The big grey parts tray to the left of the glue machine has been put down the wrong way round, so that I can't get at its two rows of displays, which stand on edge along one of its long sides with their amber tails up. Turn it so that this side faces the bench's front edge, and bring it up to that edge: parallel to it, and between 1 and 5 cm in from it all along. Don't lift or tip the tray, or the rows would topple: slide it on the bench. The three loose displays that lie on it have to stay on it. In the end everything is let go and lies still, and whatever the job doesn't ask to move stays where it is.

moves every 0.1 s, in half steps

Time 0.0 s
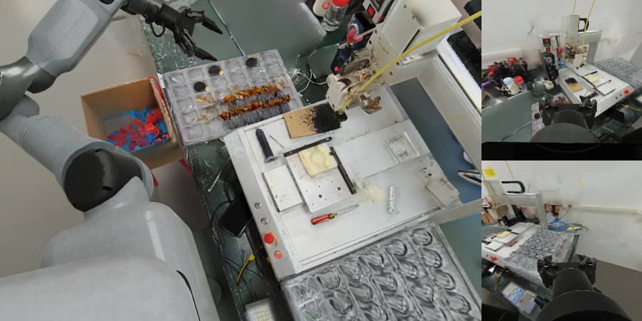C570 R577681159560558555567500426090e440649115 L491682397581557487484499401089e380654337

L491518488503506506460
L482534478506510513460
L469560462511518520460
L462578450515524527460e479446488
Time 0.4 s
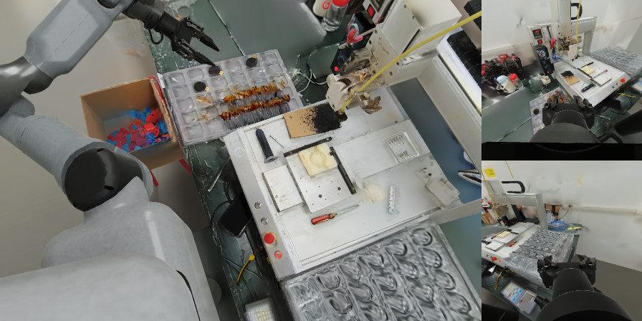C570 R577681159560558555567500426090e440649115 L488688394575564485477503403049e379652336

L457588443514526531460e478434490
L455592442516526532464
L458592441516526532480
L459594440516528532495
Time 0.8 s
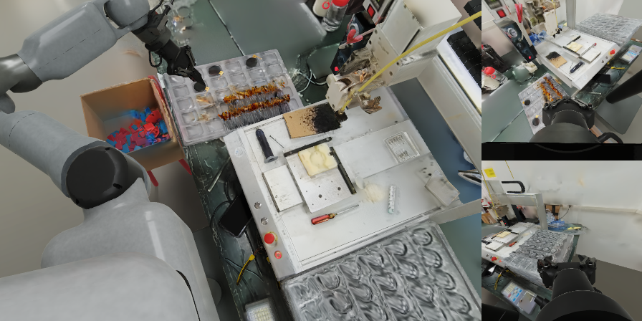C570 R577681159560558555567500426090e440649115 L479707383555581482459508409000e375642334

L462594441516530532500e500448509
L462594441516528532500e505448515
L460598440516528532500
L462598441514528531500
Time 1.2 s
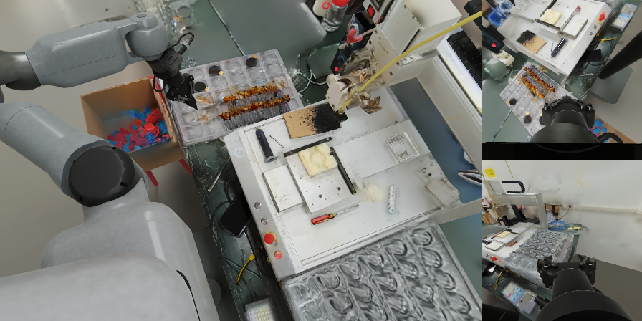C570 R577681159560558555567500426090e440649115 L470728373529595486439508421000e377633338

L465600443513528533500
L466600446513528533500
L469598450514528531500e546506556
L470596455513526530500e556516559
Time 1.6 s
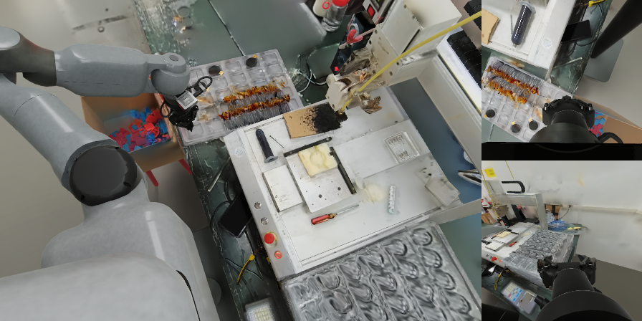C570 R577681159560558555567500426090e440649115 L463748364505600495424500435000e385630348

L483576465509518521500
L486558476507514516500
L490530490504508509500
L494510494
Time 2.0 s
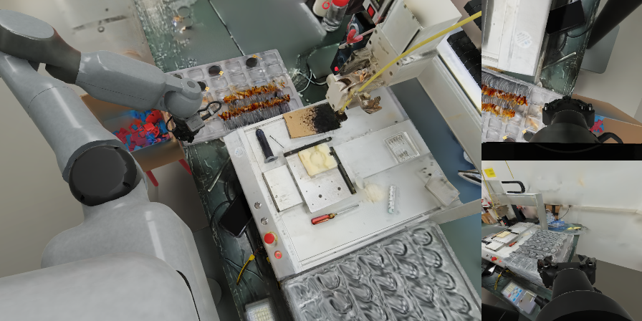C570 R577681159560558555567500426090e440649115 L461758360495600499419496442000e394632356

L496502500
hold
hold
hold
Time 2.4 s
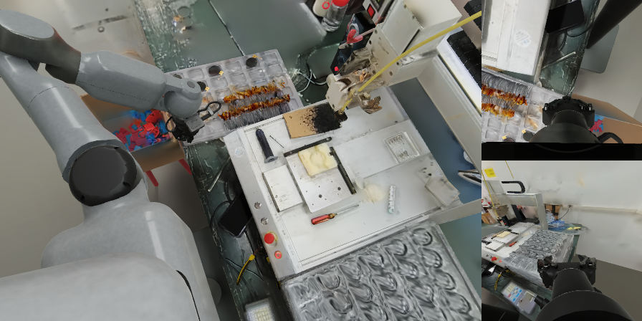C570 R577681159560558555567500426090e440649115 L461758360495600499419495442000e395632357

hold
L500522500501500503500
L500544500502500504500
L497552510504500509500
L491552516505500512500
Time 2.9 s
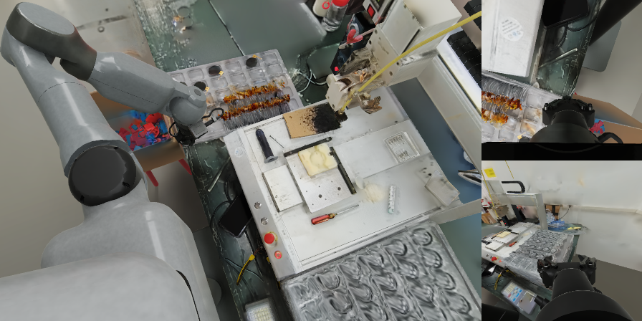C570 R577681159560558555567500426090e440649115 L461766361491600501419493442000e401633362

L495532525505500507500e534508522
L489512528e505506503
L493502533505498499500
L494500535510498499500
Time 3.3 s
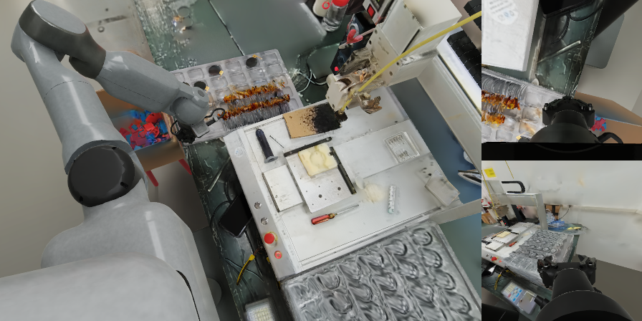C570 R577681159560558555567500426090e440649115 L460769364489599503419493442000e405633364

L491500552516498496500
L492498562517498494500
L490498566518496492500
L496498567519496490500
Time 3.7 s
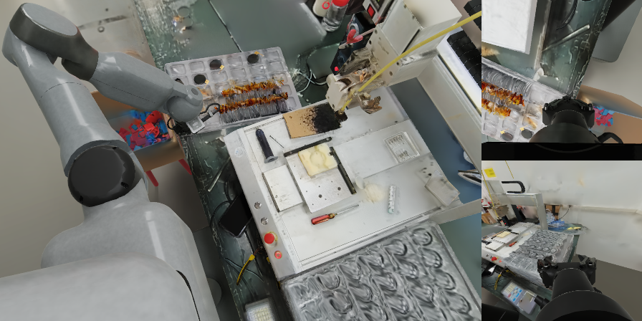C570 R577681159560558555567500426090e440649115 L458769375493599514420503441000e401633361

L495498569518496489500
L495498569515496490500
L495498569513494489500
L502496570514494487500e472512480
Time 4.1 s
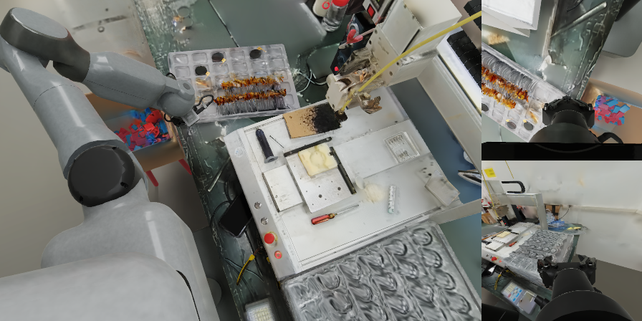C570 R577681159560558555567500426090e440649115 L457769387500597523422515439000e397634359

L501496572512494486500e475514479
L504498566511494485500
L503498571511492485500
L507498568508492486500
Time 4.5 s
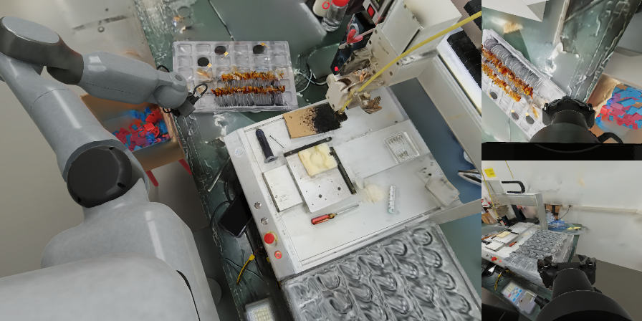C570 R577681159560558555567500426090e440649115 L458769399509595529426526438000e393636356

L508496571505494487500
L509496569503494486500
L509494572504494484500
L512494571502494485500
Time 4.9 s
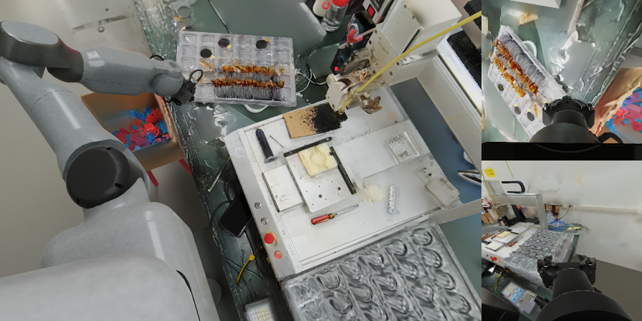C570 R577681159560558555567500426090e440649115 L461769410518594530431533436000e393638355

L513496563501494487500
L516494564500494488500
L515496550499496490500
L512494544499496493500
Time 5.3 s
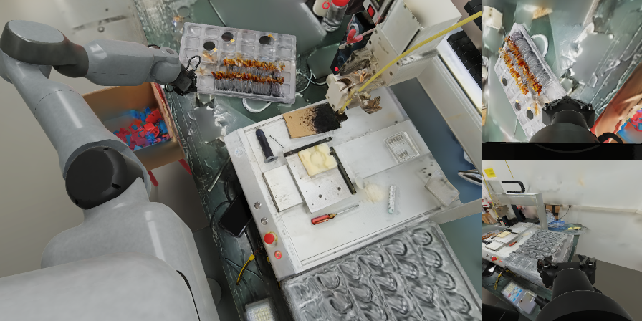C570 R577681159560558555567500426090e440649115 L464769419524593529436537433000e395639357

L506496526
L502496517
L502496508
L503496506
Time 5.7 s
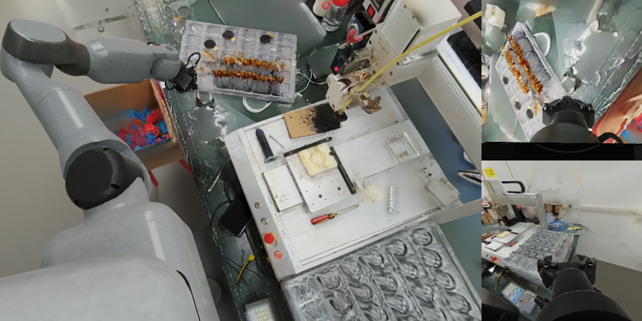C570 R577681159560558555567500426090e440649115 L464769421524593529436537433000e396639358

L503498506
L503498506
L501496505
L501496505
L503496506
L501498505
L501498505
L502498504
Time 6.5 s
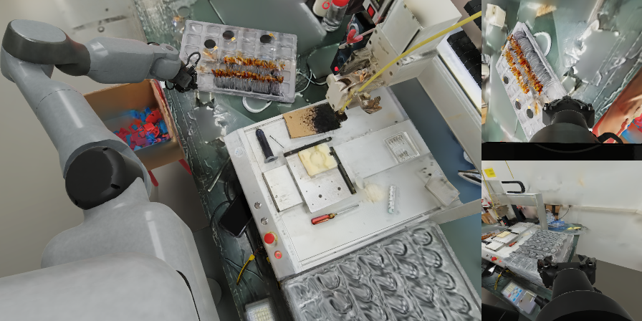C570 R577681159560558555567500426090e440649115 L464769421524593529437538433000e395639357

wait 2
L500478491
L498458478
L500426472495490493500
L500402475490482490500
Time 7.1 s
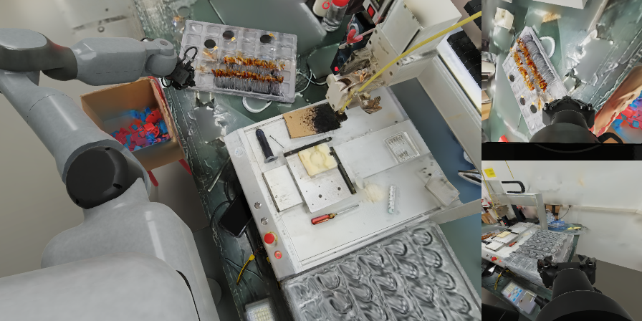C570 R577681159560558555567500426090e440649115 L463758419525592529441538429000e389639352

L539396492487472483500
L577404498482468478500
L613432504485468478500
L627456508486470480500
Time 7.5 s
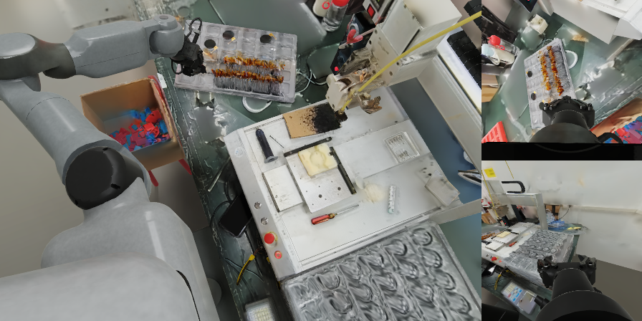C570 R577681159560558555567500426090e440649115 L478741420531591526466536413000e390641351

L634478503486476485500
L628488506486476488500
L626498505488480489500
L624502509490482490500
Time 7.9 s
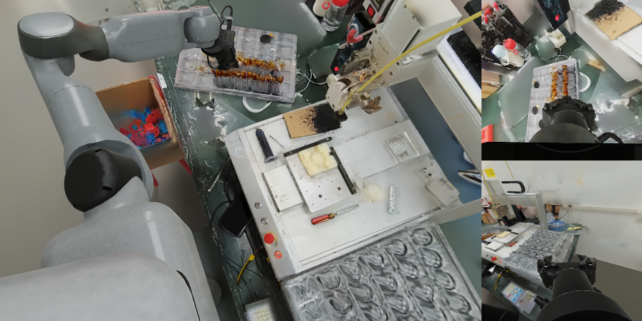C570 R577681159560558555567500426090e440649115 L506738421537590524485531406000e407640364

L621508509492486493500
L619510510493488496500
L617520509495490497500
L613528512496492500500
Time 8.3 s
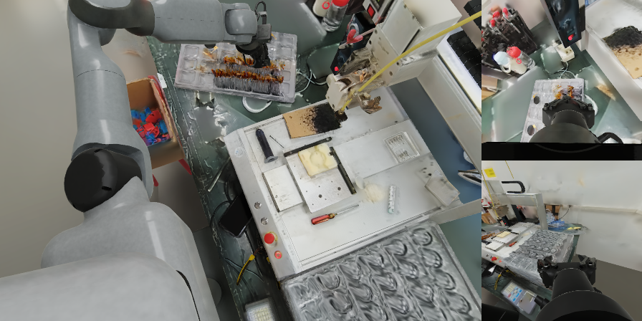C570 R577681159560558555567500426090e440649115 L530738423540589523495527404000e431628374

L610544510497494501500
L612550513498494499500
L596566509
L583576513
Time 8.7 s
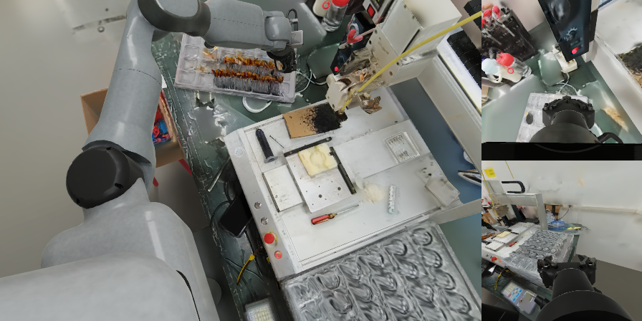C570 R577681159560558555567500426090e440649115 L554747425540589523499525403000e461628375

L550572510
L528558507
L508532507
L501514498
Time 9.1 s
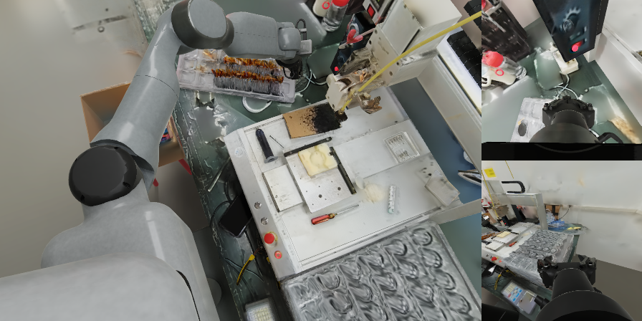C570 R577681159560558555567500426090e440649115 L561758426539589523499526403000e475636372

hold
L499504495
L499504495
L499504495
L498502496
L499502497
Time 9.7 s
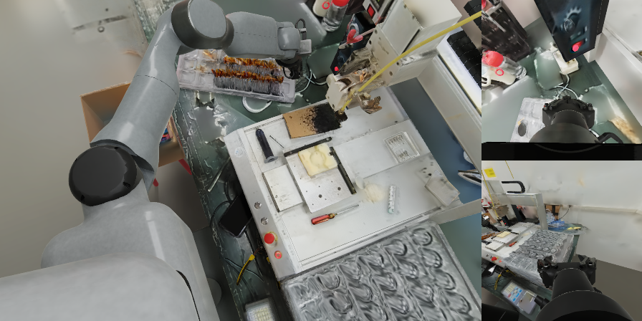C570 R577681159560558555567500426090e440649115 L561758426539589523499525403000e476637372

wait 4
L500522500501498507500
L498542499504496514500
L496550500506494522500
L490546506506492526500
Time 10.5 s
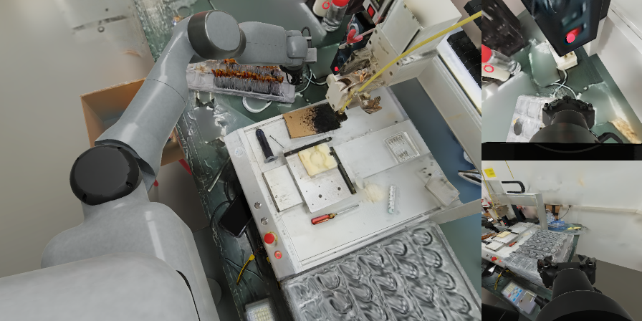C570 R577681159560558555567500426090e440649115 L561766425528593525499527404000e483641369

L488528509506494522500
L478512515508494518500e545502477
L470502515505496512500e525486489
L475496511503500506500
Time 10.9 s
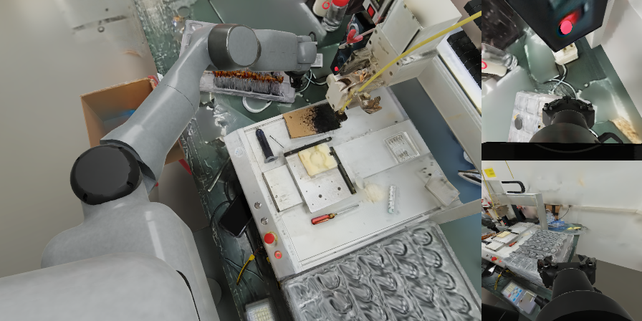C570 R577681159560558555567500426090e440649115 L558769426518594528499529404000e491642365

L468496500497502510500
L461500487491506516500
L447502484488510525500
L435502484488512530500e533492482
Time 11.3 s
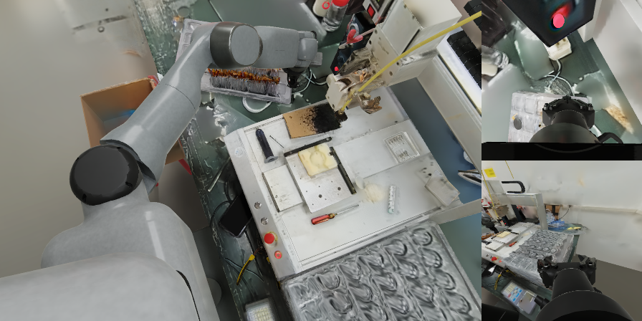C570 R577681159560558555567500426090e440649115 L552769421509598520490520403000e493640364

L432502486488512530500e533494482
L429498492488514530500
L429498492489514528500
L431500488490514526500
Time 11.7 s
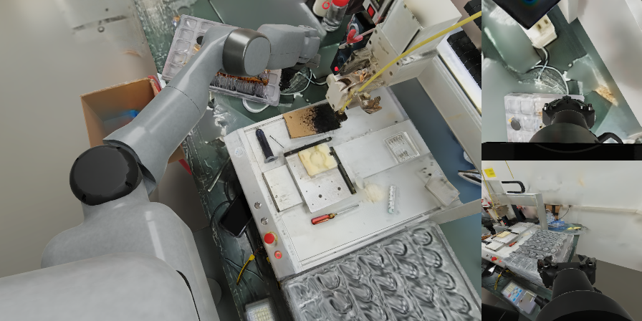C570 R577681159560558555567500426090e440649115 L541768417492599509477507403000e498640361

L433502485492514523500
L429504483492514523500
L430502478490514522500
L430500481491516520500
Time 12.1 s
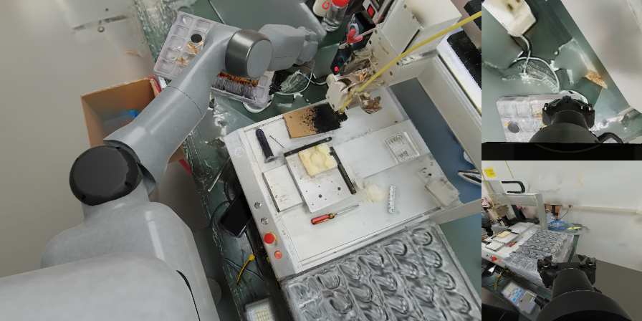C570 R577681159560558555567500426090e440649115 L530768412480598504467497406000e499639360

L430500481493514517500e505478499
L428500482493512517500e503476499
L424500484496514516500
L427500483495512513500
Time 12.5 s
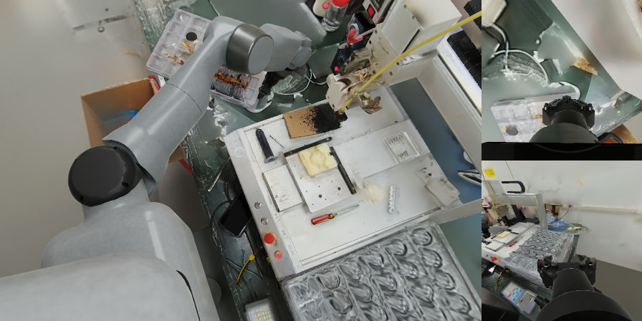C570 R577681159560558555567500426090e440649115 L520768408472596502459490410000e499635360

L424500484496510511500
L423500486497510510500
L427500486498508508500
L431500488497506505500
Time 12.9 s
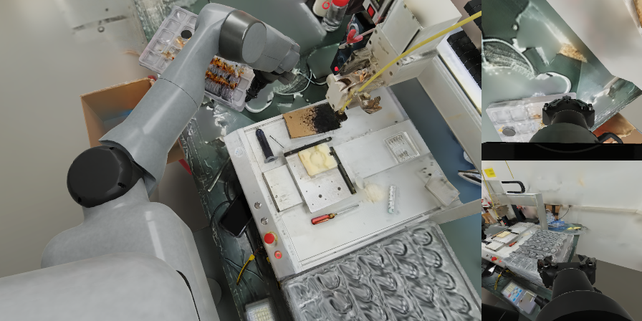C570 R577681159560558555567500426090e440649115 L507768405468595501452485413000e495628363

L442500492498504503500
L455498495
L469500498
L482500503
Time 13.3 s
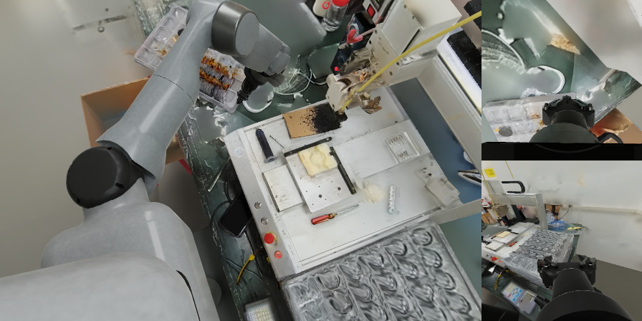C570 R577681159560558555567500426090e440649115 L501768403467594501451484414000e492625365

L490498506
L492498507
L492500507
L492500507
L493500505
L494500503
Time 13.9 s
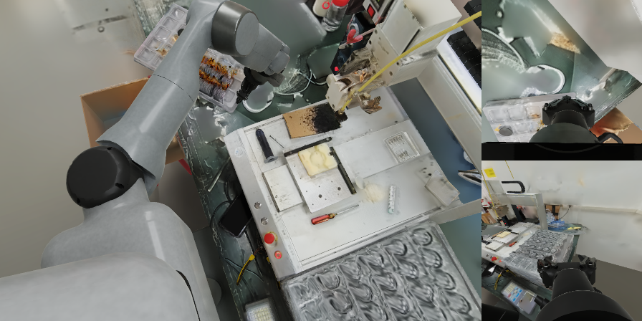C570 R577681159560558555567500426090e440649115 L500768404467594501451484414000e492625365

L496500502
hold
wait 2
L510478494
L521456487
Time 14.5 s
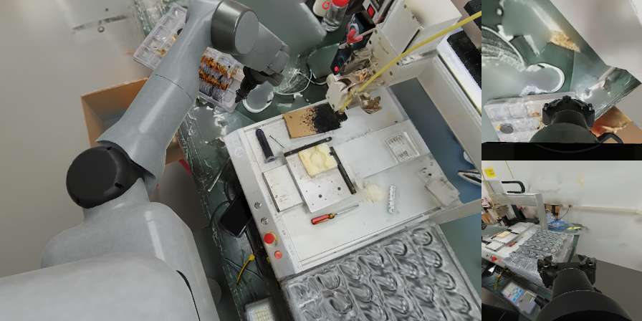C570 R577681159560558555567500426090e440649115 L499766404466594502452484414000e492624365

L522416490505492496500
L514390492509484489500
L460404514513474485500
L412434528514470483500
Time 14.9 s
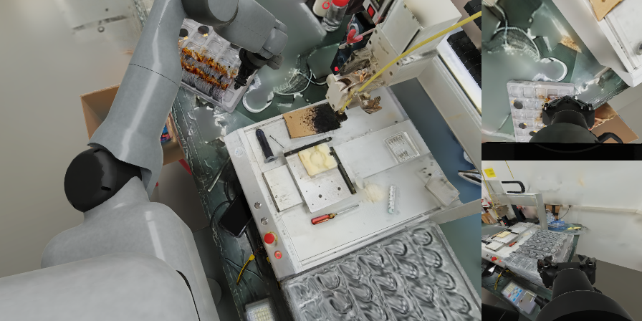C570 R577681159560558555567500426090e440649115 L496747408472596507463496407000e479606366

L379464535513466485500
L386476539514466483500e389454508
L387484541515466481500e406462499
L383486548517468482500
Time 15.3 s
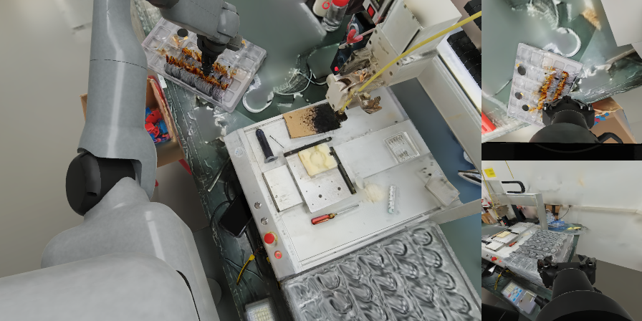C570 R577681159560558555567500426090e440649115 L470742418480597513487511401000e456597369

L379496546516466484500
L383498548517466482500
L383500551519466483500e447490493
L381502552519466483500e457496494
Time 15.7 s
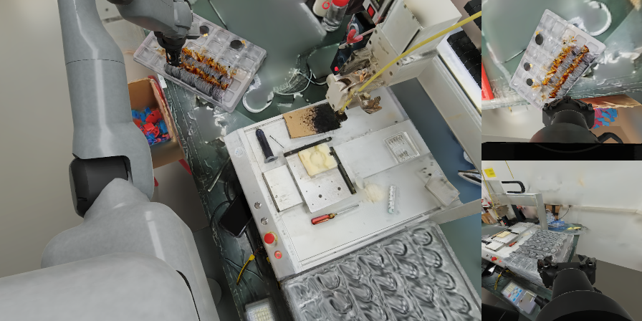C570 R577681159560558555567500426090e440649115 L445743428487597522513523404000e441596368

L380506556519468483500
L378510560519466483500
L381520559518466485500
L382526562520468486500
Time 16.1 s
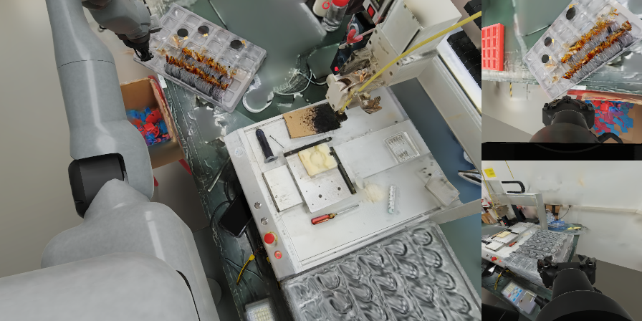C570 R577681159560558555567500426090e440649115 L420747438492595531538532413000e432601369

L394540557520470486500
L403550553520472486500
L436550539514478487500
L460542530511484493500
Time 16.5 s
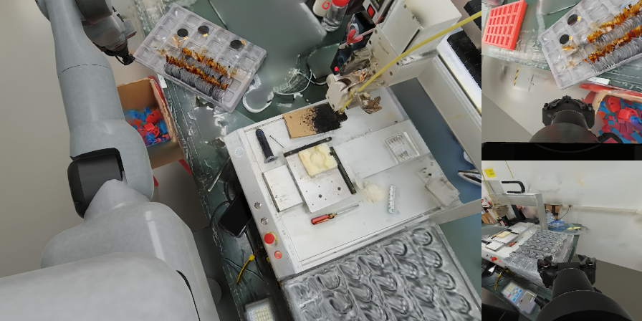C570 R577681159560558555567500426090e440649115 L402757446492592539556537426000e426614371

L492518523507494495500
L505502512
L512492511
L511494509
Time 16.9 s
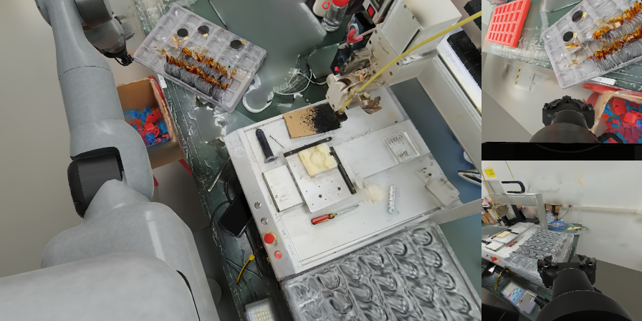C570 R577681159560558555567500426090e440649115 L400759447492591541557538427000e425617371

L511496509
L510496506
L507498504
L506500501
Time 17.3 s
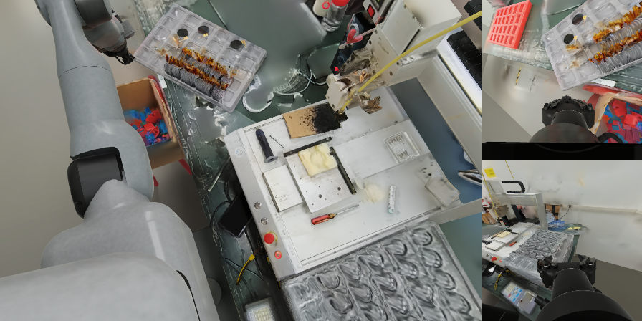C570 R577681159560558555567500426090e440649115 L401759448493591541557538427000e425617371

L503500499
hold
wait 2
L501522505
L506544510
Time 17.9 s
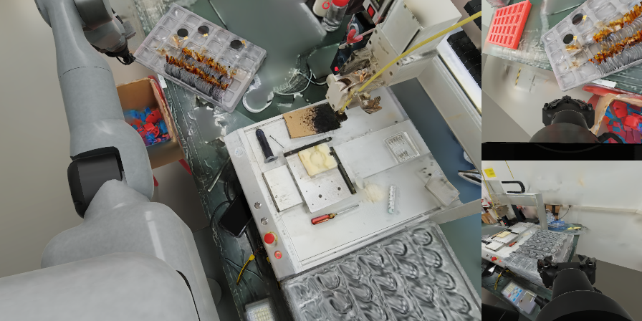C570 R577681159560558555567500426090e440649115 L402761448493591541557537427000e424619371

L511550518
L515538530
L517516535
L515504530
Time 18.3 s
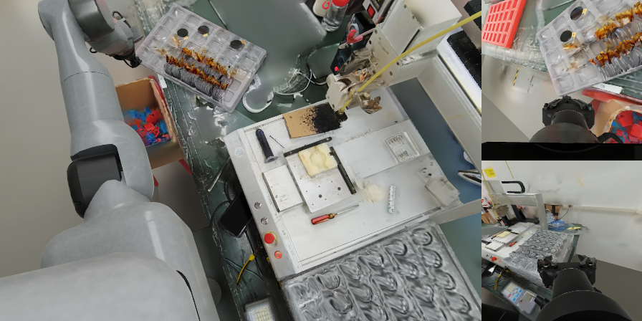C570 R577681159560558555567500426090e440649115 L405768452493591541557537427000e421628371

L514496536504498498500
L517498539506496497500
L524496551509496496500
L529496558510494494500
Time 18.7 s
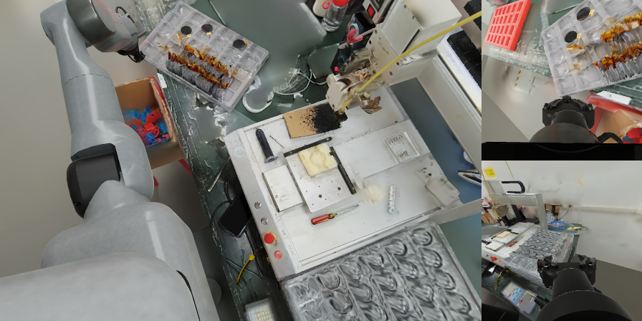C570 R577681159560558555567500426090e440649115 L408769459493590544560539430000e420633371

L533494563511494493500
L534494561511494493500
L536494558511494493500
L540494555511494493500
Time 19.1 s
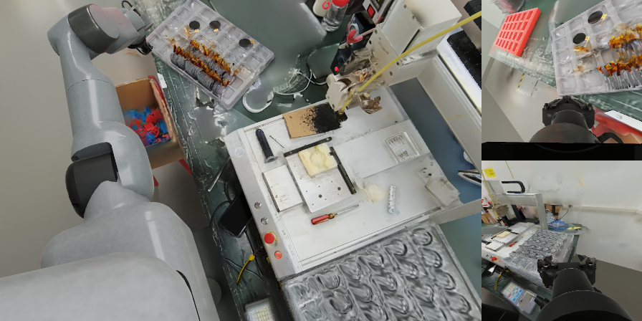C570 R577681159560558555567500426090e440649115 L414768470495587549564541435000e420641370

L540494551511494493500
L538494547511494493500
L532496537508496493500
L530498529506496494500
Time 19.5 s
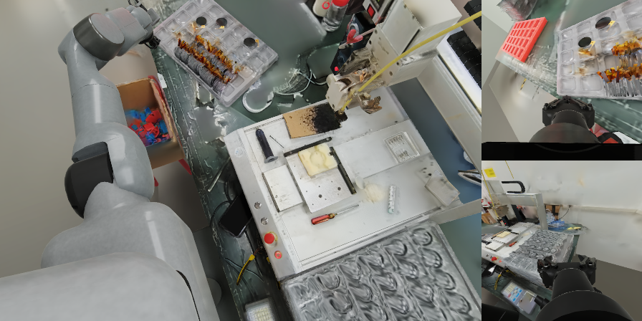C570 R577681159560558555567500426090e440649115 L420768478496584554567542439000e421648370

L517500514
L512500507
L506500501
L507500499
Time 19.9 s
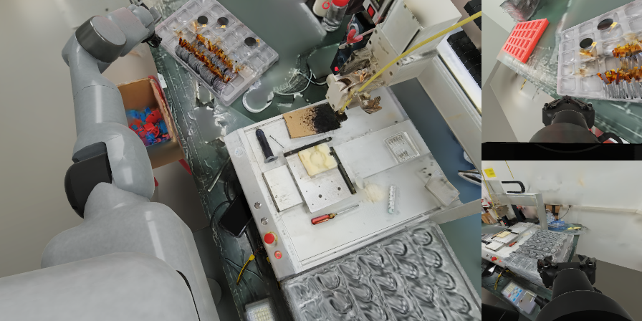C570 R577681159560558555567500426090e440649115 L421767479496584555568542440000e421650369

L507500499
L507502499
L506502501
L504502500
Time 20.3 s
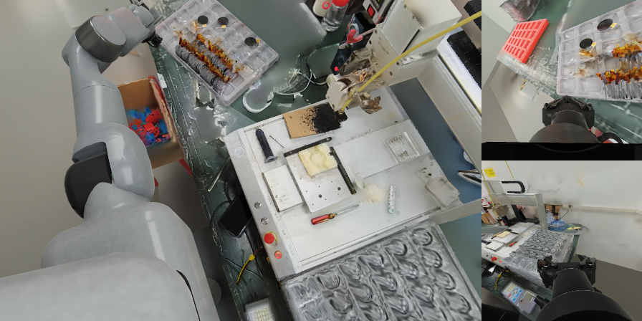C570 R577681159560558555567500426090e440649115 L421767479496584555568542440000e421649369

hold
hold
hold
L492480491
L483458481
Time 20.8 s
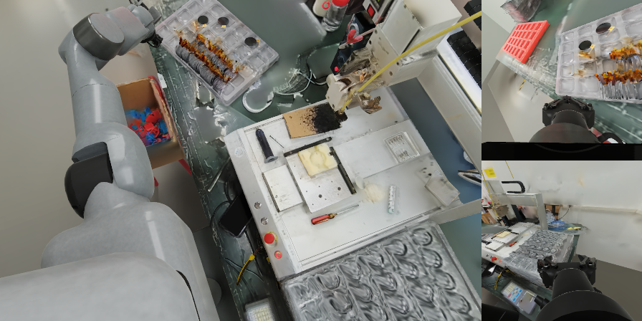C570 R577681159560558555567500426090e440649115 L422765478498583555570541441000e421644370

L478416483
L487396479
L529408457498500503500
L567438430
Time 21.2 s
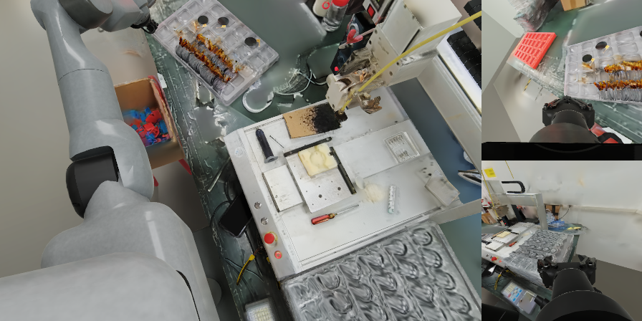C570 R577681159560558555567500426090e440649115 L423746477497582557570542442000e422622371

L598476404496500500500
L606488404
L612496405496500500500e520454493
L612498409497500498500e518466497
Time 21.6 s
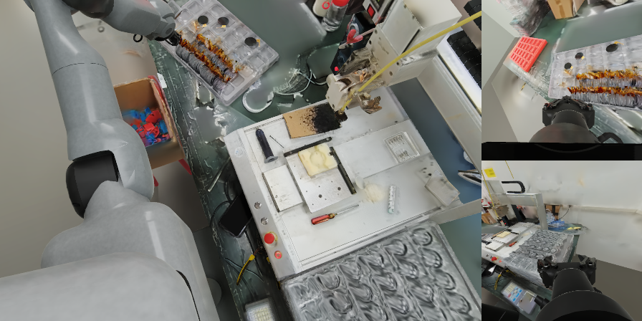C570 R577681159560558555567500426090e440649115 L444741459498583556571541443000e425608369

L608500412
L607504409496498500500
L612506412
L613510415
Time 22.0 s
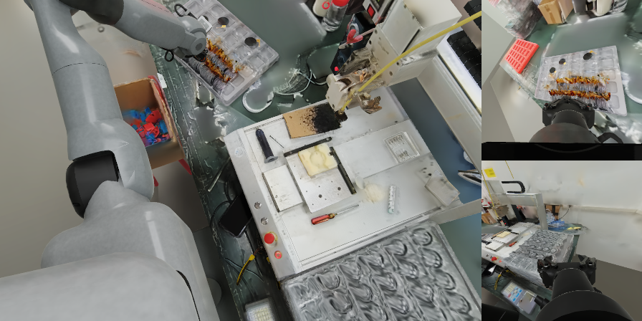C570 R577681159560558555567500426090e440649115 L469741441497583556572540444000e424610369

L611516414499500497500
L612518417
L610528416498500496500
L610534420e472696489
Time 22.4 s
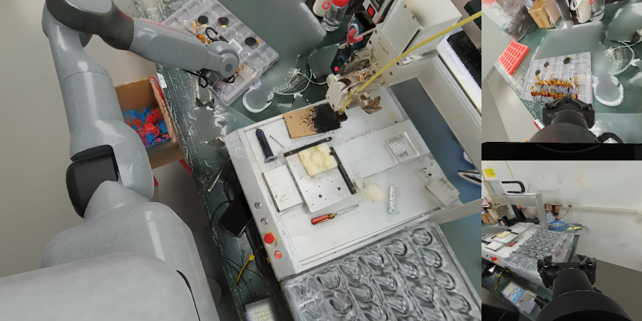C570 R577681159560558555567500426090e440649115 L491745424498583556573539444000e421632371

L600548430499498497500
L588562435
L564558456e539602481
L537550475498498499500e537540496
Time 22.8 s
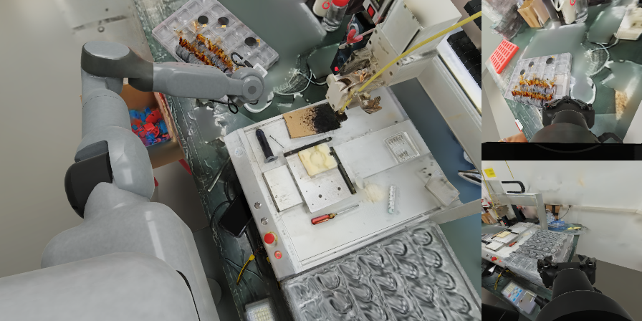C570 R577681159560558555567500426090e440649115 L508756413500583555575537445000e423664365

L506528497
L497516498
L493504505
L492504502
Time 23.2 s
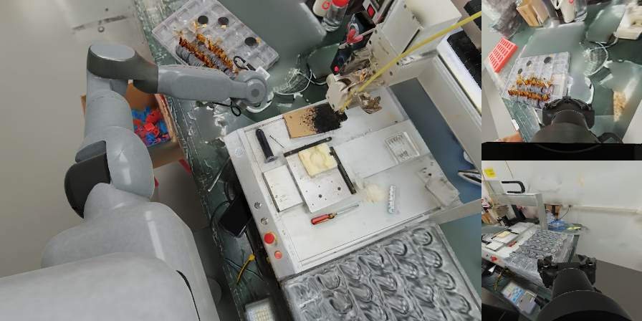C570 R577681159560558555567500426090e440649115 L509758412499584555575536445000e425666365

L492504502
L492506502
L492504502
L496502500
hold
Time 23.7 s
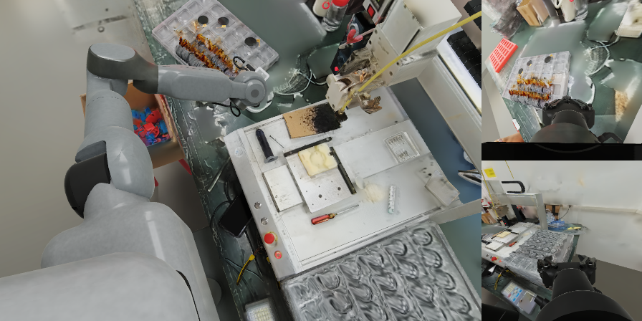C570 R577681159560558555567500426090e440649115 L508758412499583555575537445000e425666365

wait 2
L498522503
L496546507
L487554511
L483546518e508492507
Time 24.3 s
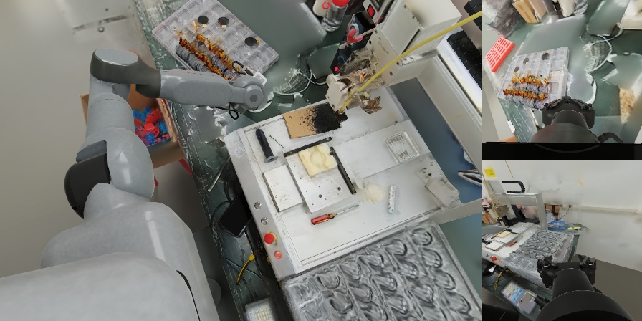C570 R577681159560558555567500426090e440649115 L507767414499584555575537445000e426668364

L478526522e504474514
L478508522
L474498517
L466498511
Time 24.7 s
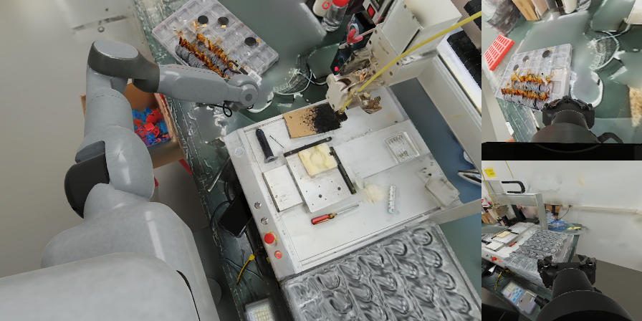C570 R577681159560558555567500426090e440649115 L504769416500584554575536445000e426664366

L445498515
L438498515e480442514
L434498520e480436514
L432500519
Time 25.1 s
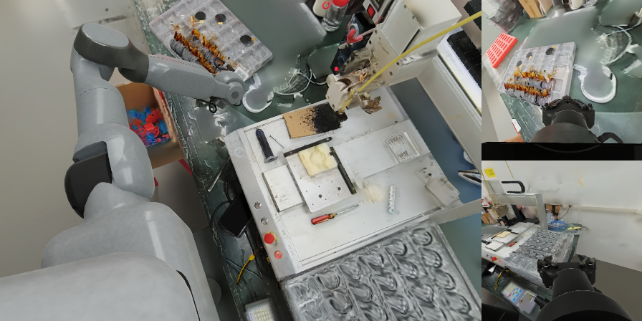C570 R577681159560558555567500426090e440649115 L493768419500584555575536445000e421652369

L430502518
L430502518
L432500519
L432500519
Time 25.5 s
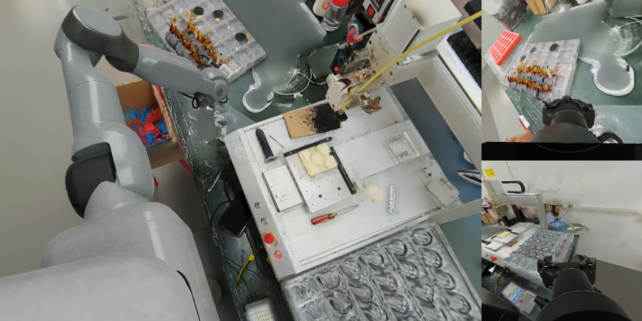C570 R577681159560558555567500426090e440649115 L481768422500584555575536445000e420641370

L433500521
L430502522
L431500525
L429498528
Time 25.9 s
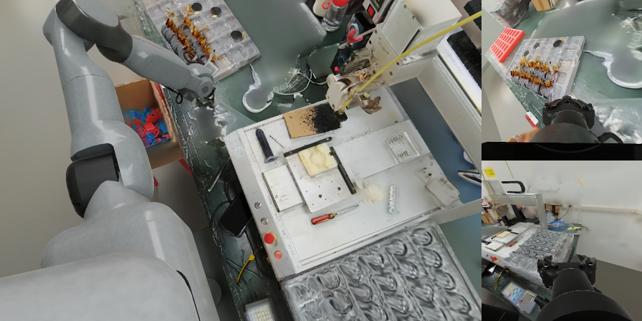C570 R577681159560558555567500426090e440649115 L470768425500584554575536444000e420632371

L430498529
L431498532
L433498533
L429496536
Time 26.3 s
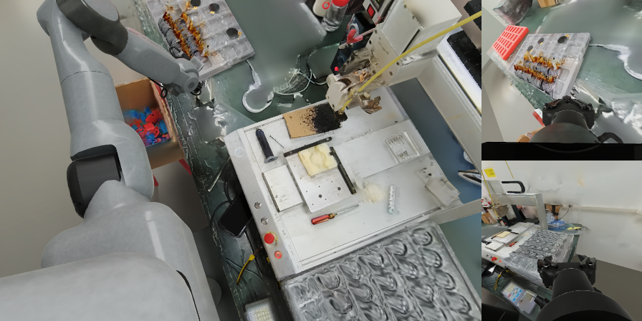C570 R577681159560558555567500426090e440649115 L459768430500584554575536444000e422626371

L436496532501498503500
L440496533
L451496530
L460496526
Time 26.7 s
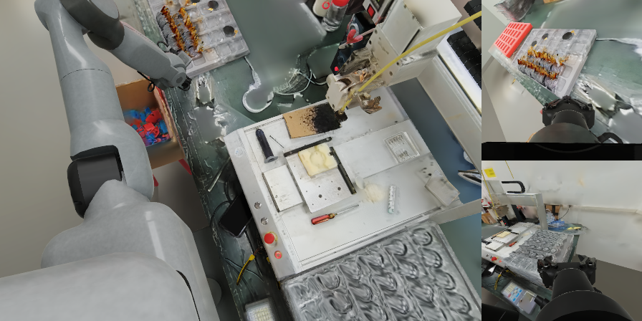C570 R577681159560558555567500426090e440649115 L450768434499585553575536444000e423623372

L477496517
L486496513e510494503
L492496509e510494503
L495496509
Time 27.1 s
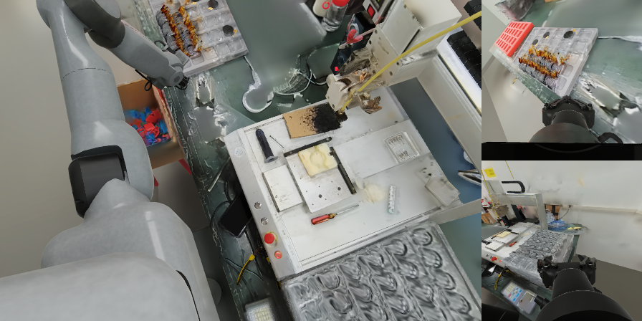C570 R577681159560558555567500426090e440649115 L448768435499584554575536444000e424622372

L497496510
L497496510
L497496510
L497496510
L501472498
L504450489
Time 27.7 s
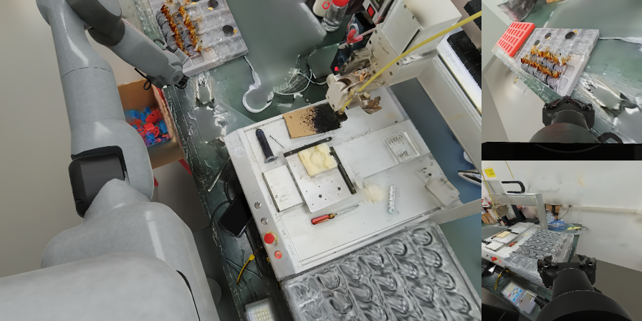C570 R577681159560558555567500426090e440649115 L447767435498584554575537445000e425620372

L512414484
L509394480500504500500
L521374500502506501500
L526376503
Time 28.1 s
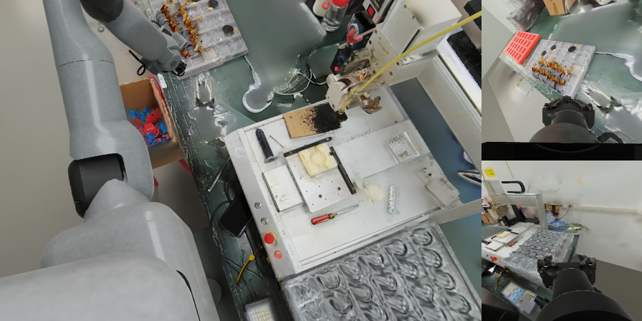C570 R577681159560558555567500426090e440649115 L450743434498584555574538444000e434598368

L561398530500506500500e537424471
L590424552502508501500e531462486
L614452567504510500500
L622466577504508500500
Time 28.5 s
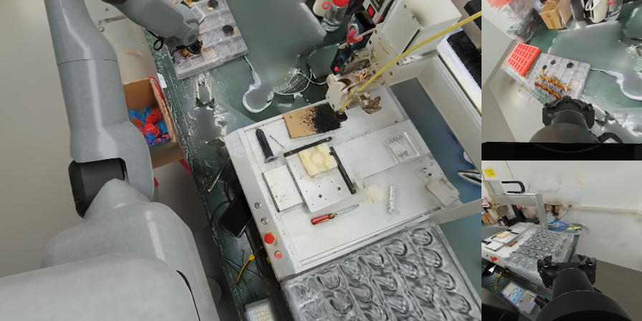C570 R577681159560558555567500426090e440649115 L464730442500583555570540441000e439589365

L622484577504508500500
L623490579505510499500
L612506573504510500500
L604514571504508500500
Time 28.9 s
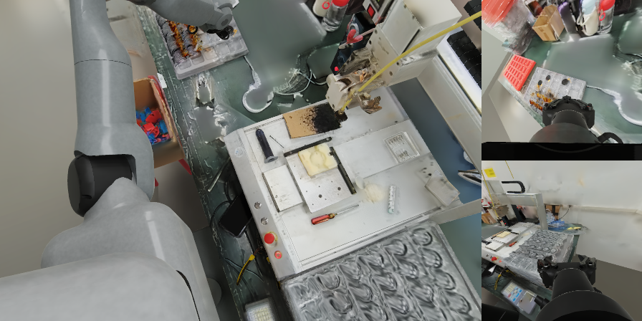C570 R577681159560558555567500426090e440649115 L490729457502582557565542437000e447602371

L593528562503508499500
L586538558503508502500
L578556554505508503500
L572570551505510503500
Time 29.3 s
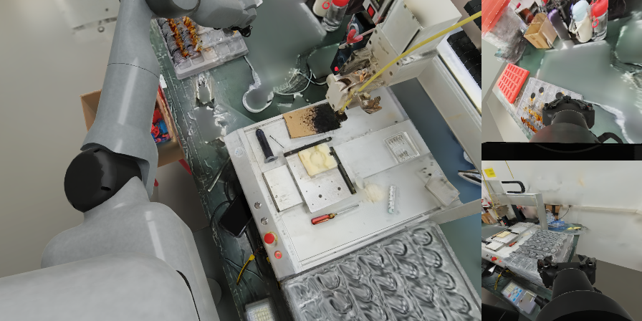C570 R577681159560558555567500426090e440649115 L507739467505581558561544434000e465616373

L554588542503510502500
L546594540505510503500
L528580528505508503500
L519560520503506502500
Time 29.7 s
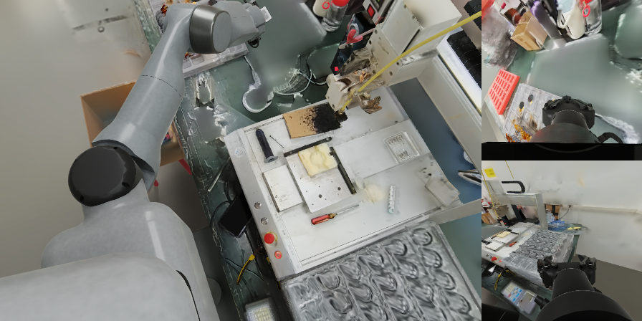C570 R577681159560558555567500426090e440649115 L515757472507580559555546431000e479636371

L508528514
L505506507
L504494505
L503498499
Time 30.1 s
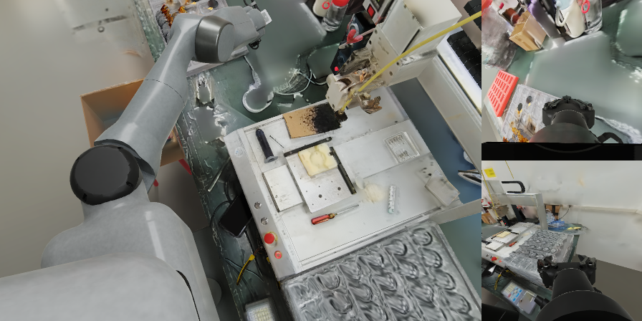C570 R577681159560558555567500426090e440649115 L515759474507580560554547430000e481641370

L503498499
hold
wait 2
L500520500503500502500
L500538500503498506500
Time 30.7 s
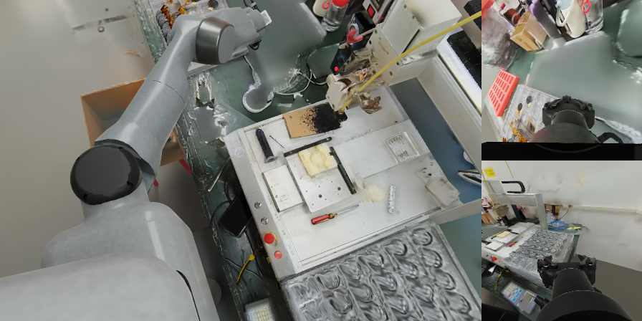C570 R577681159560558555567500426090e440649115 L515761474506580560555548431000e481643369

L496552495503498511500
L497546501505498512500
L487530502505496512500
L487516499506496510500
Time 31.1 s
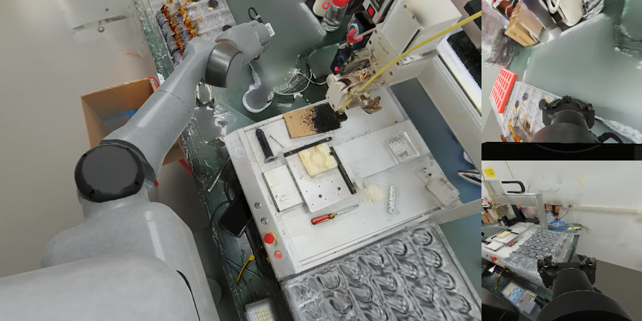C570 R577681159560558555567500426090e440649115 L513769473498578562552554434000e485654365

L484502500503498506500
L483504490
L478500490
L472500489499502502500
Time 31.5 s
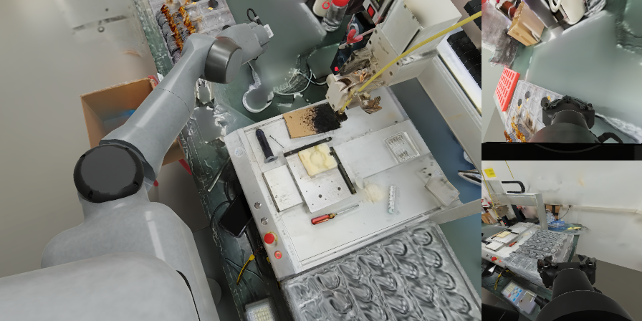C570 R577681159560558555567500426090e440649115 L511769472498577563552555434000e484651366

L468504484498506503500
L463506481497506505500
L457508478497504505500
L456508477497504505500
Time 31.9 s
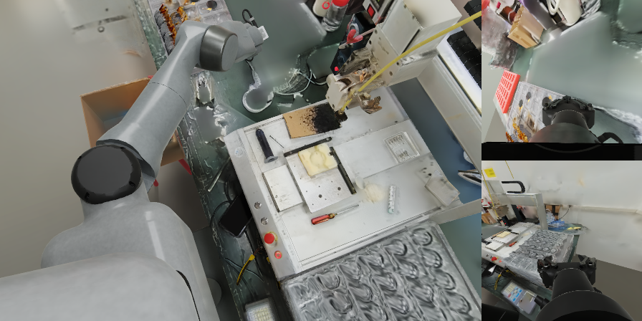C570 R577681159560558555567500426090e440649115 L508767470501577564549555432000e482644369

L453510478496504507500
L455512479496504507500
L462512483497500505500
L468514487497498505500
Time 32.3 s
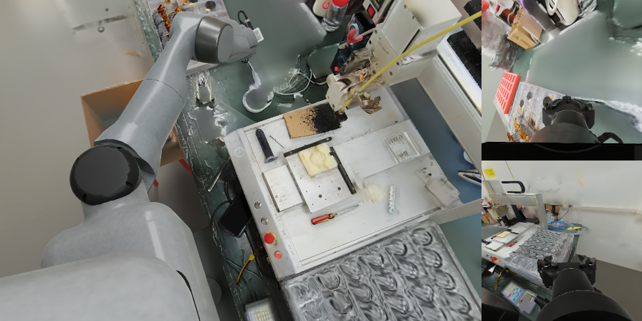C570 R577681159560558555567500426090e440649115 L506766469502577564546556431000e480640370

L472516489497498505500
L474516490495498504500
L474516490495498504500
L473514491497498505500e506504497
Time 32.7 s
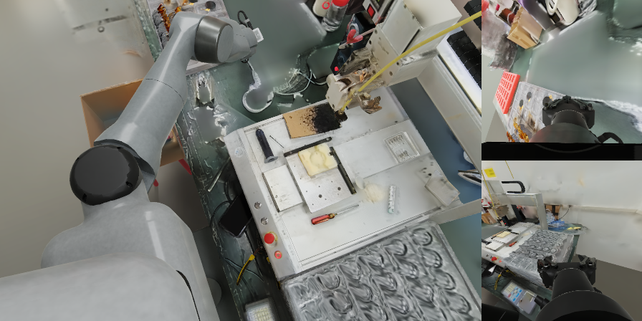C570 R577681159560558555567500426090e440649115 L506767468502577563547555431000e480640370

L473514491497498505500e506504497
L473514491496500507500
L473514491496498507500
L473514491496498507500
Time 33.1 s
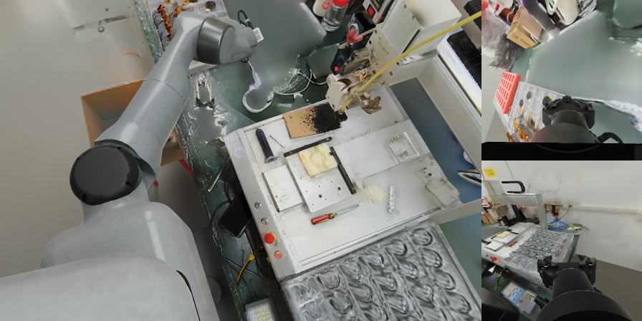C570 R577681159560558555567500426090e440649115 L505767468502577563547555431000e481640369

L473514491497498505500
L473514491
L473514491497498505500
L471514490494498510500
L469514489494498515500
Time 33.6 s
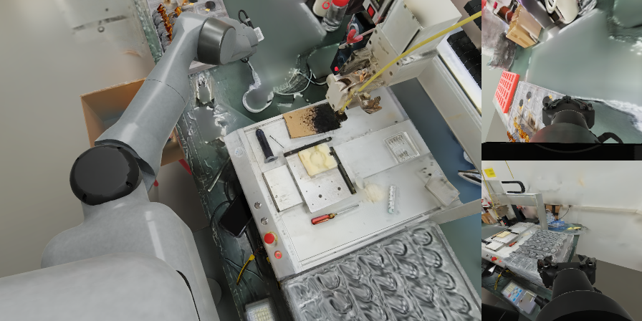C570 R577681159560558555567500426090e440649115 L505767468500578562546555430000e482640369

L468514491492500518500
L467514490492500518500
L464512491493498517500
L462512490493498517500
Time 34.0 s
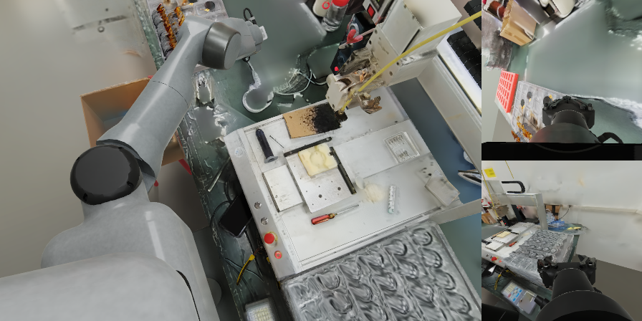C570 R577681159560558555567500426090e440649115 L504767468494580559541556428000e484642368

L461512492491498516500
L465510494494498515500
L469508494496498511500
L473508494498500508500
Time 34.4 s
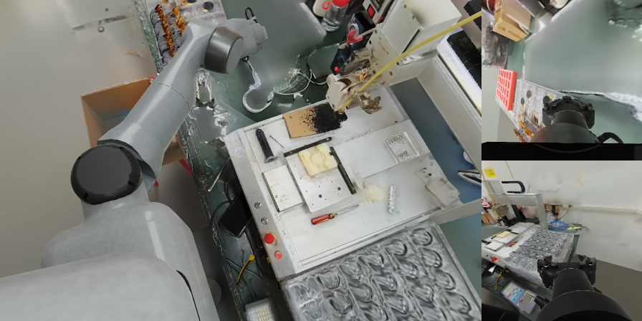C570 R577681159560558555567500426090e440649115 L501768467489582556538556426000e485644367

L480506498
L480506498
L480504498
L480504498
L480506498
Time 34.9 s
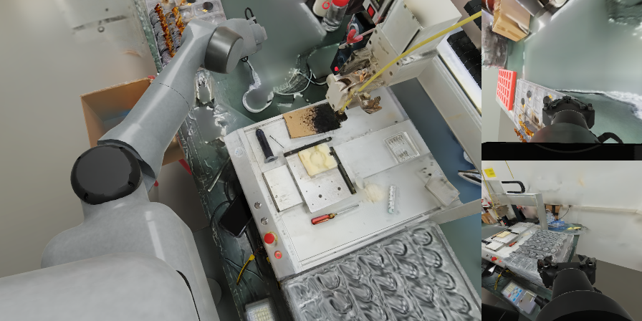C570 R577681159560558555567500426090e440649115 L501768467489582556537556426000e486644367

L487504499
L488504498
L488504498
L488504498
L504502498
L520502498499498502500
L535500490
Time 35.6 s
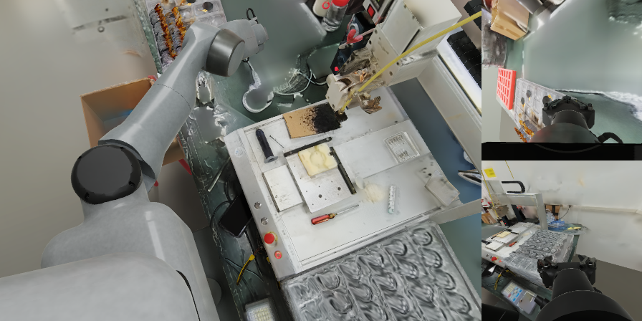C570 R577681159560558555567500426090e440649115 L501768466487582556537556426000e486645367

L547496486500500496500
L545494473
L537494464
L529500452499500495500
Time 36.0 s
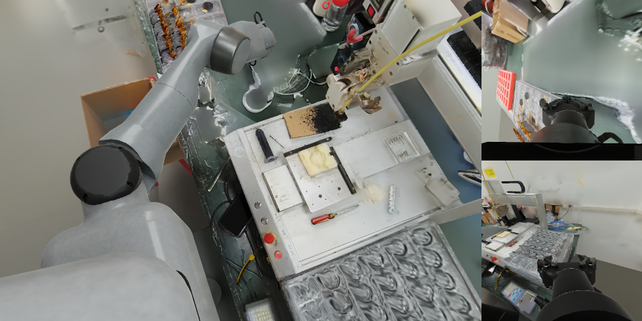C570 R577681159560558555567500426090e440649115 L508767461488582556538556427000e489641366

L523500451
L504502449e506458501
L495500453498500496500e502460501
L476500466
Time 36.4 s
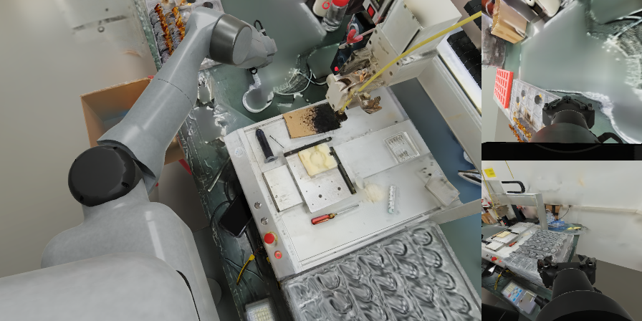C570 R577681159560558555567500426090e440649115 L509767453490582556539555426000e490634366

L464502475
L454502488499500497500
L457502494
L463502509502500497500
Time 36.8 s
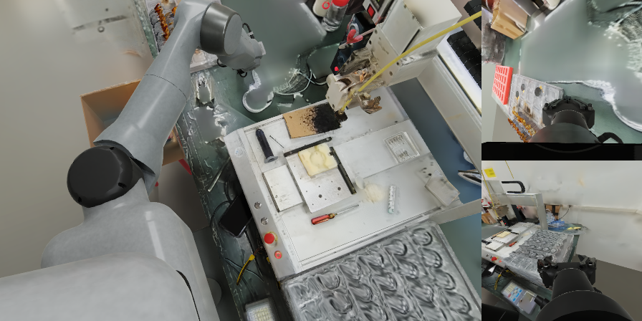C570 R577681159560558555567500426090e440649115 L499768450491583555540554426000e484630369

L473504519500500496500
L483502525
L492498530
L503496532504498498500
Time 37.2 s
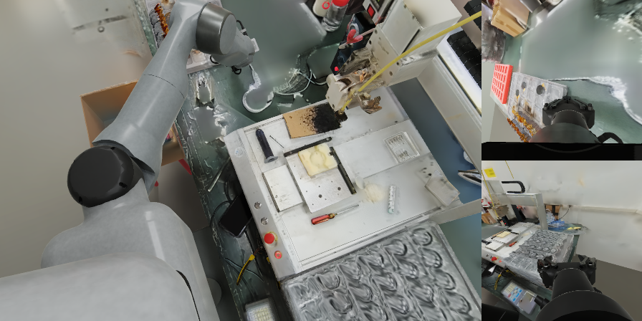C570 R577681159560558555567500426090e440649115 L495769454492583555541553426000e482632370

L504494534502496497500
L504494537502494497500
L499490546504494498500
L498492545504494498500
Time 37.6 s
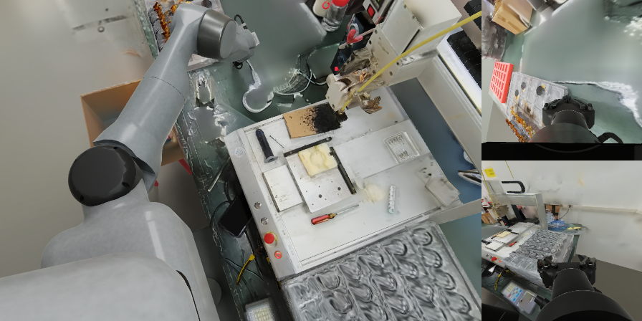C570 R577681159560558555567500426090e440649115 L496769459492584554545552427000e482636370

L497492546505494496500
L497492542505494496500
L496492539504494498500
L497492526
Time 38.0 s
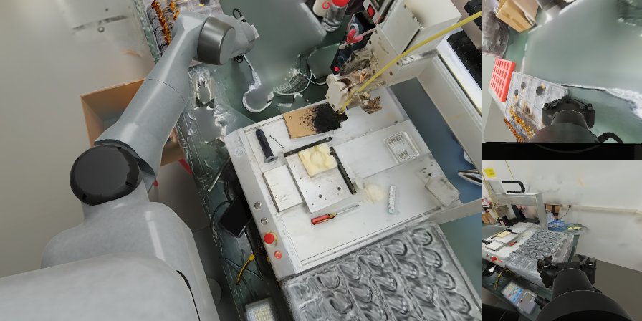C570 R577681159560558555567500426090e440649115 L496769465492583555549551430000e481640369

L497492517
L500494509
L500494509
L500494509
L499496506
L499496506
L499494506
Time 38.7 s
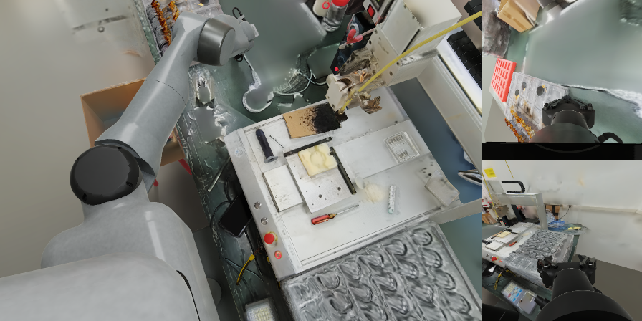C570 R577681159560558555567500426090e440649115 L496769466491583555549551430000e481639370

L503474495
L508454482
L516420477501500498540
L515396478498500499540
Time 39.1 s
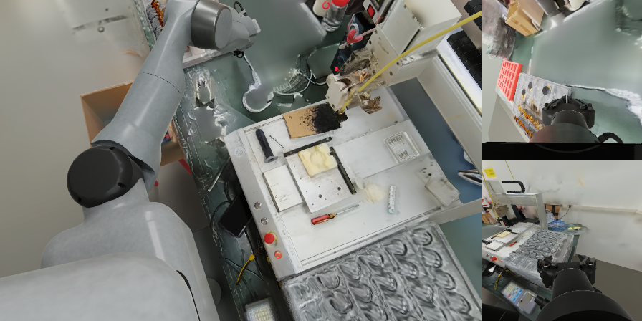C570 R577681159560558555567500426090e440649115 L496756464491582556549553431016e478626370

L494382467498500499540
L479384449498500499540
L459406419497500498540
L452418406497500498539e413384478
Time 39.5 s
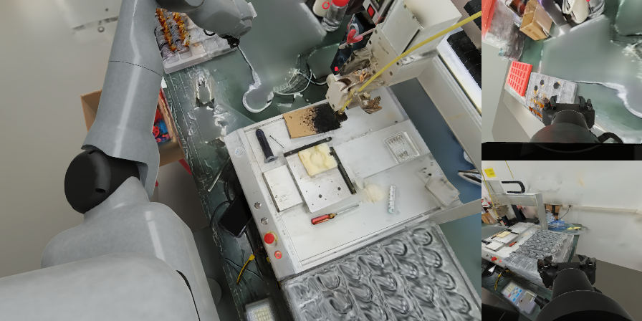C570 R577681159560558555567500426090e440649115 L490734454491582557549554431073e466602369

L444432392497500498523
L443434389498502499510
L443442389
L447448396
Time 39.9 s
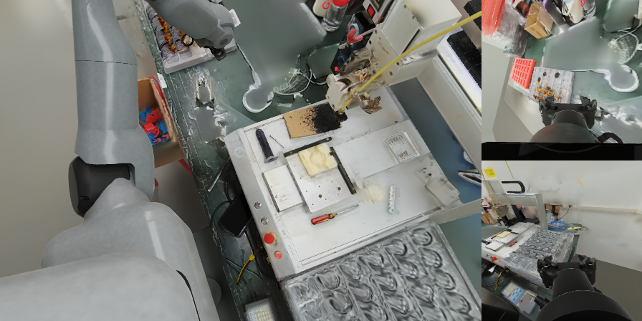C570 R577681159560558555567500426090e440649115 L479721434491582557549553431089e454583361

L456462420
L467472440
L483486470
L495494488
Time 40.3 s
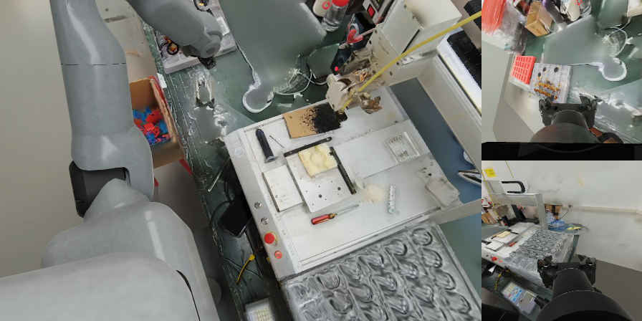C570 R577681159560558555567500426090e440649115 L473717424491582556549553430089e450575356

hold
L503496502
L503496502
L503496502
L503498502
hold
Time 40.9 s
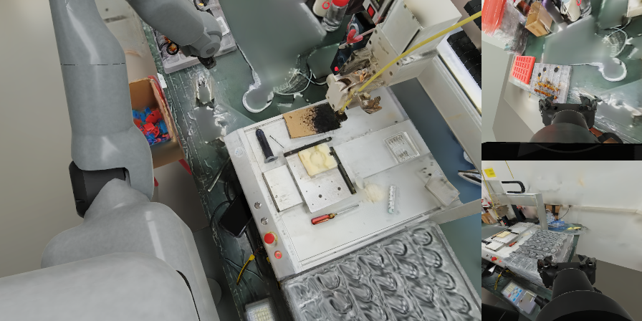C570 R577681159560558555567500426090e440649115 L473716424491582556549553430089e450575355

hold
hold
hold
hold
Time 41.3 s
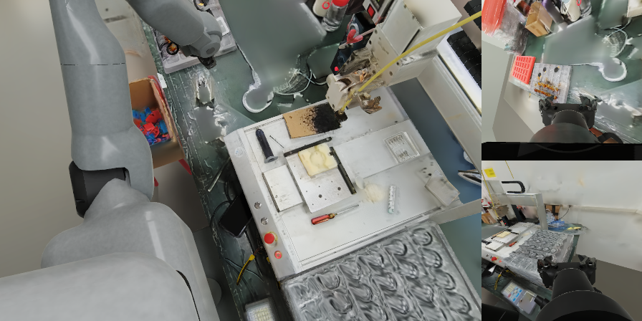C570 R577681159560558555567500426090e440649115 L473716424491582556549553430089e450575355

hold
hold
hold
hold
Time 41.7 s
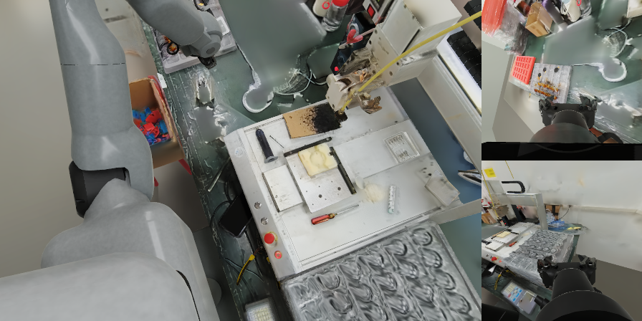C570 R577681159560558555567500426090e440649115 L473716424491582556549553430089e450575355

hold
hold
hold
hold
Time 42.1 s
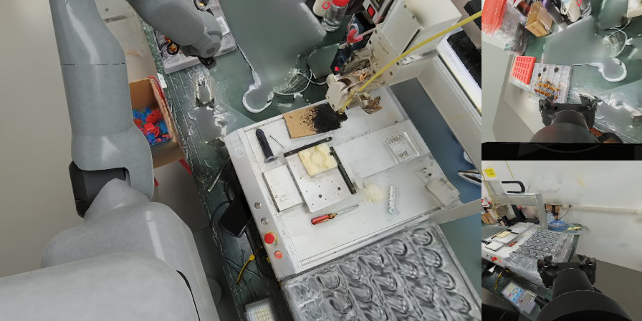C570 R577681159560558555567500426090e440649115 L473716424491582556549553430089e450575355

done
